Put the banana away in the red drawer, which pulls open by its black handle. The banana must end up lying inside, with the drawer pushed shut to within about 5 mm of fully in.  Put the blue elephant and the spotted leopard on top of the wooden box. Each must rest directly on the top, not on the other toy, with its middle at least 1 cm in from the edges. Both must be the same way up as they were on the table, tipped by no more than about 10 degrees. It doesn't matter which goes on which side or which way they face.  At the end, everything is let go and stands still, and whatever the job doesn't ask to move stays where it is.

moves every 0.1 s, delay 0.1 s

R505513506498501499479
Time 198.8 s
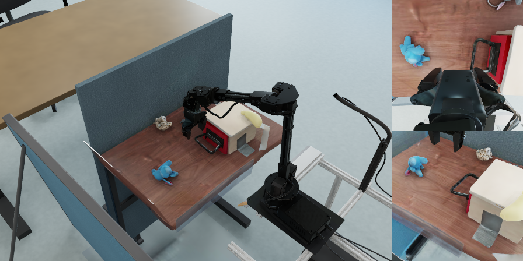C542 R498704473495599509427503431056

R508527513496501498479
R514542520494503498488
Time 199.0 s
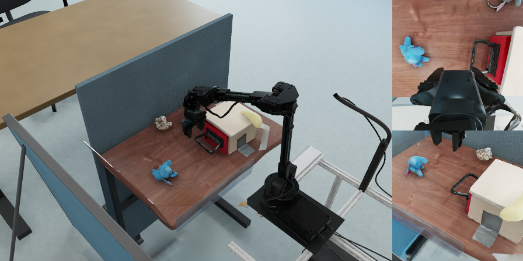C542 R498705475494599509427502431043

R520557524492504496500
R516553516493503496500
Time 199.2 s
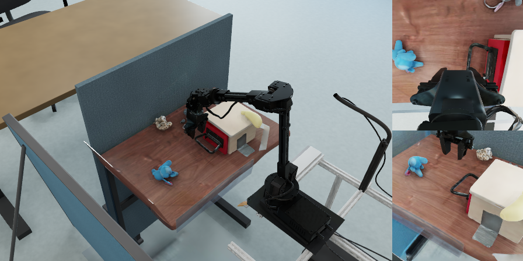C542 R500713480494600506427500432037

R510542507496502497500
R503532501498500498500
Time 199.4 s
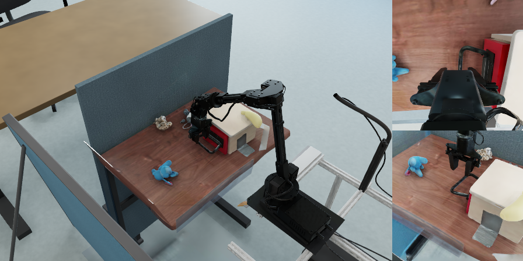C542 R503721483496600503425499434037

R501528499
R500518498498500499464
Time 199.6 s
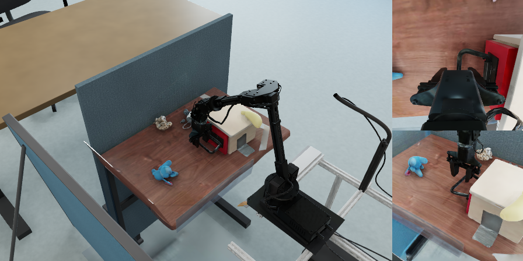C542 R503727484497600503425499434037

R500509497498500499464
R500505498499499499478
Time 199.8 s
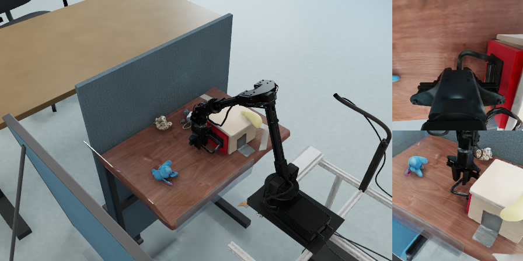C542 R504730484497600502424499435016

R500504499499498499492
R500504499500498499492
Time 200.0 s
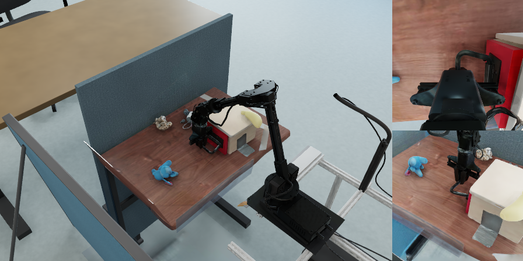C542 R504730484497600502423499436009

R500504499499498499492
R500504499
R501504500
R500503499
R500503499
R500502500
R501502500
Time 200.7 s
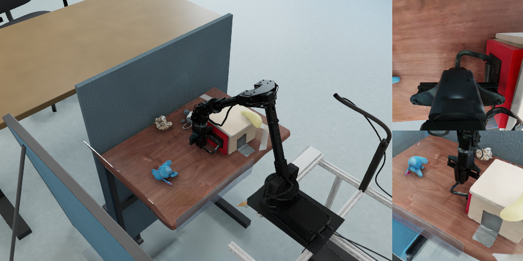C542 R504730484497600501423499437009

hold
hold
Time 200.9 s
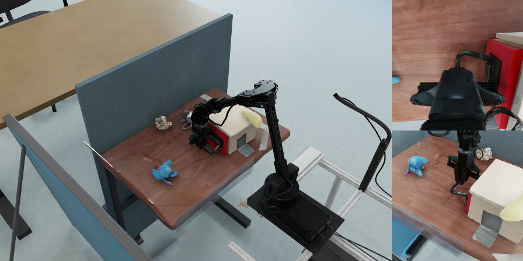C542 R504730484497600501422498437008

hold
R490501491
R479501482
R467501471
R458501461
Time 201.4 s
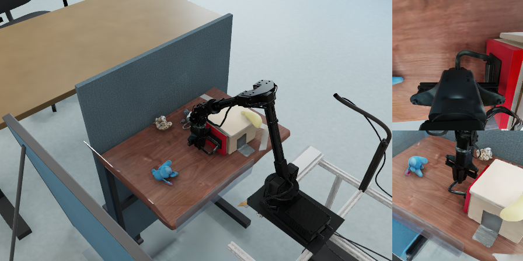C542 R503730483497600501422498437008

R464502465
R473503472
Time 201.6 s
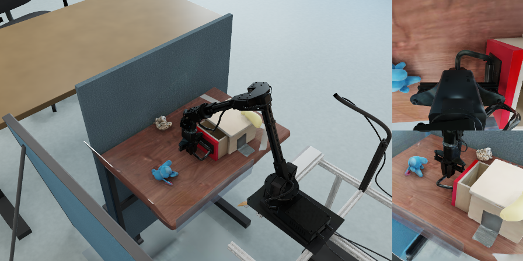C542 R494730475497600500422498437008

R480502479
R484502482
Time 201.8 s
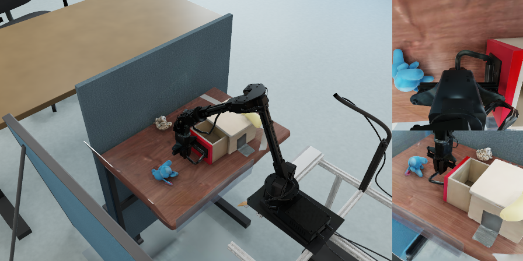C542 R490730472497600500422498437008

R489502487
R494503491
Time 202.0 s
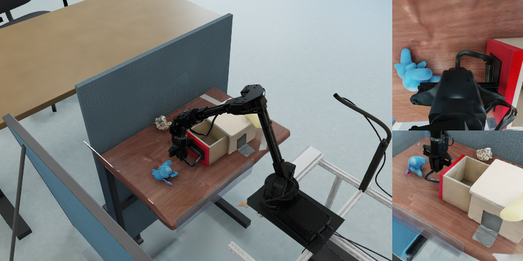C542 R487730469497600500422498437008

R496502492
R497502492
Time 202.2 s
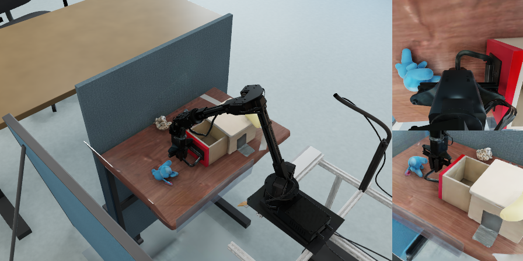C542 R487730469497600500422498437008

R497502492
R496502492
R497502494
R497502494
R497502494
R497502493
R497502493
R497502493
R497502494
R497502494
R497502493
R497502493
R500502496500499500518
R503502499500499500518
R500501499500501500522
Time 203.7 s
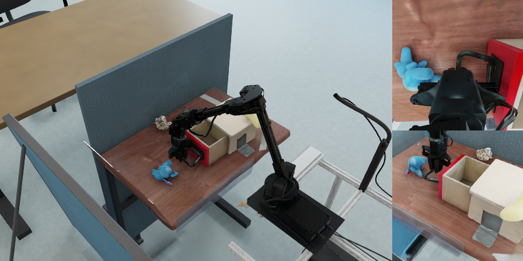C542 R487732468499600499425498434017

R499492504502504502511
R499491504502504503506
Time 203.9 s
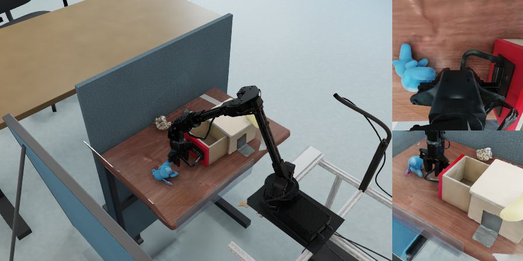C542 R487733467500600498427499432030

R499492504502505503500
R499491505502505503500
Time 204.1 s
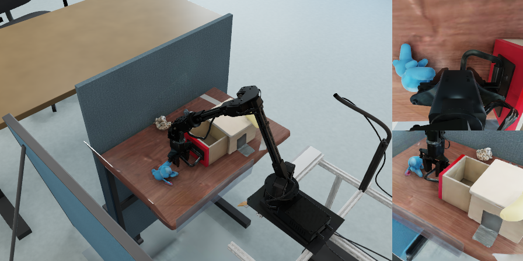C542 R487733467499600499427499432033

R500491504501505502500
R500480503501503502500
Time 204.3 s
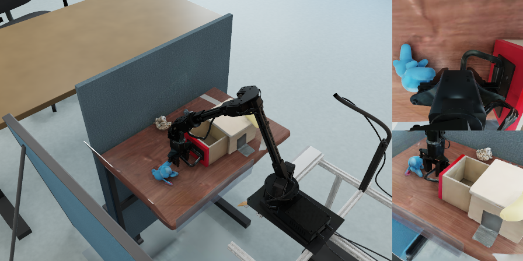C542 R486733467499600499426499432033

R499466502
R505449505503502502500
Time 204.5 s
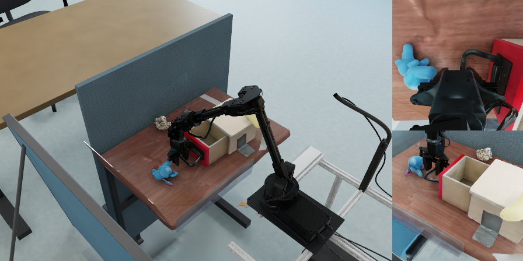C542 R486732467499600499426498433033

R511439508505503503500
R530448516511506506500
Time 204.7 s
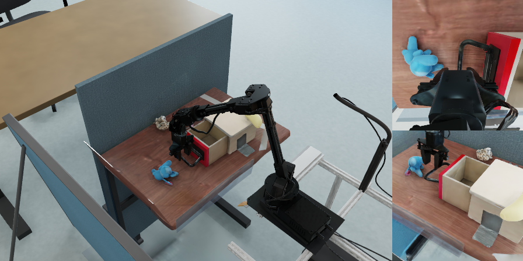C542 R489721466500600499426499433033

R546462525516509509500
R558473528517511510523
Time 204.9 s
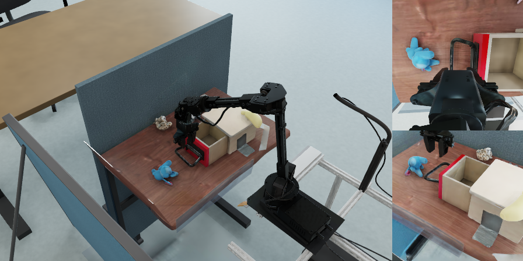C542 R494711470495600508424501435033

R561478528517512510523
R562479527518512510513
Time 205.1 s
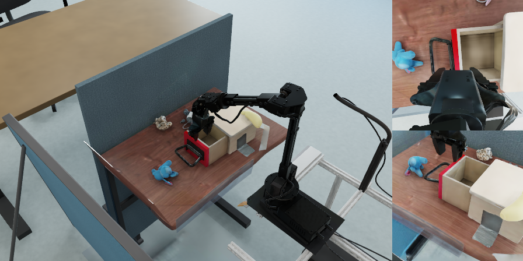C542 R506707476490597520419503441048

R563480528518511510500
R563480528517511511500
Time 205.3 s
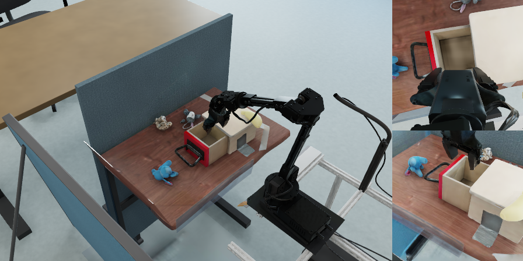C542 R517704481485593532416505447055

R563480527517512512500
R564484526516513513500
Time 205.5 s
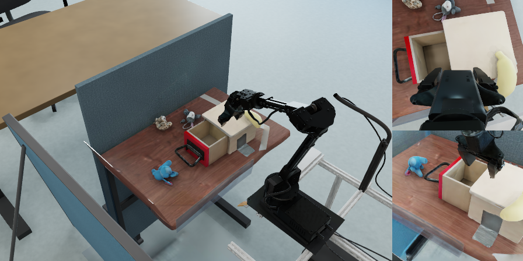C542 R526701485481589541414506449055

R564487525515513513500
R548501518510511509500
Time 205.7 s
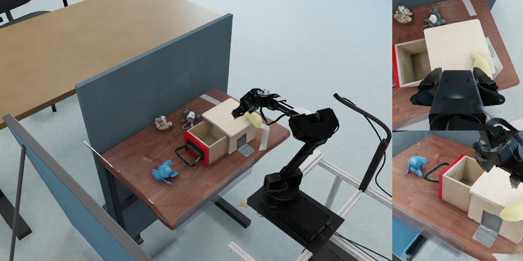C542 R540697492474580554411502454055

R531513510506510505500
R514513503501505502500
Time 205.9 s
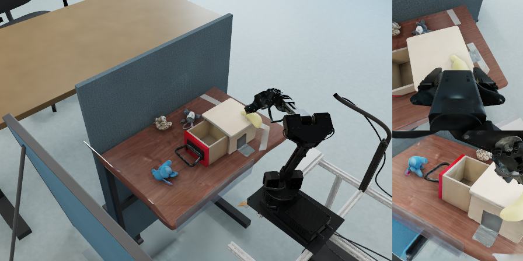C542 R548697495473573562409501460055

R506507500499503501500
R502501501
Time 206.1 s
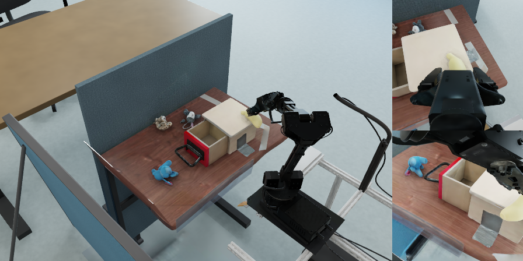C542 R550699496474573563408501461055

hold
hold
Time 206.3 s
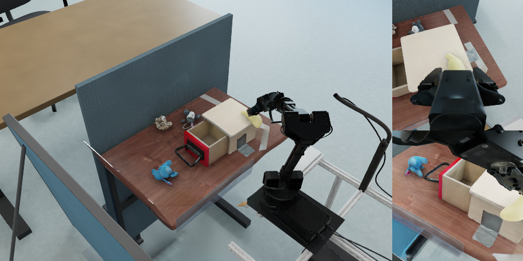C542 R550699496474573563408501461055

R501512502
R501524503
R501528500
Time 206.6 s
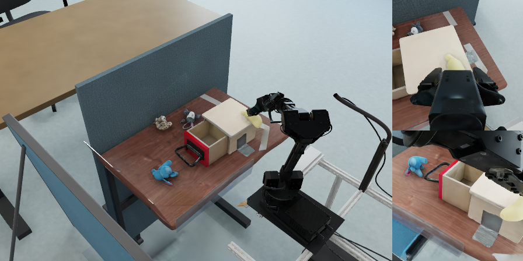C542 R550700497474571565408501461055

R501525499
R501514499498501500460
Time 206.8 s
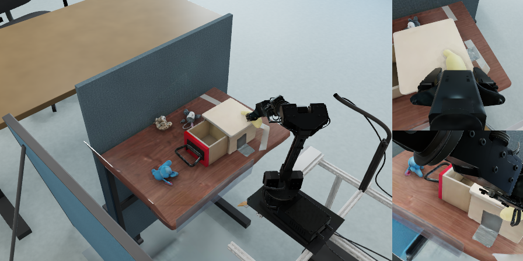C542 R550707497474572564408501461055

R501506499499501500460
R501500500500501500460
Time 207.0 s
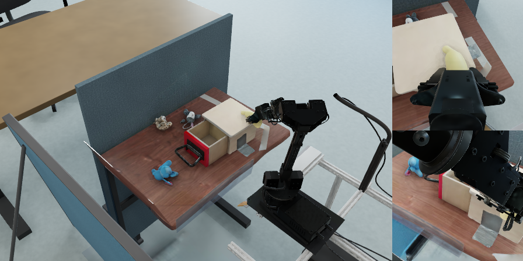C542 R550709497474572564408501461039

R501501499500501500465
R501500500500500500466
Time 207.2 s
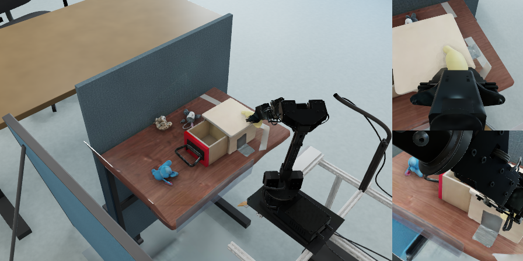C542 R550709497474572564408500462035

R500500500500500500466
R500501500
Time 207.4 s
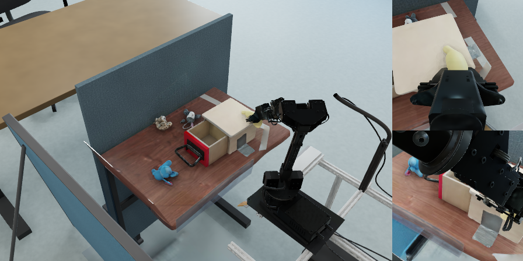C542 R550709497474572564407500462035

hold
hold
hold
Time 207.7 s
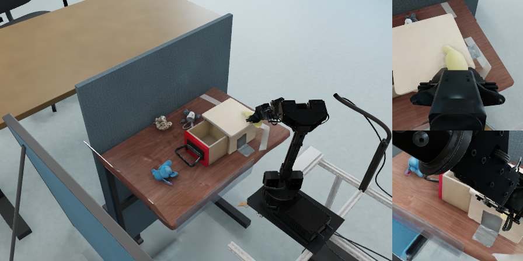C542 R550709497474572564408500462035

R499484499499499499490
R499467499500498498490
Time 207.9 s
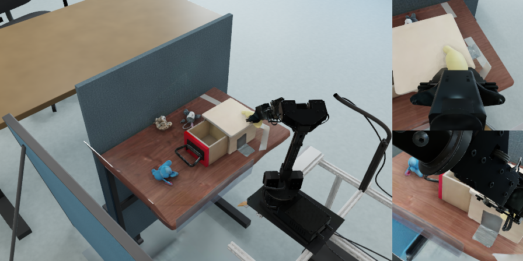C542 R551709497475573563407500463035

R485460499502480482490
R472459498503465469490
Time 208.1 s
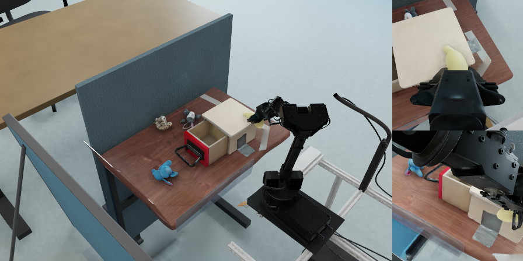C542 R551706494477578558409504459035

R460472496501455466490
R458486495499453468490
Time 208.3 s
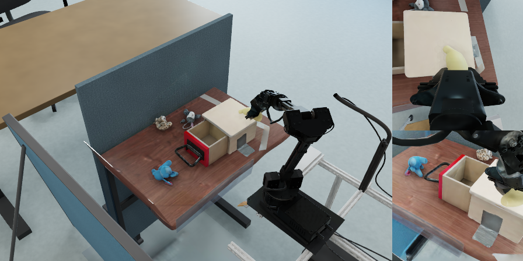C542 R546700494481583553426523437035

R459495494497451469490
R460498494495451470490
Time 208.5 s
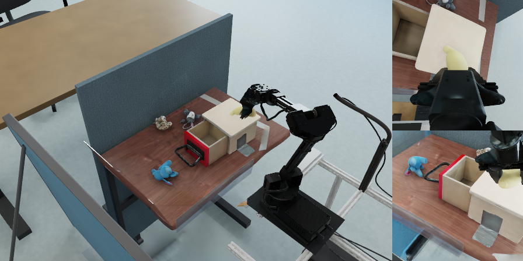C542 R539697492484587547456536418035

R460500494493450472490
R460500494492450475490
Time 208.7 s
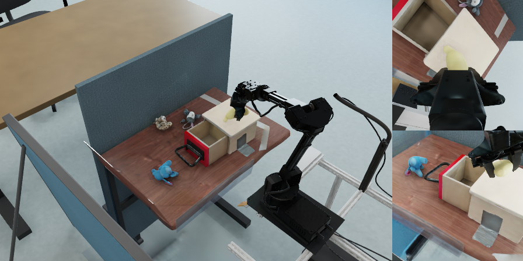C542 R532698491489592537496537407035

R461501494491449478490
R461501494490448479490
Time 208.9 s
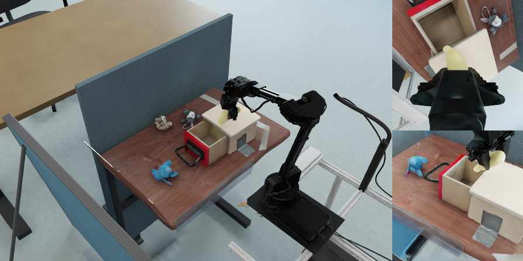C542 R527698490493595530526531409035

R463506494488449482490
R462511493487449484490
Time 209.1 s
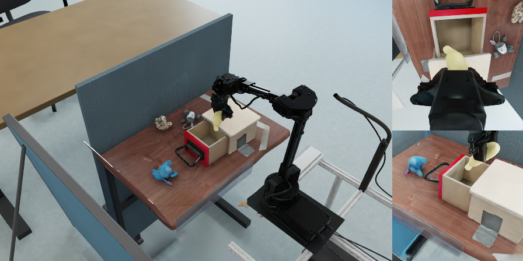C542 R518699488499598519570515430035

R476522495491470490490
R487528497496488496490
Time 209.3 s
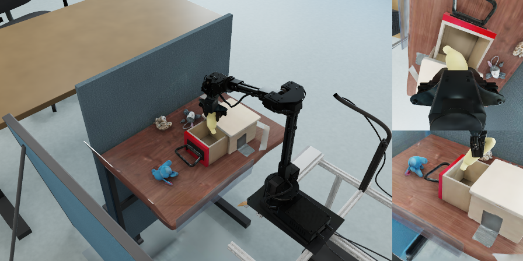C542 R513701487505599512589501455035

R495517499499496499490
R497504499
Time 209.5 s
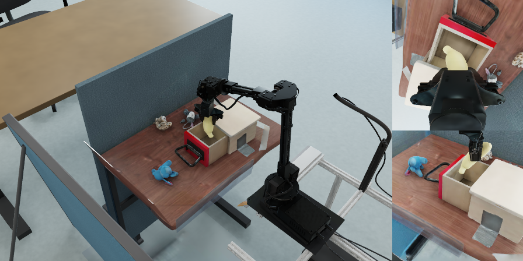C542 R511705488505599511592500460035

R497499498
R497499499
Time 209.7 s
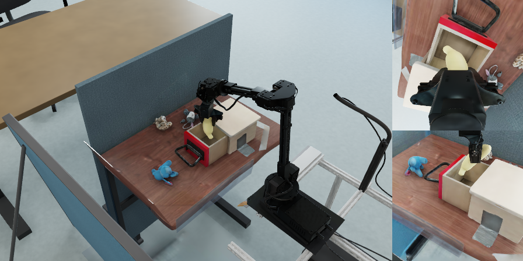C542 R510706488505599511592500460035

R498499499
R498499499
R498499499
R499499499
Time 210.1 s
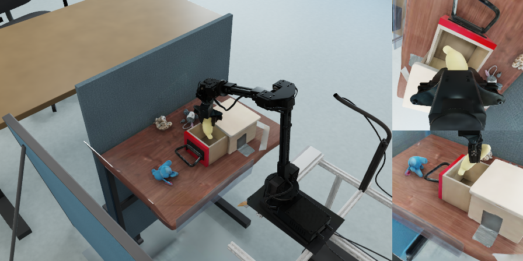C542 R510706488505599511592500460035

R499499500
hold
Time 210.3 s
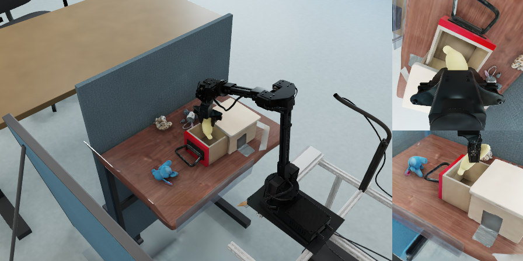C542 R510706488505599511592500461035

hold
R499514500
R499529501
R501538499
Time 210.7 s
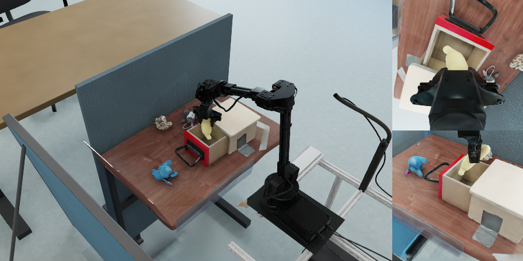C542 R509709488503599513592502462035

R502538498
R501528499
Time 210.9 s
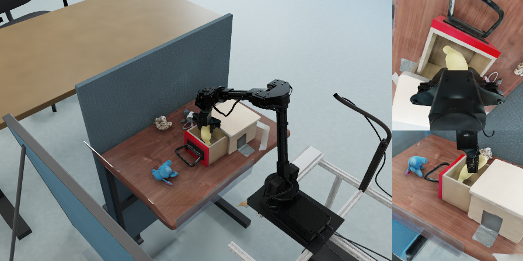C542 R509715488503599512593502462035

R501522499
R501512500500500499514
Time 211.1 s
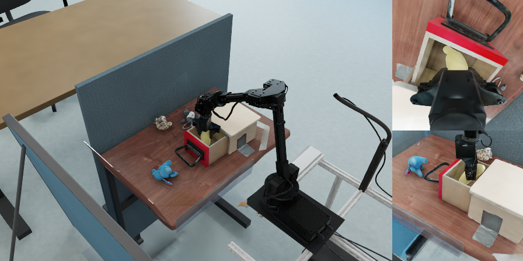C542 R509721488503599511592501462035

R502505500500500499511
R501501500500500499509
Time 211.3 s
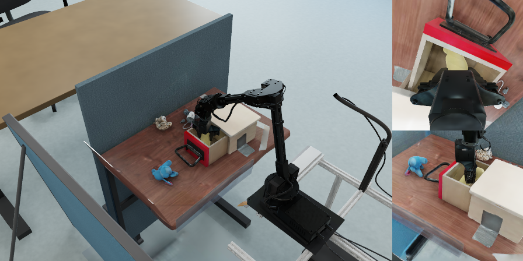C542 R509723488504599511592501462040

hold
hold
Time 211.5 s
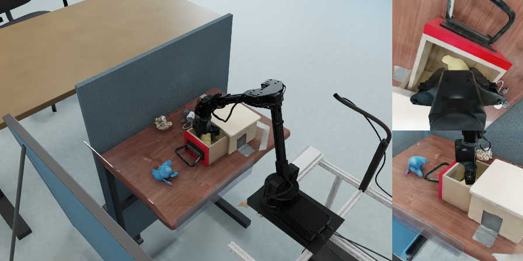C542 R509723488504599511593501462044

hold
hold
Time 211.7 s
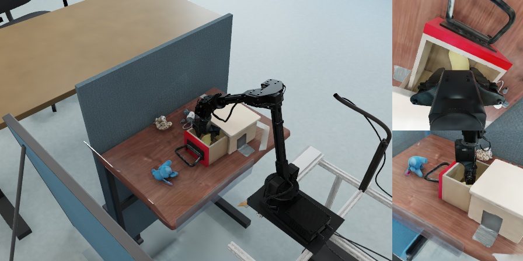C542 R509723488504599511593501462044

hold
hold
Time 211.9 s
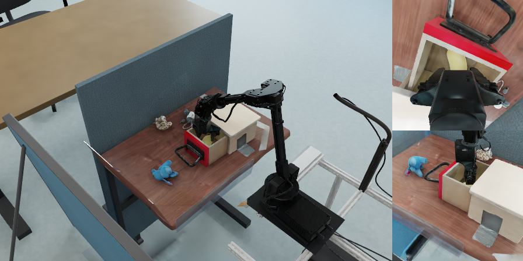C542 R509723488504599511593501462044

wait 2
R500484500
R500466500
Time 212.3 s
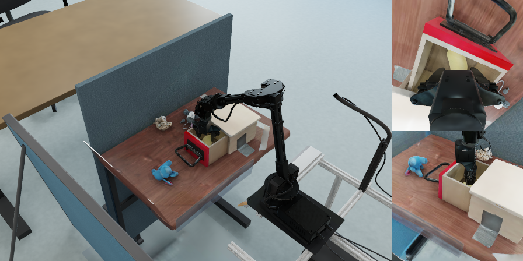C542 R509724488505599510592499462044

R494450495505505496500
R486436492513511493500
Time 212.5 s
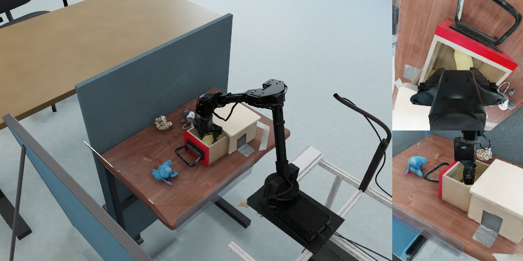C542 R511719486510599508591494459044

R472463480526517484500
R463494469535524477500
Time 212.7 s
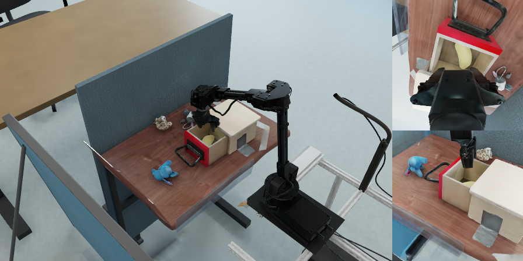C542 R510710485517598513587491452044

R463527465529516479495
R470548471523510483495
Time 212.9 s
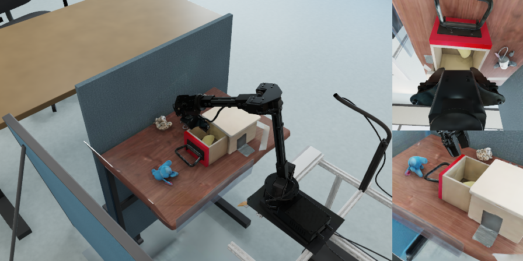C542 R502707479540584536571496430044

R486545484512505489500
R494538493502499495500
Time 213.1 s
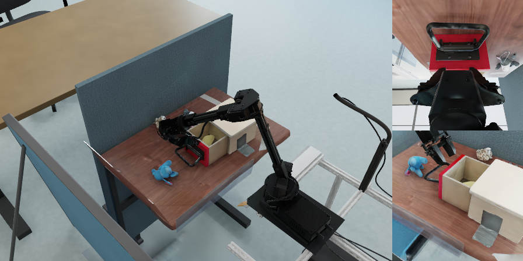C542 R498714475550575544566500425041

R498519500
R500506501
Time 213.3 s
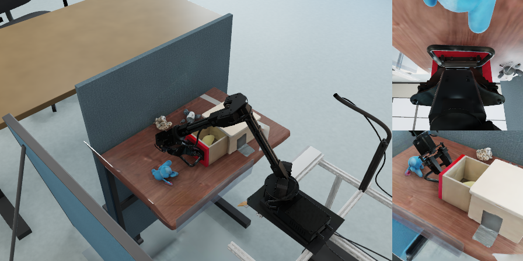C542 R497722473555571545565497424041

hold
hold
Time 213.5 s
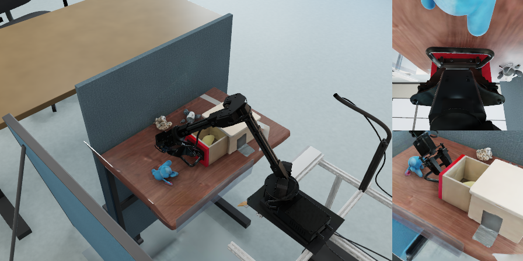C542 R497723473554571545566498425041

R498498502
R498498502
hold
R508500508
R518500515
R528498525
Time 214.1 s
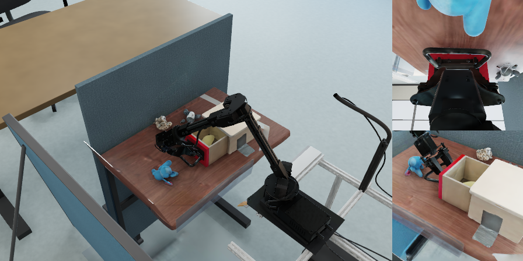C542 R497724475552572546567500426041

R537498531
R542498535500503499500
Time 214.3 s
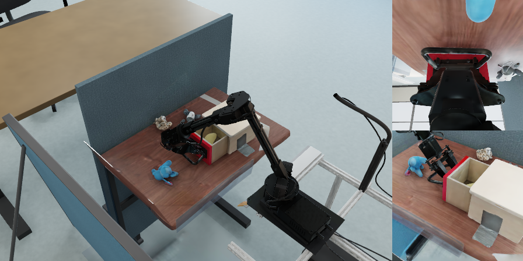C542 R501724479551572547568501426041

R542498535500504499500
R534497528500503499500
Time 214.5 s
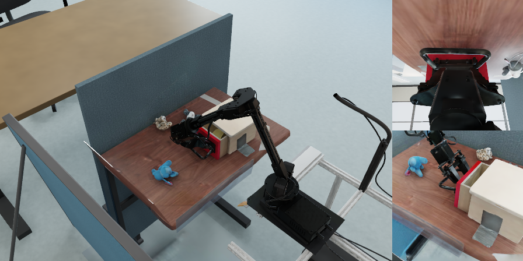C542 R508724485551572547567501426041

R527497521
R520498515
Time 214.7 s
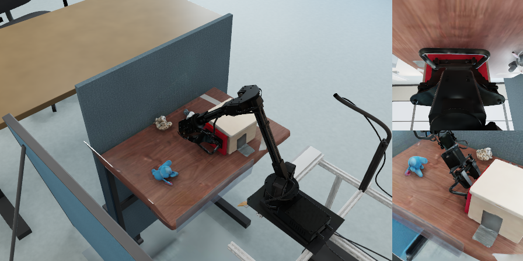C542 R513724489552572547567500425041

R517498513
R513498509
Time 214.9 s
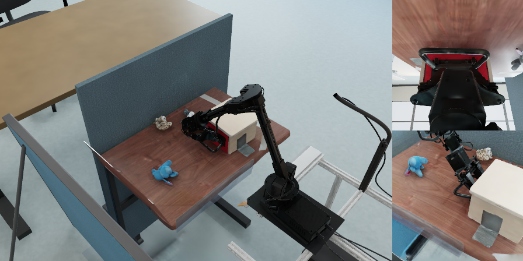C542 R515724492551572547567501426041

R512498507
R512498507
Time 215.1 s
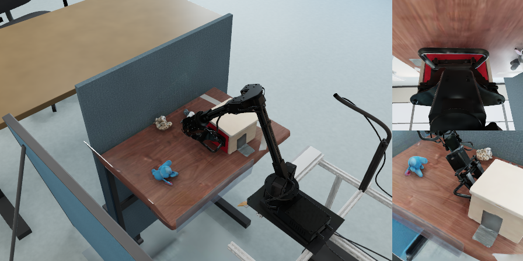C542 R515724492550573547567501426041

R512498507500502498500
R512498507500503498500
R512497508500503498500
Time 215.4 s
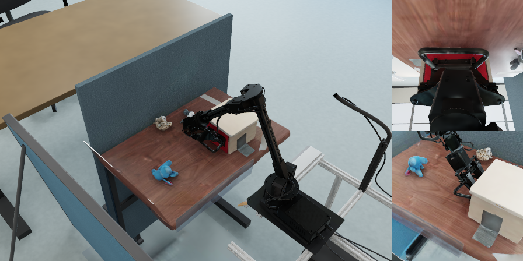C542 R515724492550573547567501426041

R510498507
R509499506
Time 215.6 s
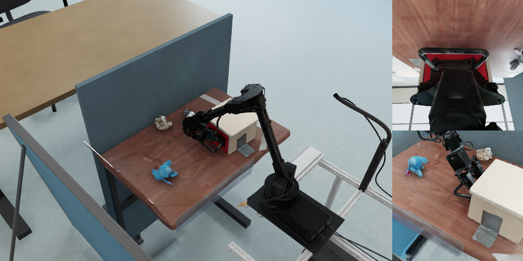C542 R515724492550573547568501426041

R509499506
R508498506
R509499506
R509499506
R509499506
R508498506
R508498506
R509499506
R509499506
R499493497
R489487489
R473484474498504505500
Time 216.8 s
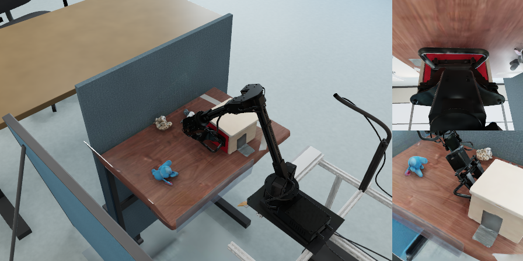C542 R516724491551572546567500426041

R456485460495505512500
R442490454491505522516
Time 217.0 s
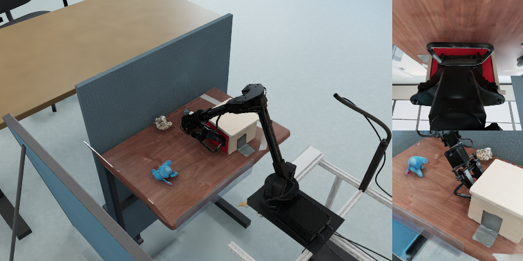C542 R514721488553574541562499422040

R437495449487506527516
R439497450485509528510
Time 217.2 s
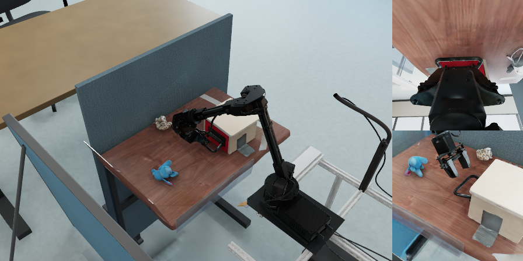C542 R506720482546581536560501420046

R439497449485510528500
R442501451484510526500
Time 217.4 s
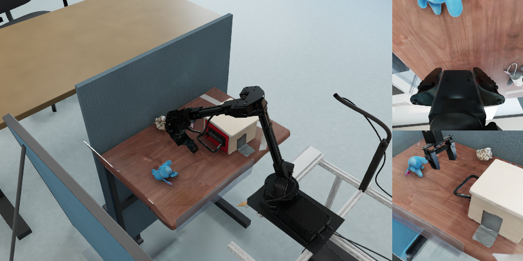C542 R493719471529594520549503413055

R444504451483509524500
R461512463488505516500
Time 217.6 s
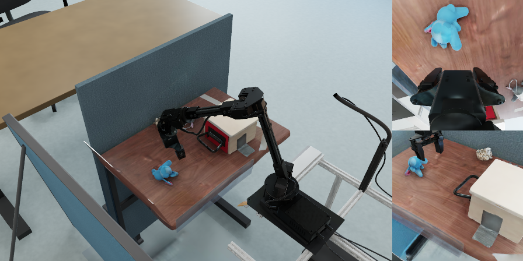C542 R482718464511599508541503409055

R478521475493501507500
R489516482496500502500
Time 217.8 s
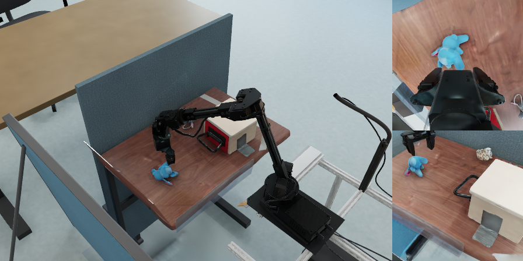C542 R477719460502600503538502407055

R493507485
R493501486
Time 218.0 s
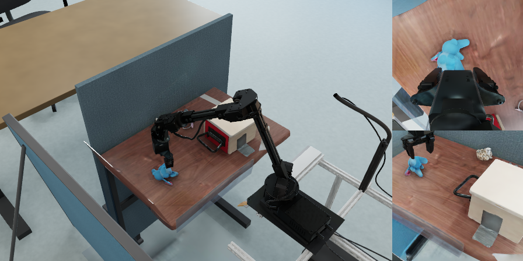C542 R475723459501600501537501407055

R493501487
R494501486
R493500487
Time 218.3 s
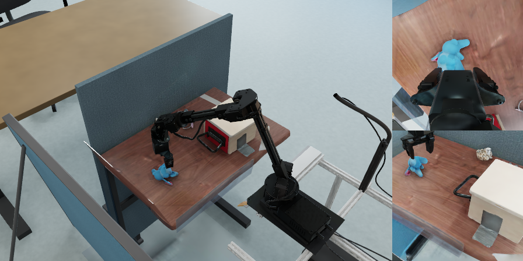C542 R475723459501600501537501407055

R495501490
R498501495
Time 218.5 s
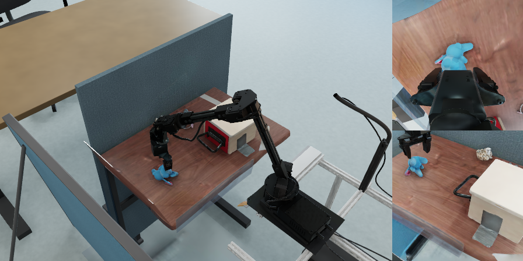C542 R474723457500600500537500407055

R499501498
R499501498
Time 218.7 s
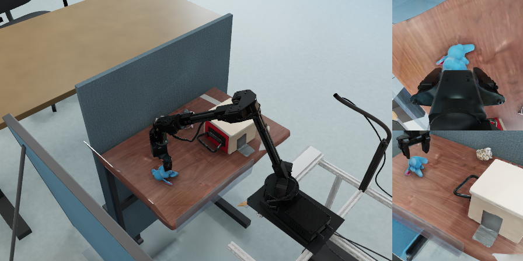C542 R474723456501600500538499407055

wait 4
R498509500
R495517500
R497521499
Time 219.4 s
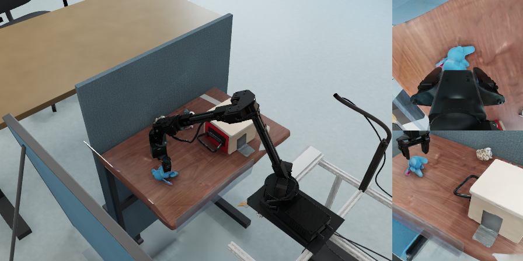C542 R473725456500600499537500407055

R499519499
R500516500
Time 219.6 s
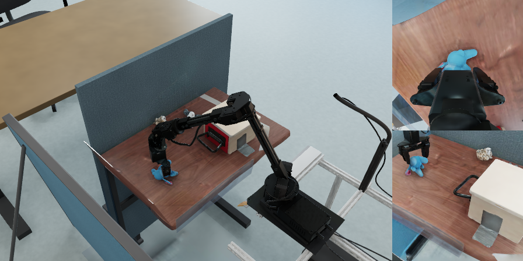C542 R473729456500600499537499407055

R501515500
R501509500500500500460
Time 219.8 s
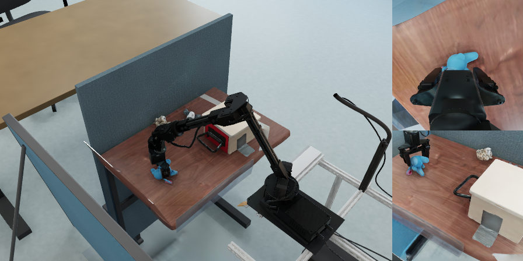C542 R472732456499600500538500407055

R501503500500500500460
R501501500500500500460
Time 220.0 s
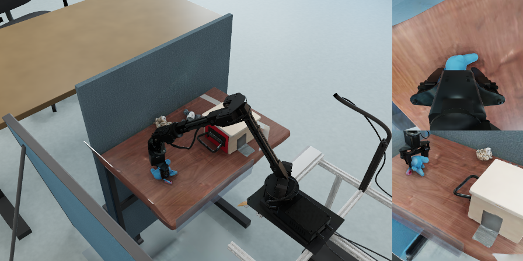C542 R471733456499600500538500407047

R501500500500499499460
R500500500500500500460
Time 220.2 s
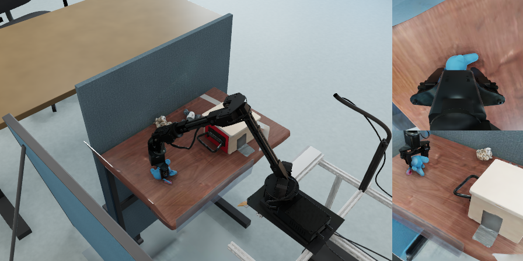C542 R471733456498600500537501407046

hold
hold
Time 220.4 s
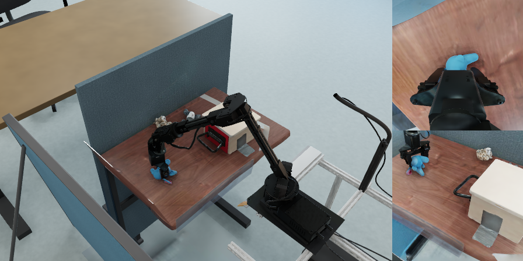C542 R471733456498600500537501407046

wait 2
R500486500
R501472500
R512457508
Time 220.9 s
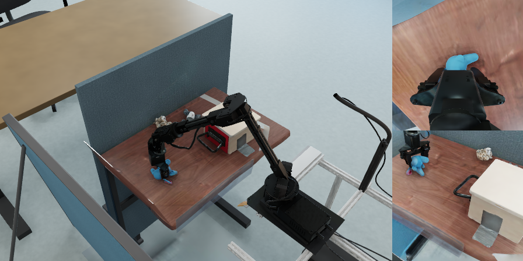C542 R472732456500600499537500407046

R521446515
R534453525
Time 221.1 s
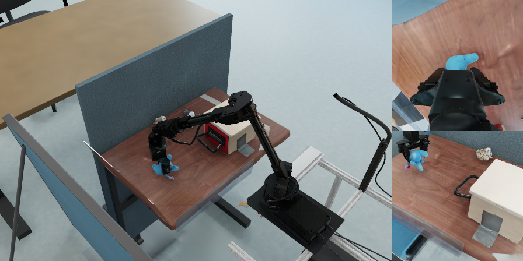C542 R474724456500600499538499407046

R548467534
R556476538
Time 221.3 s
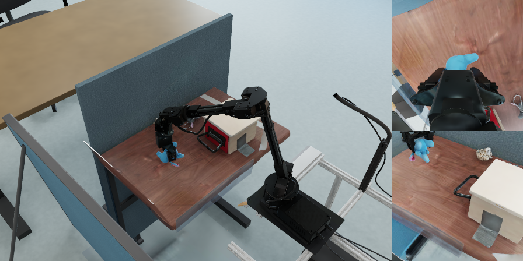C542 R480716461498600500539501408046

R555475538
R555475537
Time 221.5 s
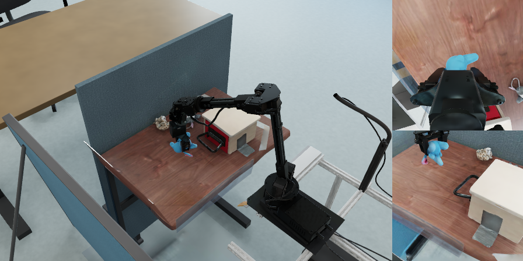C542 R488713467499600500539501408046

R555477535
R555478535
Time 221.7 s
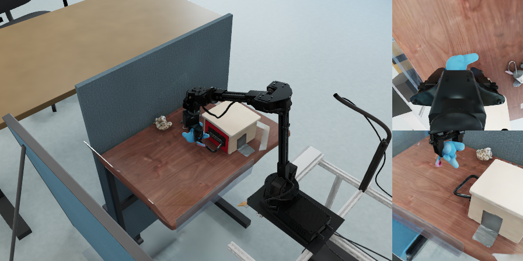C542 R501707476499600501540501408046

R556478535
R556482534500503500490
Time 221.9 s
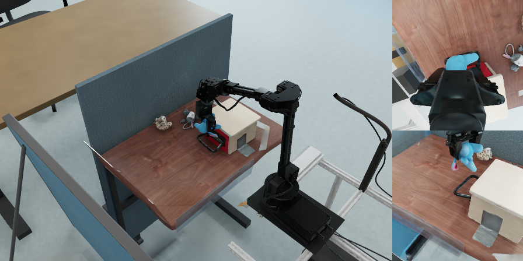C542 R511703483499600500540501408046

R553486533500503500490
R537501522500503500490
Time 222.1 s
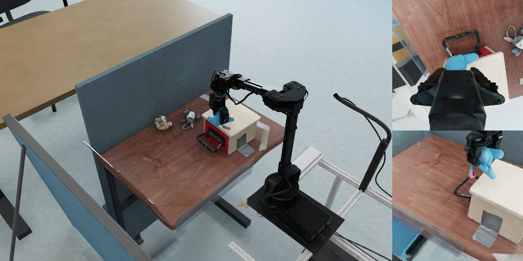C542 R522701488500600499540499408046

R521514512501503500490
R508512504
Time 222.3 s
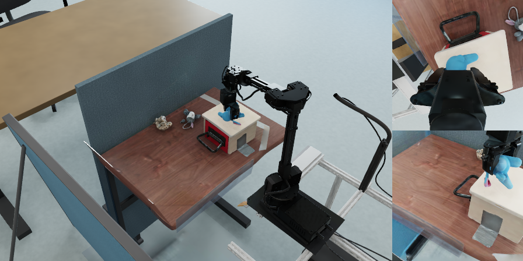C542 R528701492500600499537499407046

R504505500
R503502500
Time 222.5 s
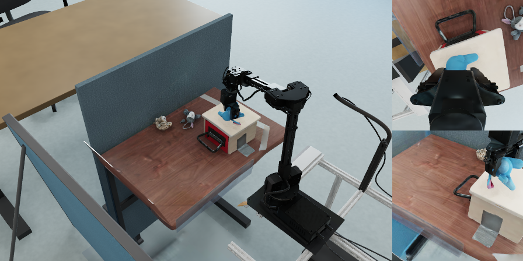C542 R529702494499600502537502407046

R502501500
R502501500
R502501500
R502501500
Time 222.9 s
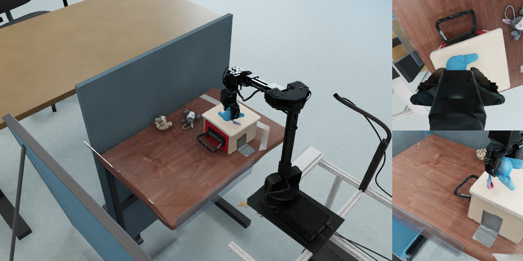C542 R529702493499600502537502407046

hold
hold
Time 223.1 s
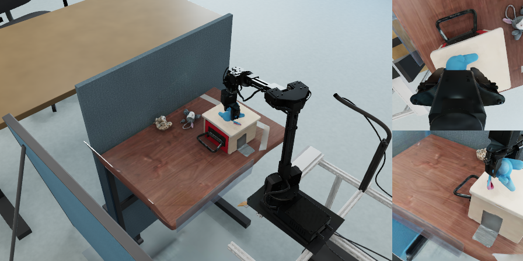C542 R529702493499600501537502407046

hold
R501507500
R502513501
R502514500
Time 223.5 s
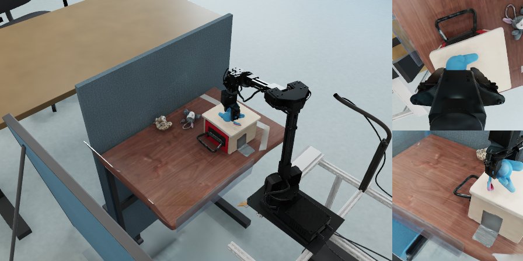C542 R529704494499600502537502407046

R502512500
R500505500500500500514
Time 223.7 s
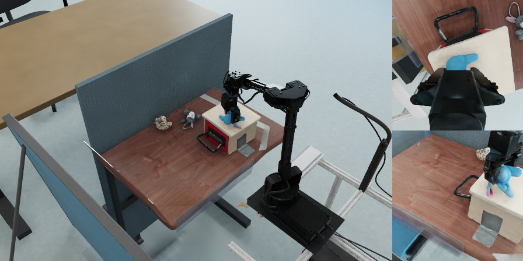C542 R530706494499600501537502407046

R499501500500500500511
R500500500500500500509
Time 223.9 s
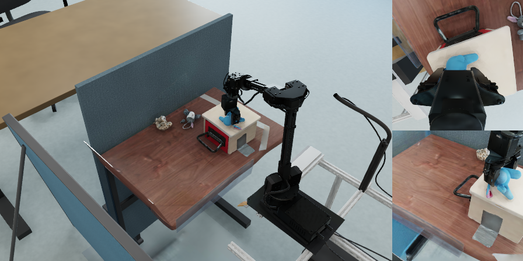C542 R530708494499600501537501407050

hold
hold
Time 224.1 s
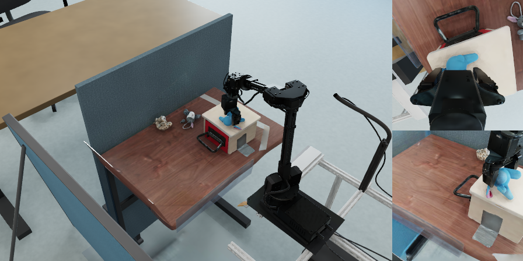C542 R530708494499600501537501407055

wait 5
R500484500
R500467500
R492453504501504501500
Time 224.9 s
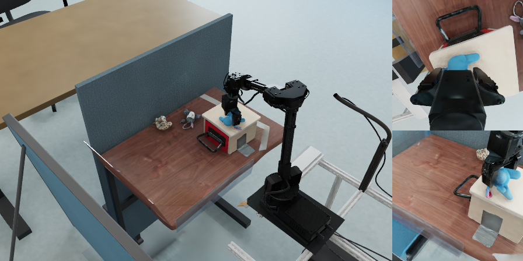C542 R530708493500600500537500407055

R483442510504509503500
R463475517506519506500
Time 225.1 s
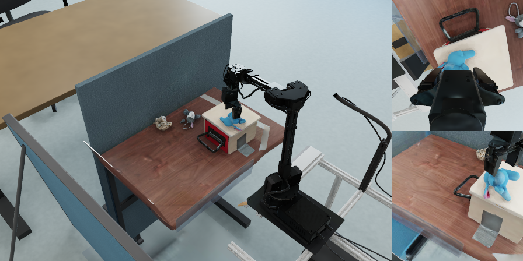C542 R529697494501600498534498406055

R444510522507527509500
R435528522505528509500
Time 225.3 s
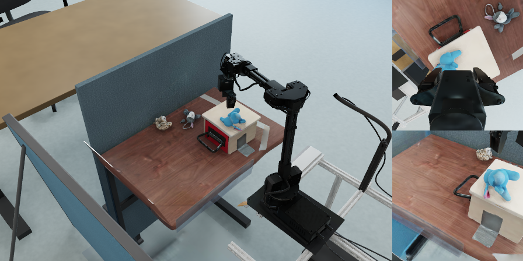C542 R523692498496600505514506401055

R435534522502528509500
R436531522502527510500
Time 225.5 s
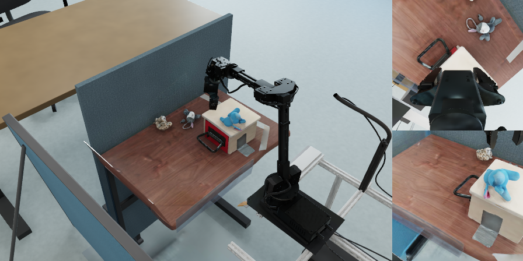C542 R511698503491599510491509401055

R436530522502528511500
R435532522501528512500
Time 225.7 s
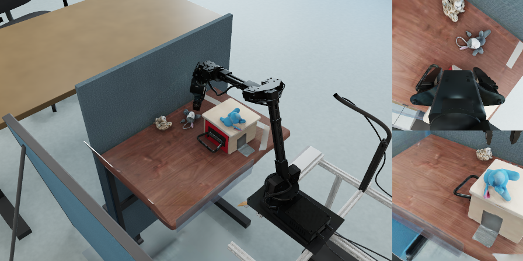C542 R499703509486598515468510406055

R436533522501527512500
R438535521500526513500
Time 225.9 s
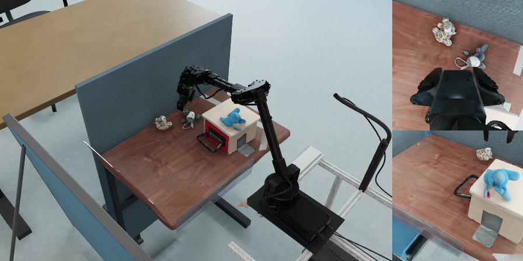C542 R486709515480596520447507416055

R439536520499525513500
R460538511499515507500
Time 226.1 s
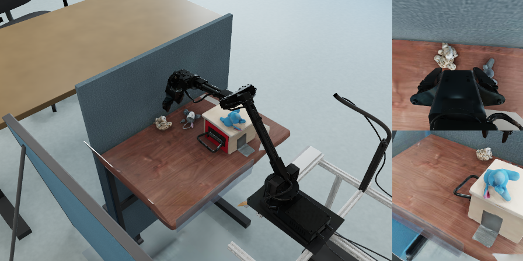C542 R474714520474593525430499429055

R481539502499504502500
R493521499
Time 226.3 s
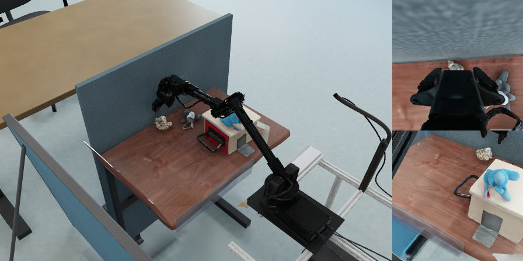C542 R467721522472592526425496435055

R497506499
R497497500
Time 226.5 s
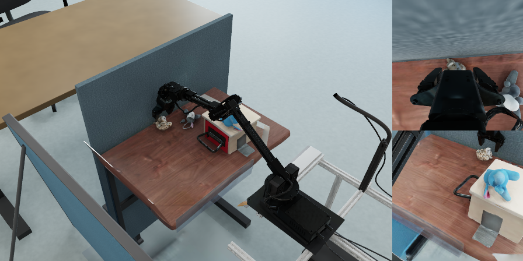C542 R467727522474593524424496435055

R496496499
R497496500
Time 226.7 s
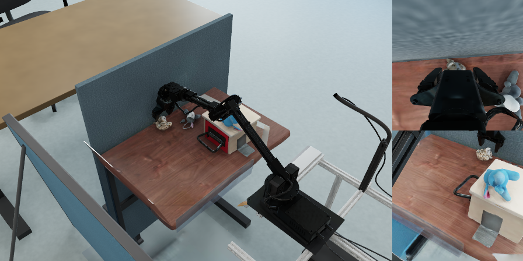C542 R467727522474593524424496435055

R497495500
R497497499
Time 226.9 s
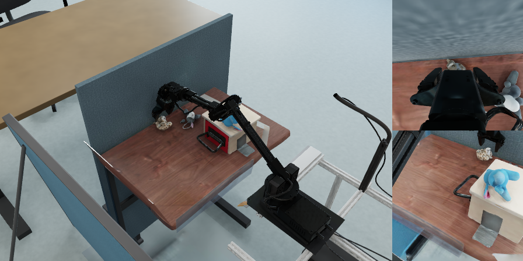C542 R467727522473593525424495435055

R498499499
hold
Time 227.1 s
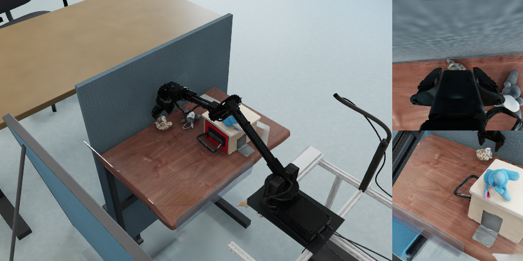C542 R467726522473593525424495435055

hold
hold
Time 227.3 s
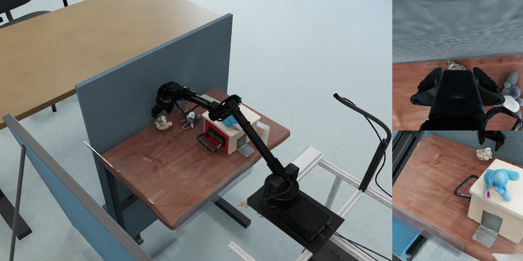C542 R466726522473593525424495435055

hold
hold
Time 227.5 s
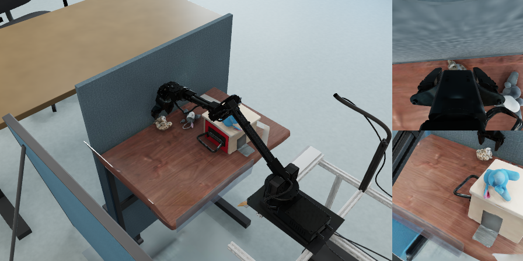C542 R466726522473593525424495435055

hold
R499511501
R497521503
R497525502
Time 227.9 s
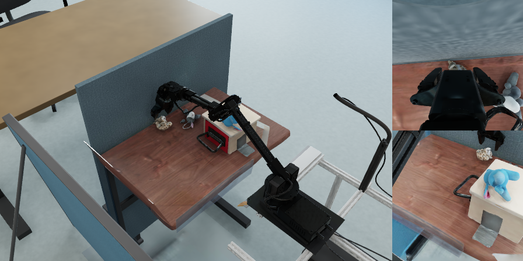C542 R465727522472592526424495435055

R500529499
R501517500500501499460
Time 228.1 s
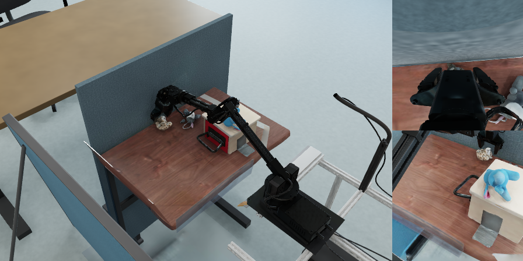C542 R465731523472592526424495435055

R501507499500500499460
R501505500500500499460
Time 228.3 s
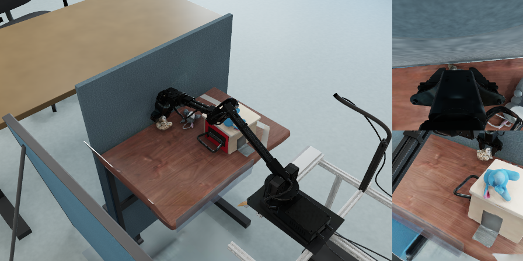C542 R464733523471592526424495436040

R501504500500500499463
R501504499500499499463
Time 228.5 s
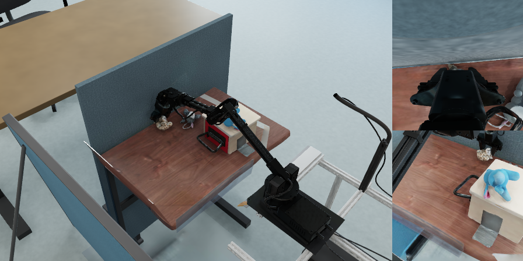C542 R464733523471592527424495436038

R502505500500500499463
R501503500
hold
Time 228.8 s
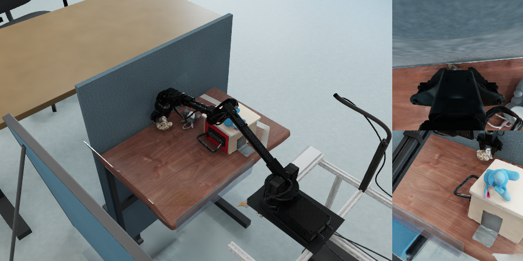C542 R464733523471592527424495436038

hold
hold
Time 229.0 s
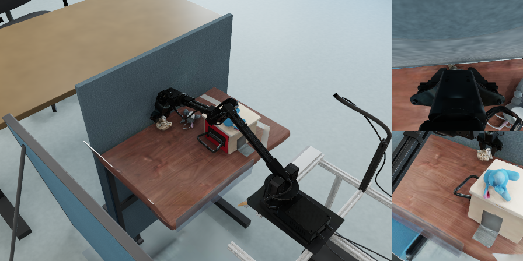C542 R464733523471592527424495436038

hold
R500486500
R500472499
R513456499
R526444499
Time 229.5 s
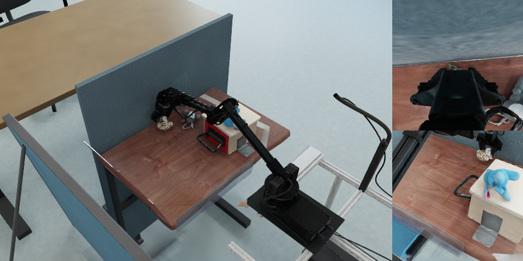C542 R465731522473593526424496436038

R543446499
R557458501
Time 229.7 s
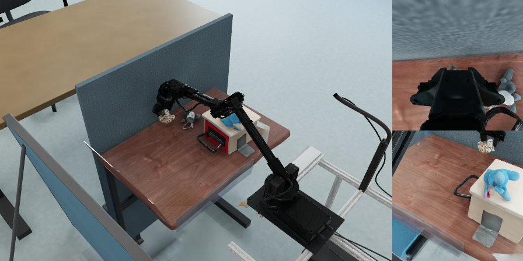C542 R470720520473593527425497434038

R566469501499503501490
R566468501500503502490
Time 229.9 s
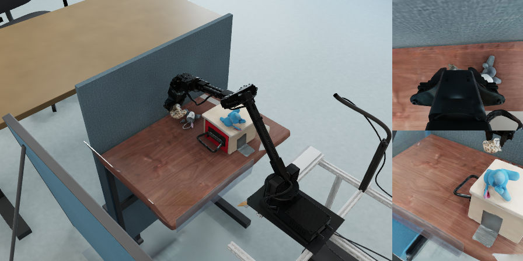C542 R482715520474593526425497434038

R564467499501502503490
R563468498501502502490
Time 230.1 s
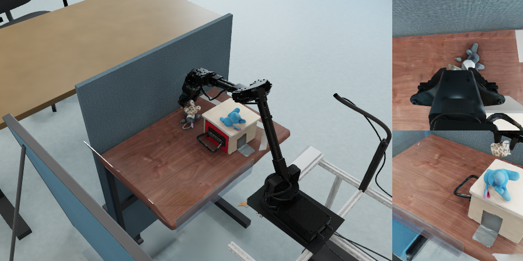C542 R494710520474593525425497434038

R564470499501503502490
R565471498501503502490
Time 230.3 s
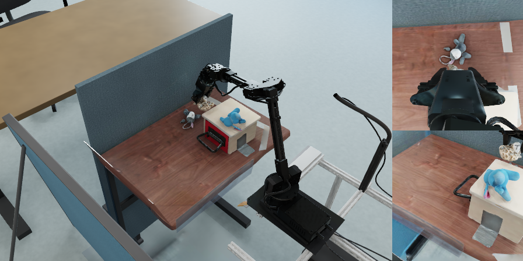C542 R506705519473593526425498433038

R561482497501503502490
R558494496
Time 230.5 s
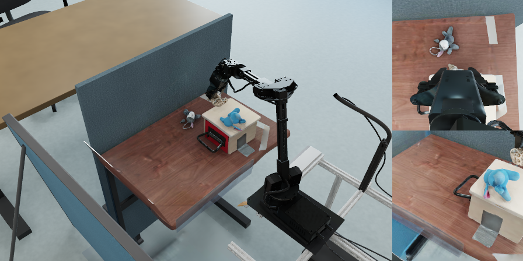C542 R515701519473592527425498434038

R537509498499503501490
R518519499499503501490
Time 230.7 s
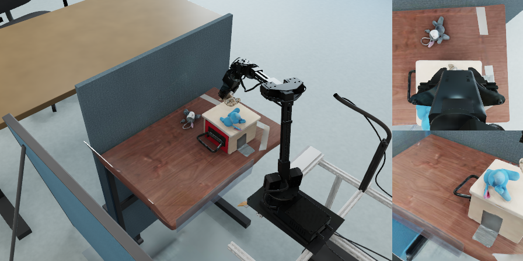C542 R528701518474593527425498434038

R505514499
R501505498
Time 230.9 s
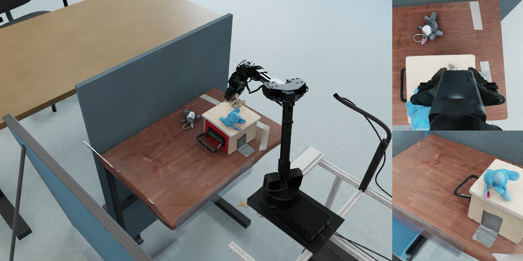C542 R531703519474592528424498435038

hold
hold
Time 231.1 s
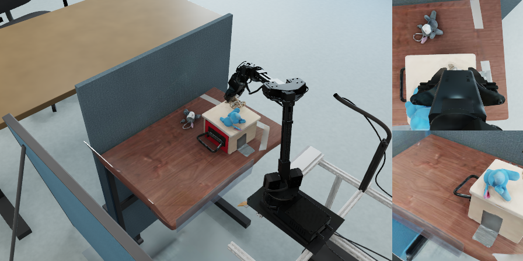C542 R531704518474592528424498435038

R500507500
R500515500
R501517499
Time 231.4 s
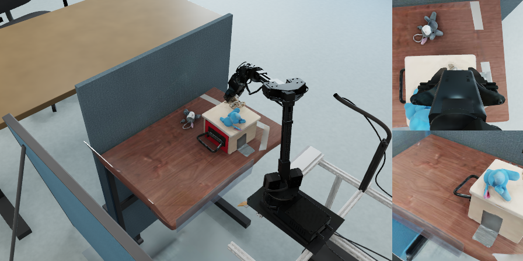C542 R531704519473592529424498435037

R501515498
R500508499499500501514
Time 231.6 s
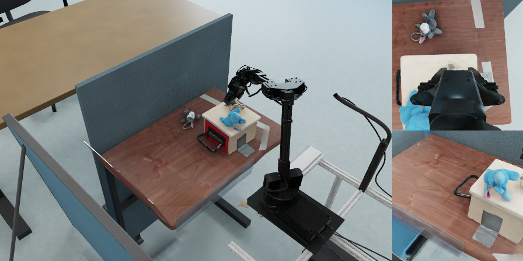C542 R531708519473592529424498435037

R501505498499500500514
R501505498498501500512
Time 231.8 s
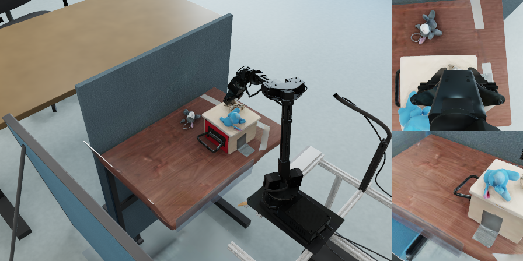C542 R531708519472591530424498435038

R501503499
R501502499
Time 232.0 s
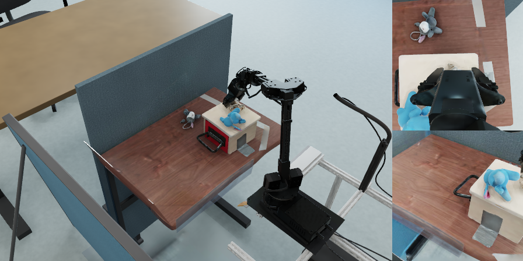C542 R531709519473592529424498435049

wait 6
R500486500
R501471500
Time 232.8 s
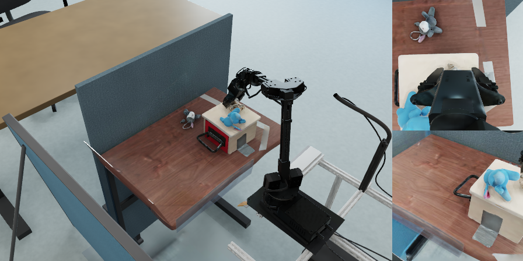C542 R531710518473592528424497435049

R500452501
R500436504504500500500
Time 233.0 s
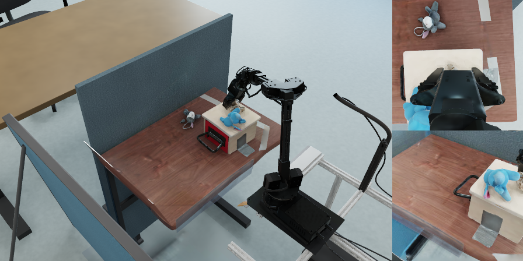C542 R530707516473594522424493435049

R500443504505499500500
R501458503504500500500
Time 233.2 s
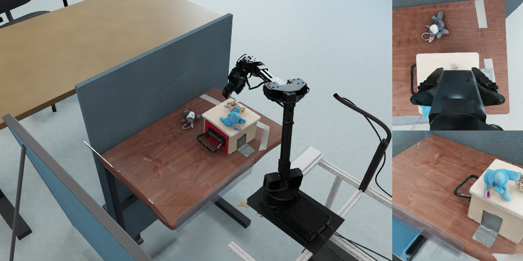C542 R530698516472593523424493435049

R502478502
R502490502
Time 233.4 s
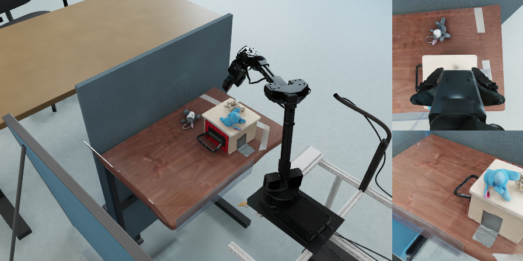C542 R529690517471593524425494434049

R503494501
R503494501
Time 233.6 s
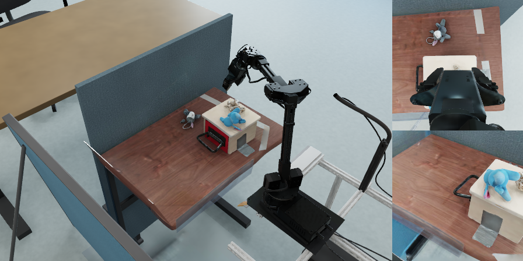C542 R529689517471593525425494434049

R503494501
R503494502
R502495501
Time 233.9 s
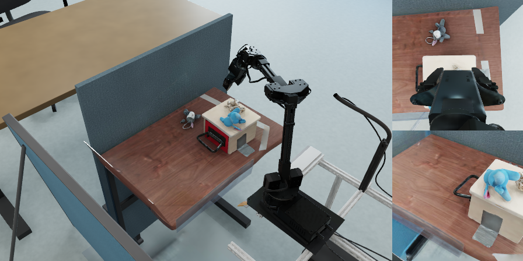C542 R530688517472593525425495434049

R501498500
hold
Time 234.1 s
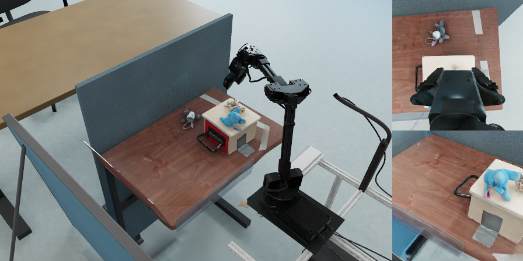C542 R530688517472592526425495435049

hold
hold
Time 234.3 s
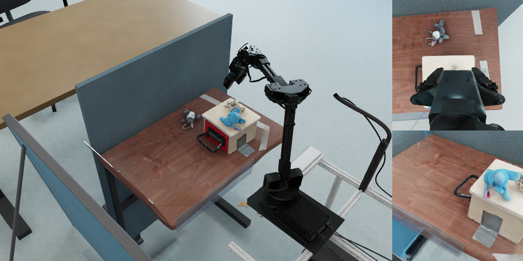C542 R530688517472592526424495435049

hold
hold
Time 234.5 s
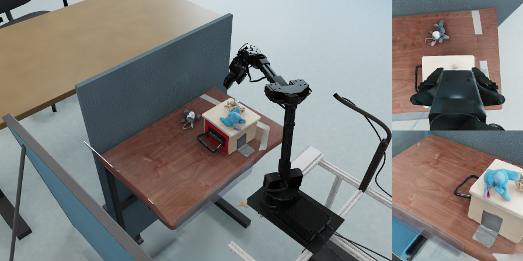C542 R530688517472592526424495435049

hold
hold
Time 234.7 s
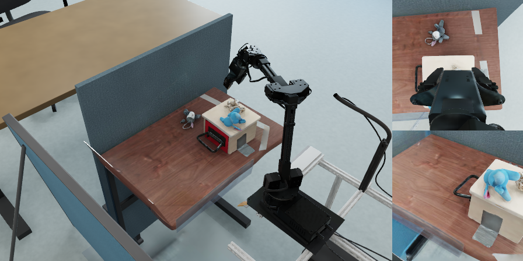C542 R530688517472592526424495435049

hold
hold
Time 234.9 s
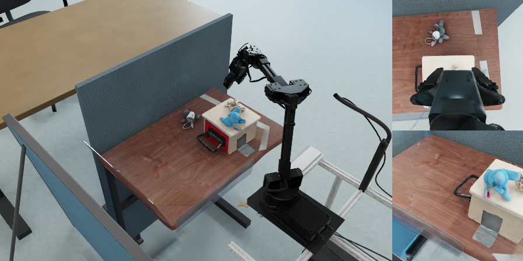C542 R530688517472592526424495435049

hold
hold
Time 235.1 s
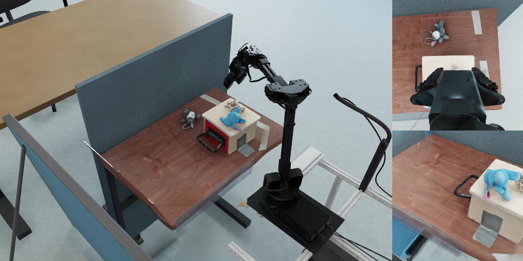C542 R530688517472592526424495435049

hold
hold
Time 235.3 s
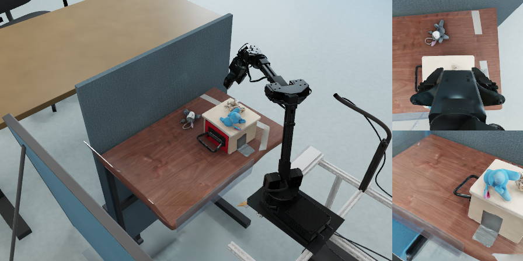C542 R530688517472592526424495435049

done
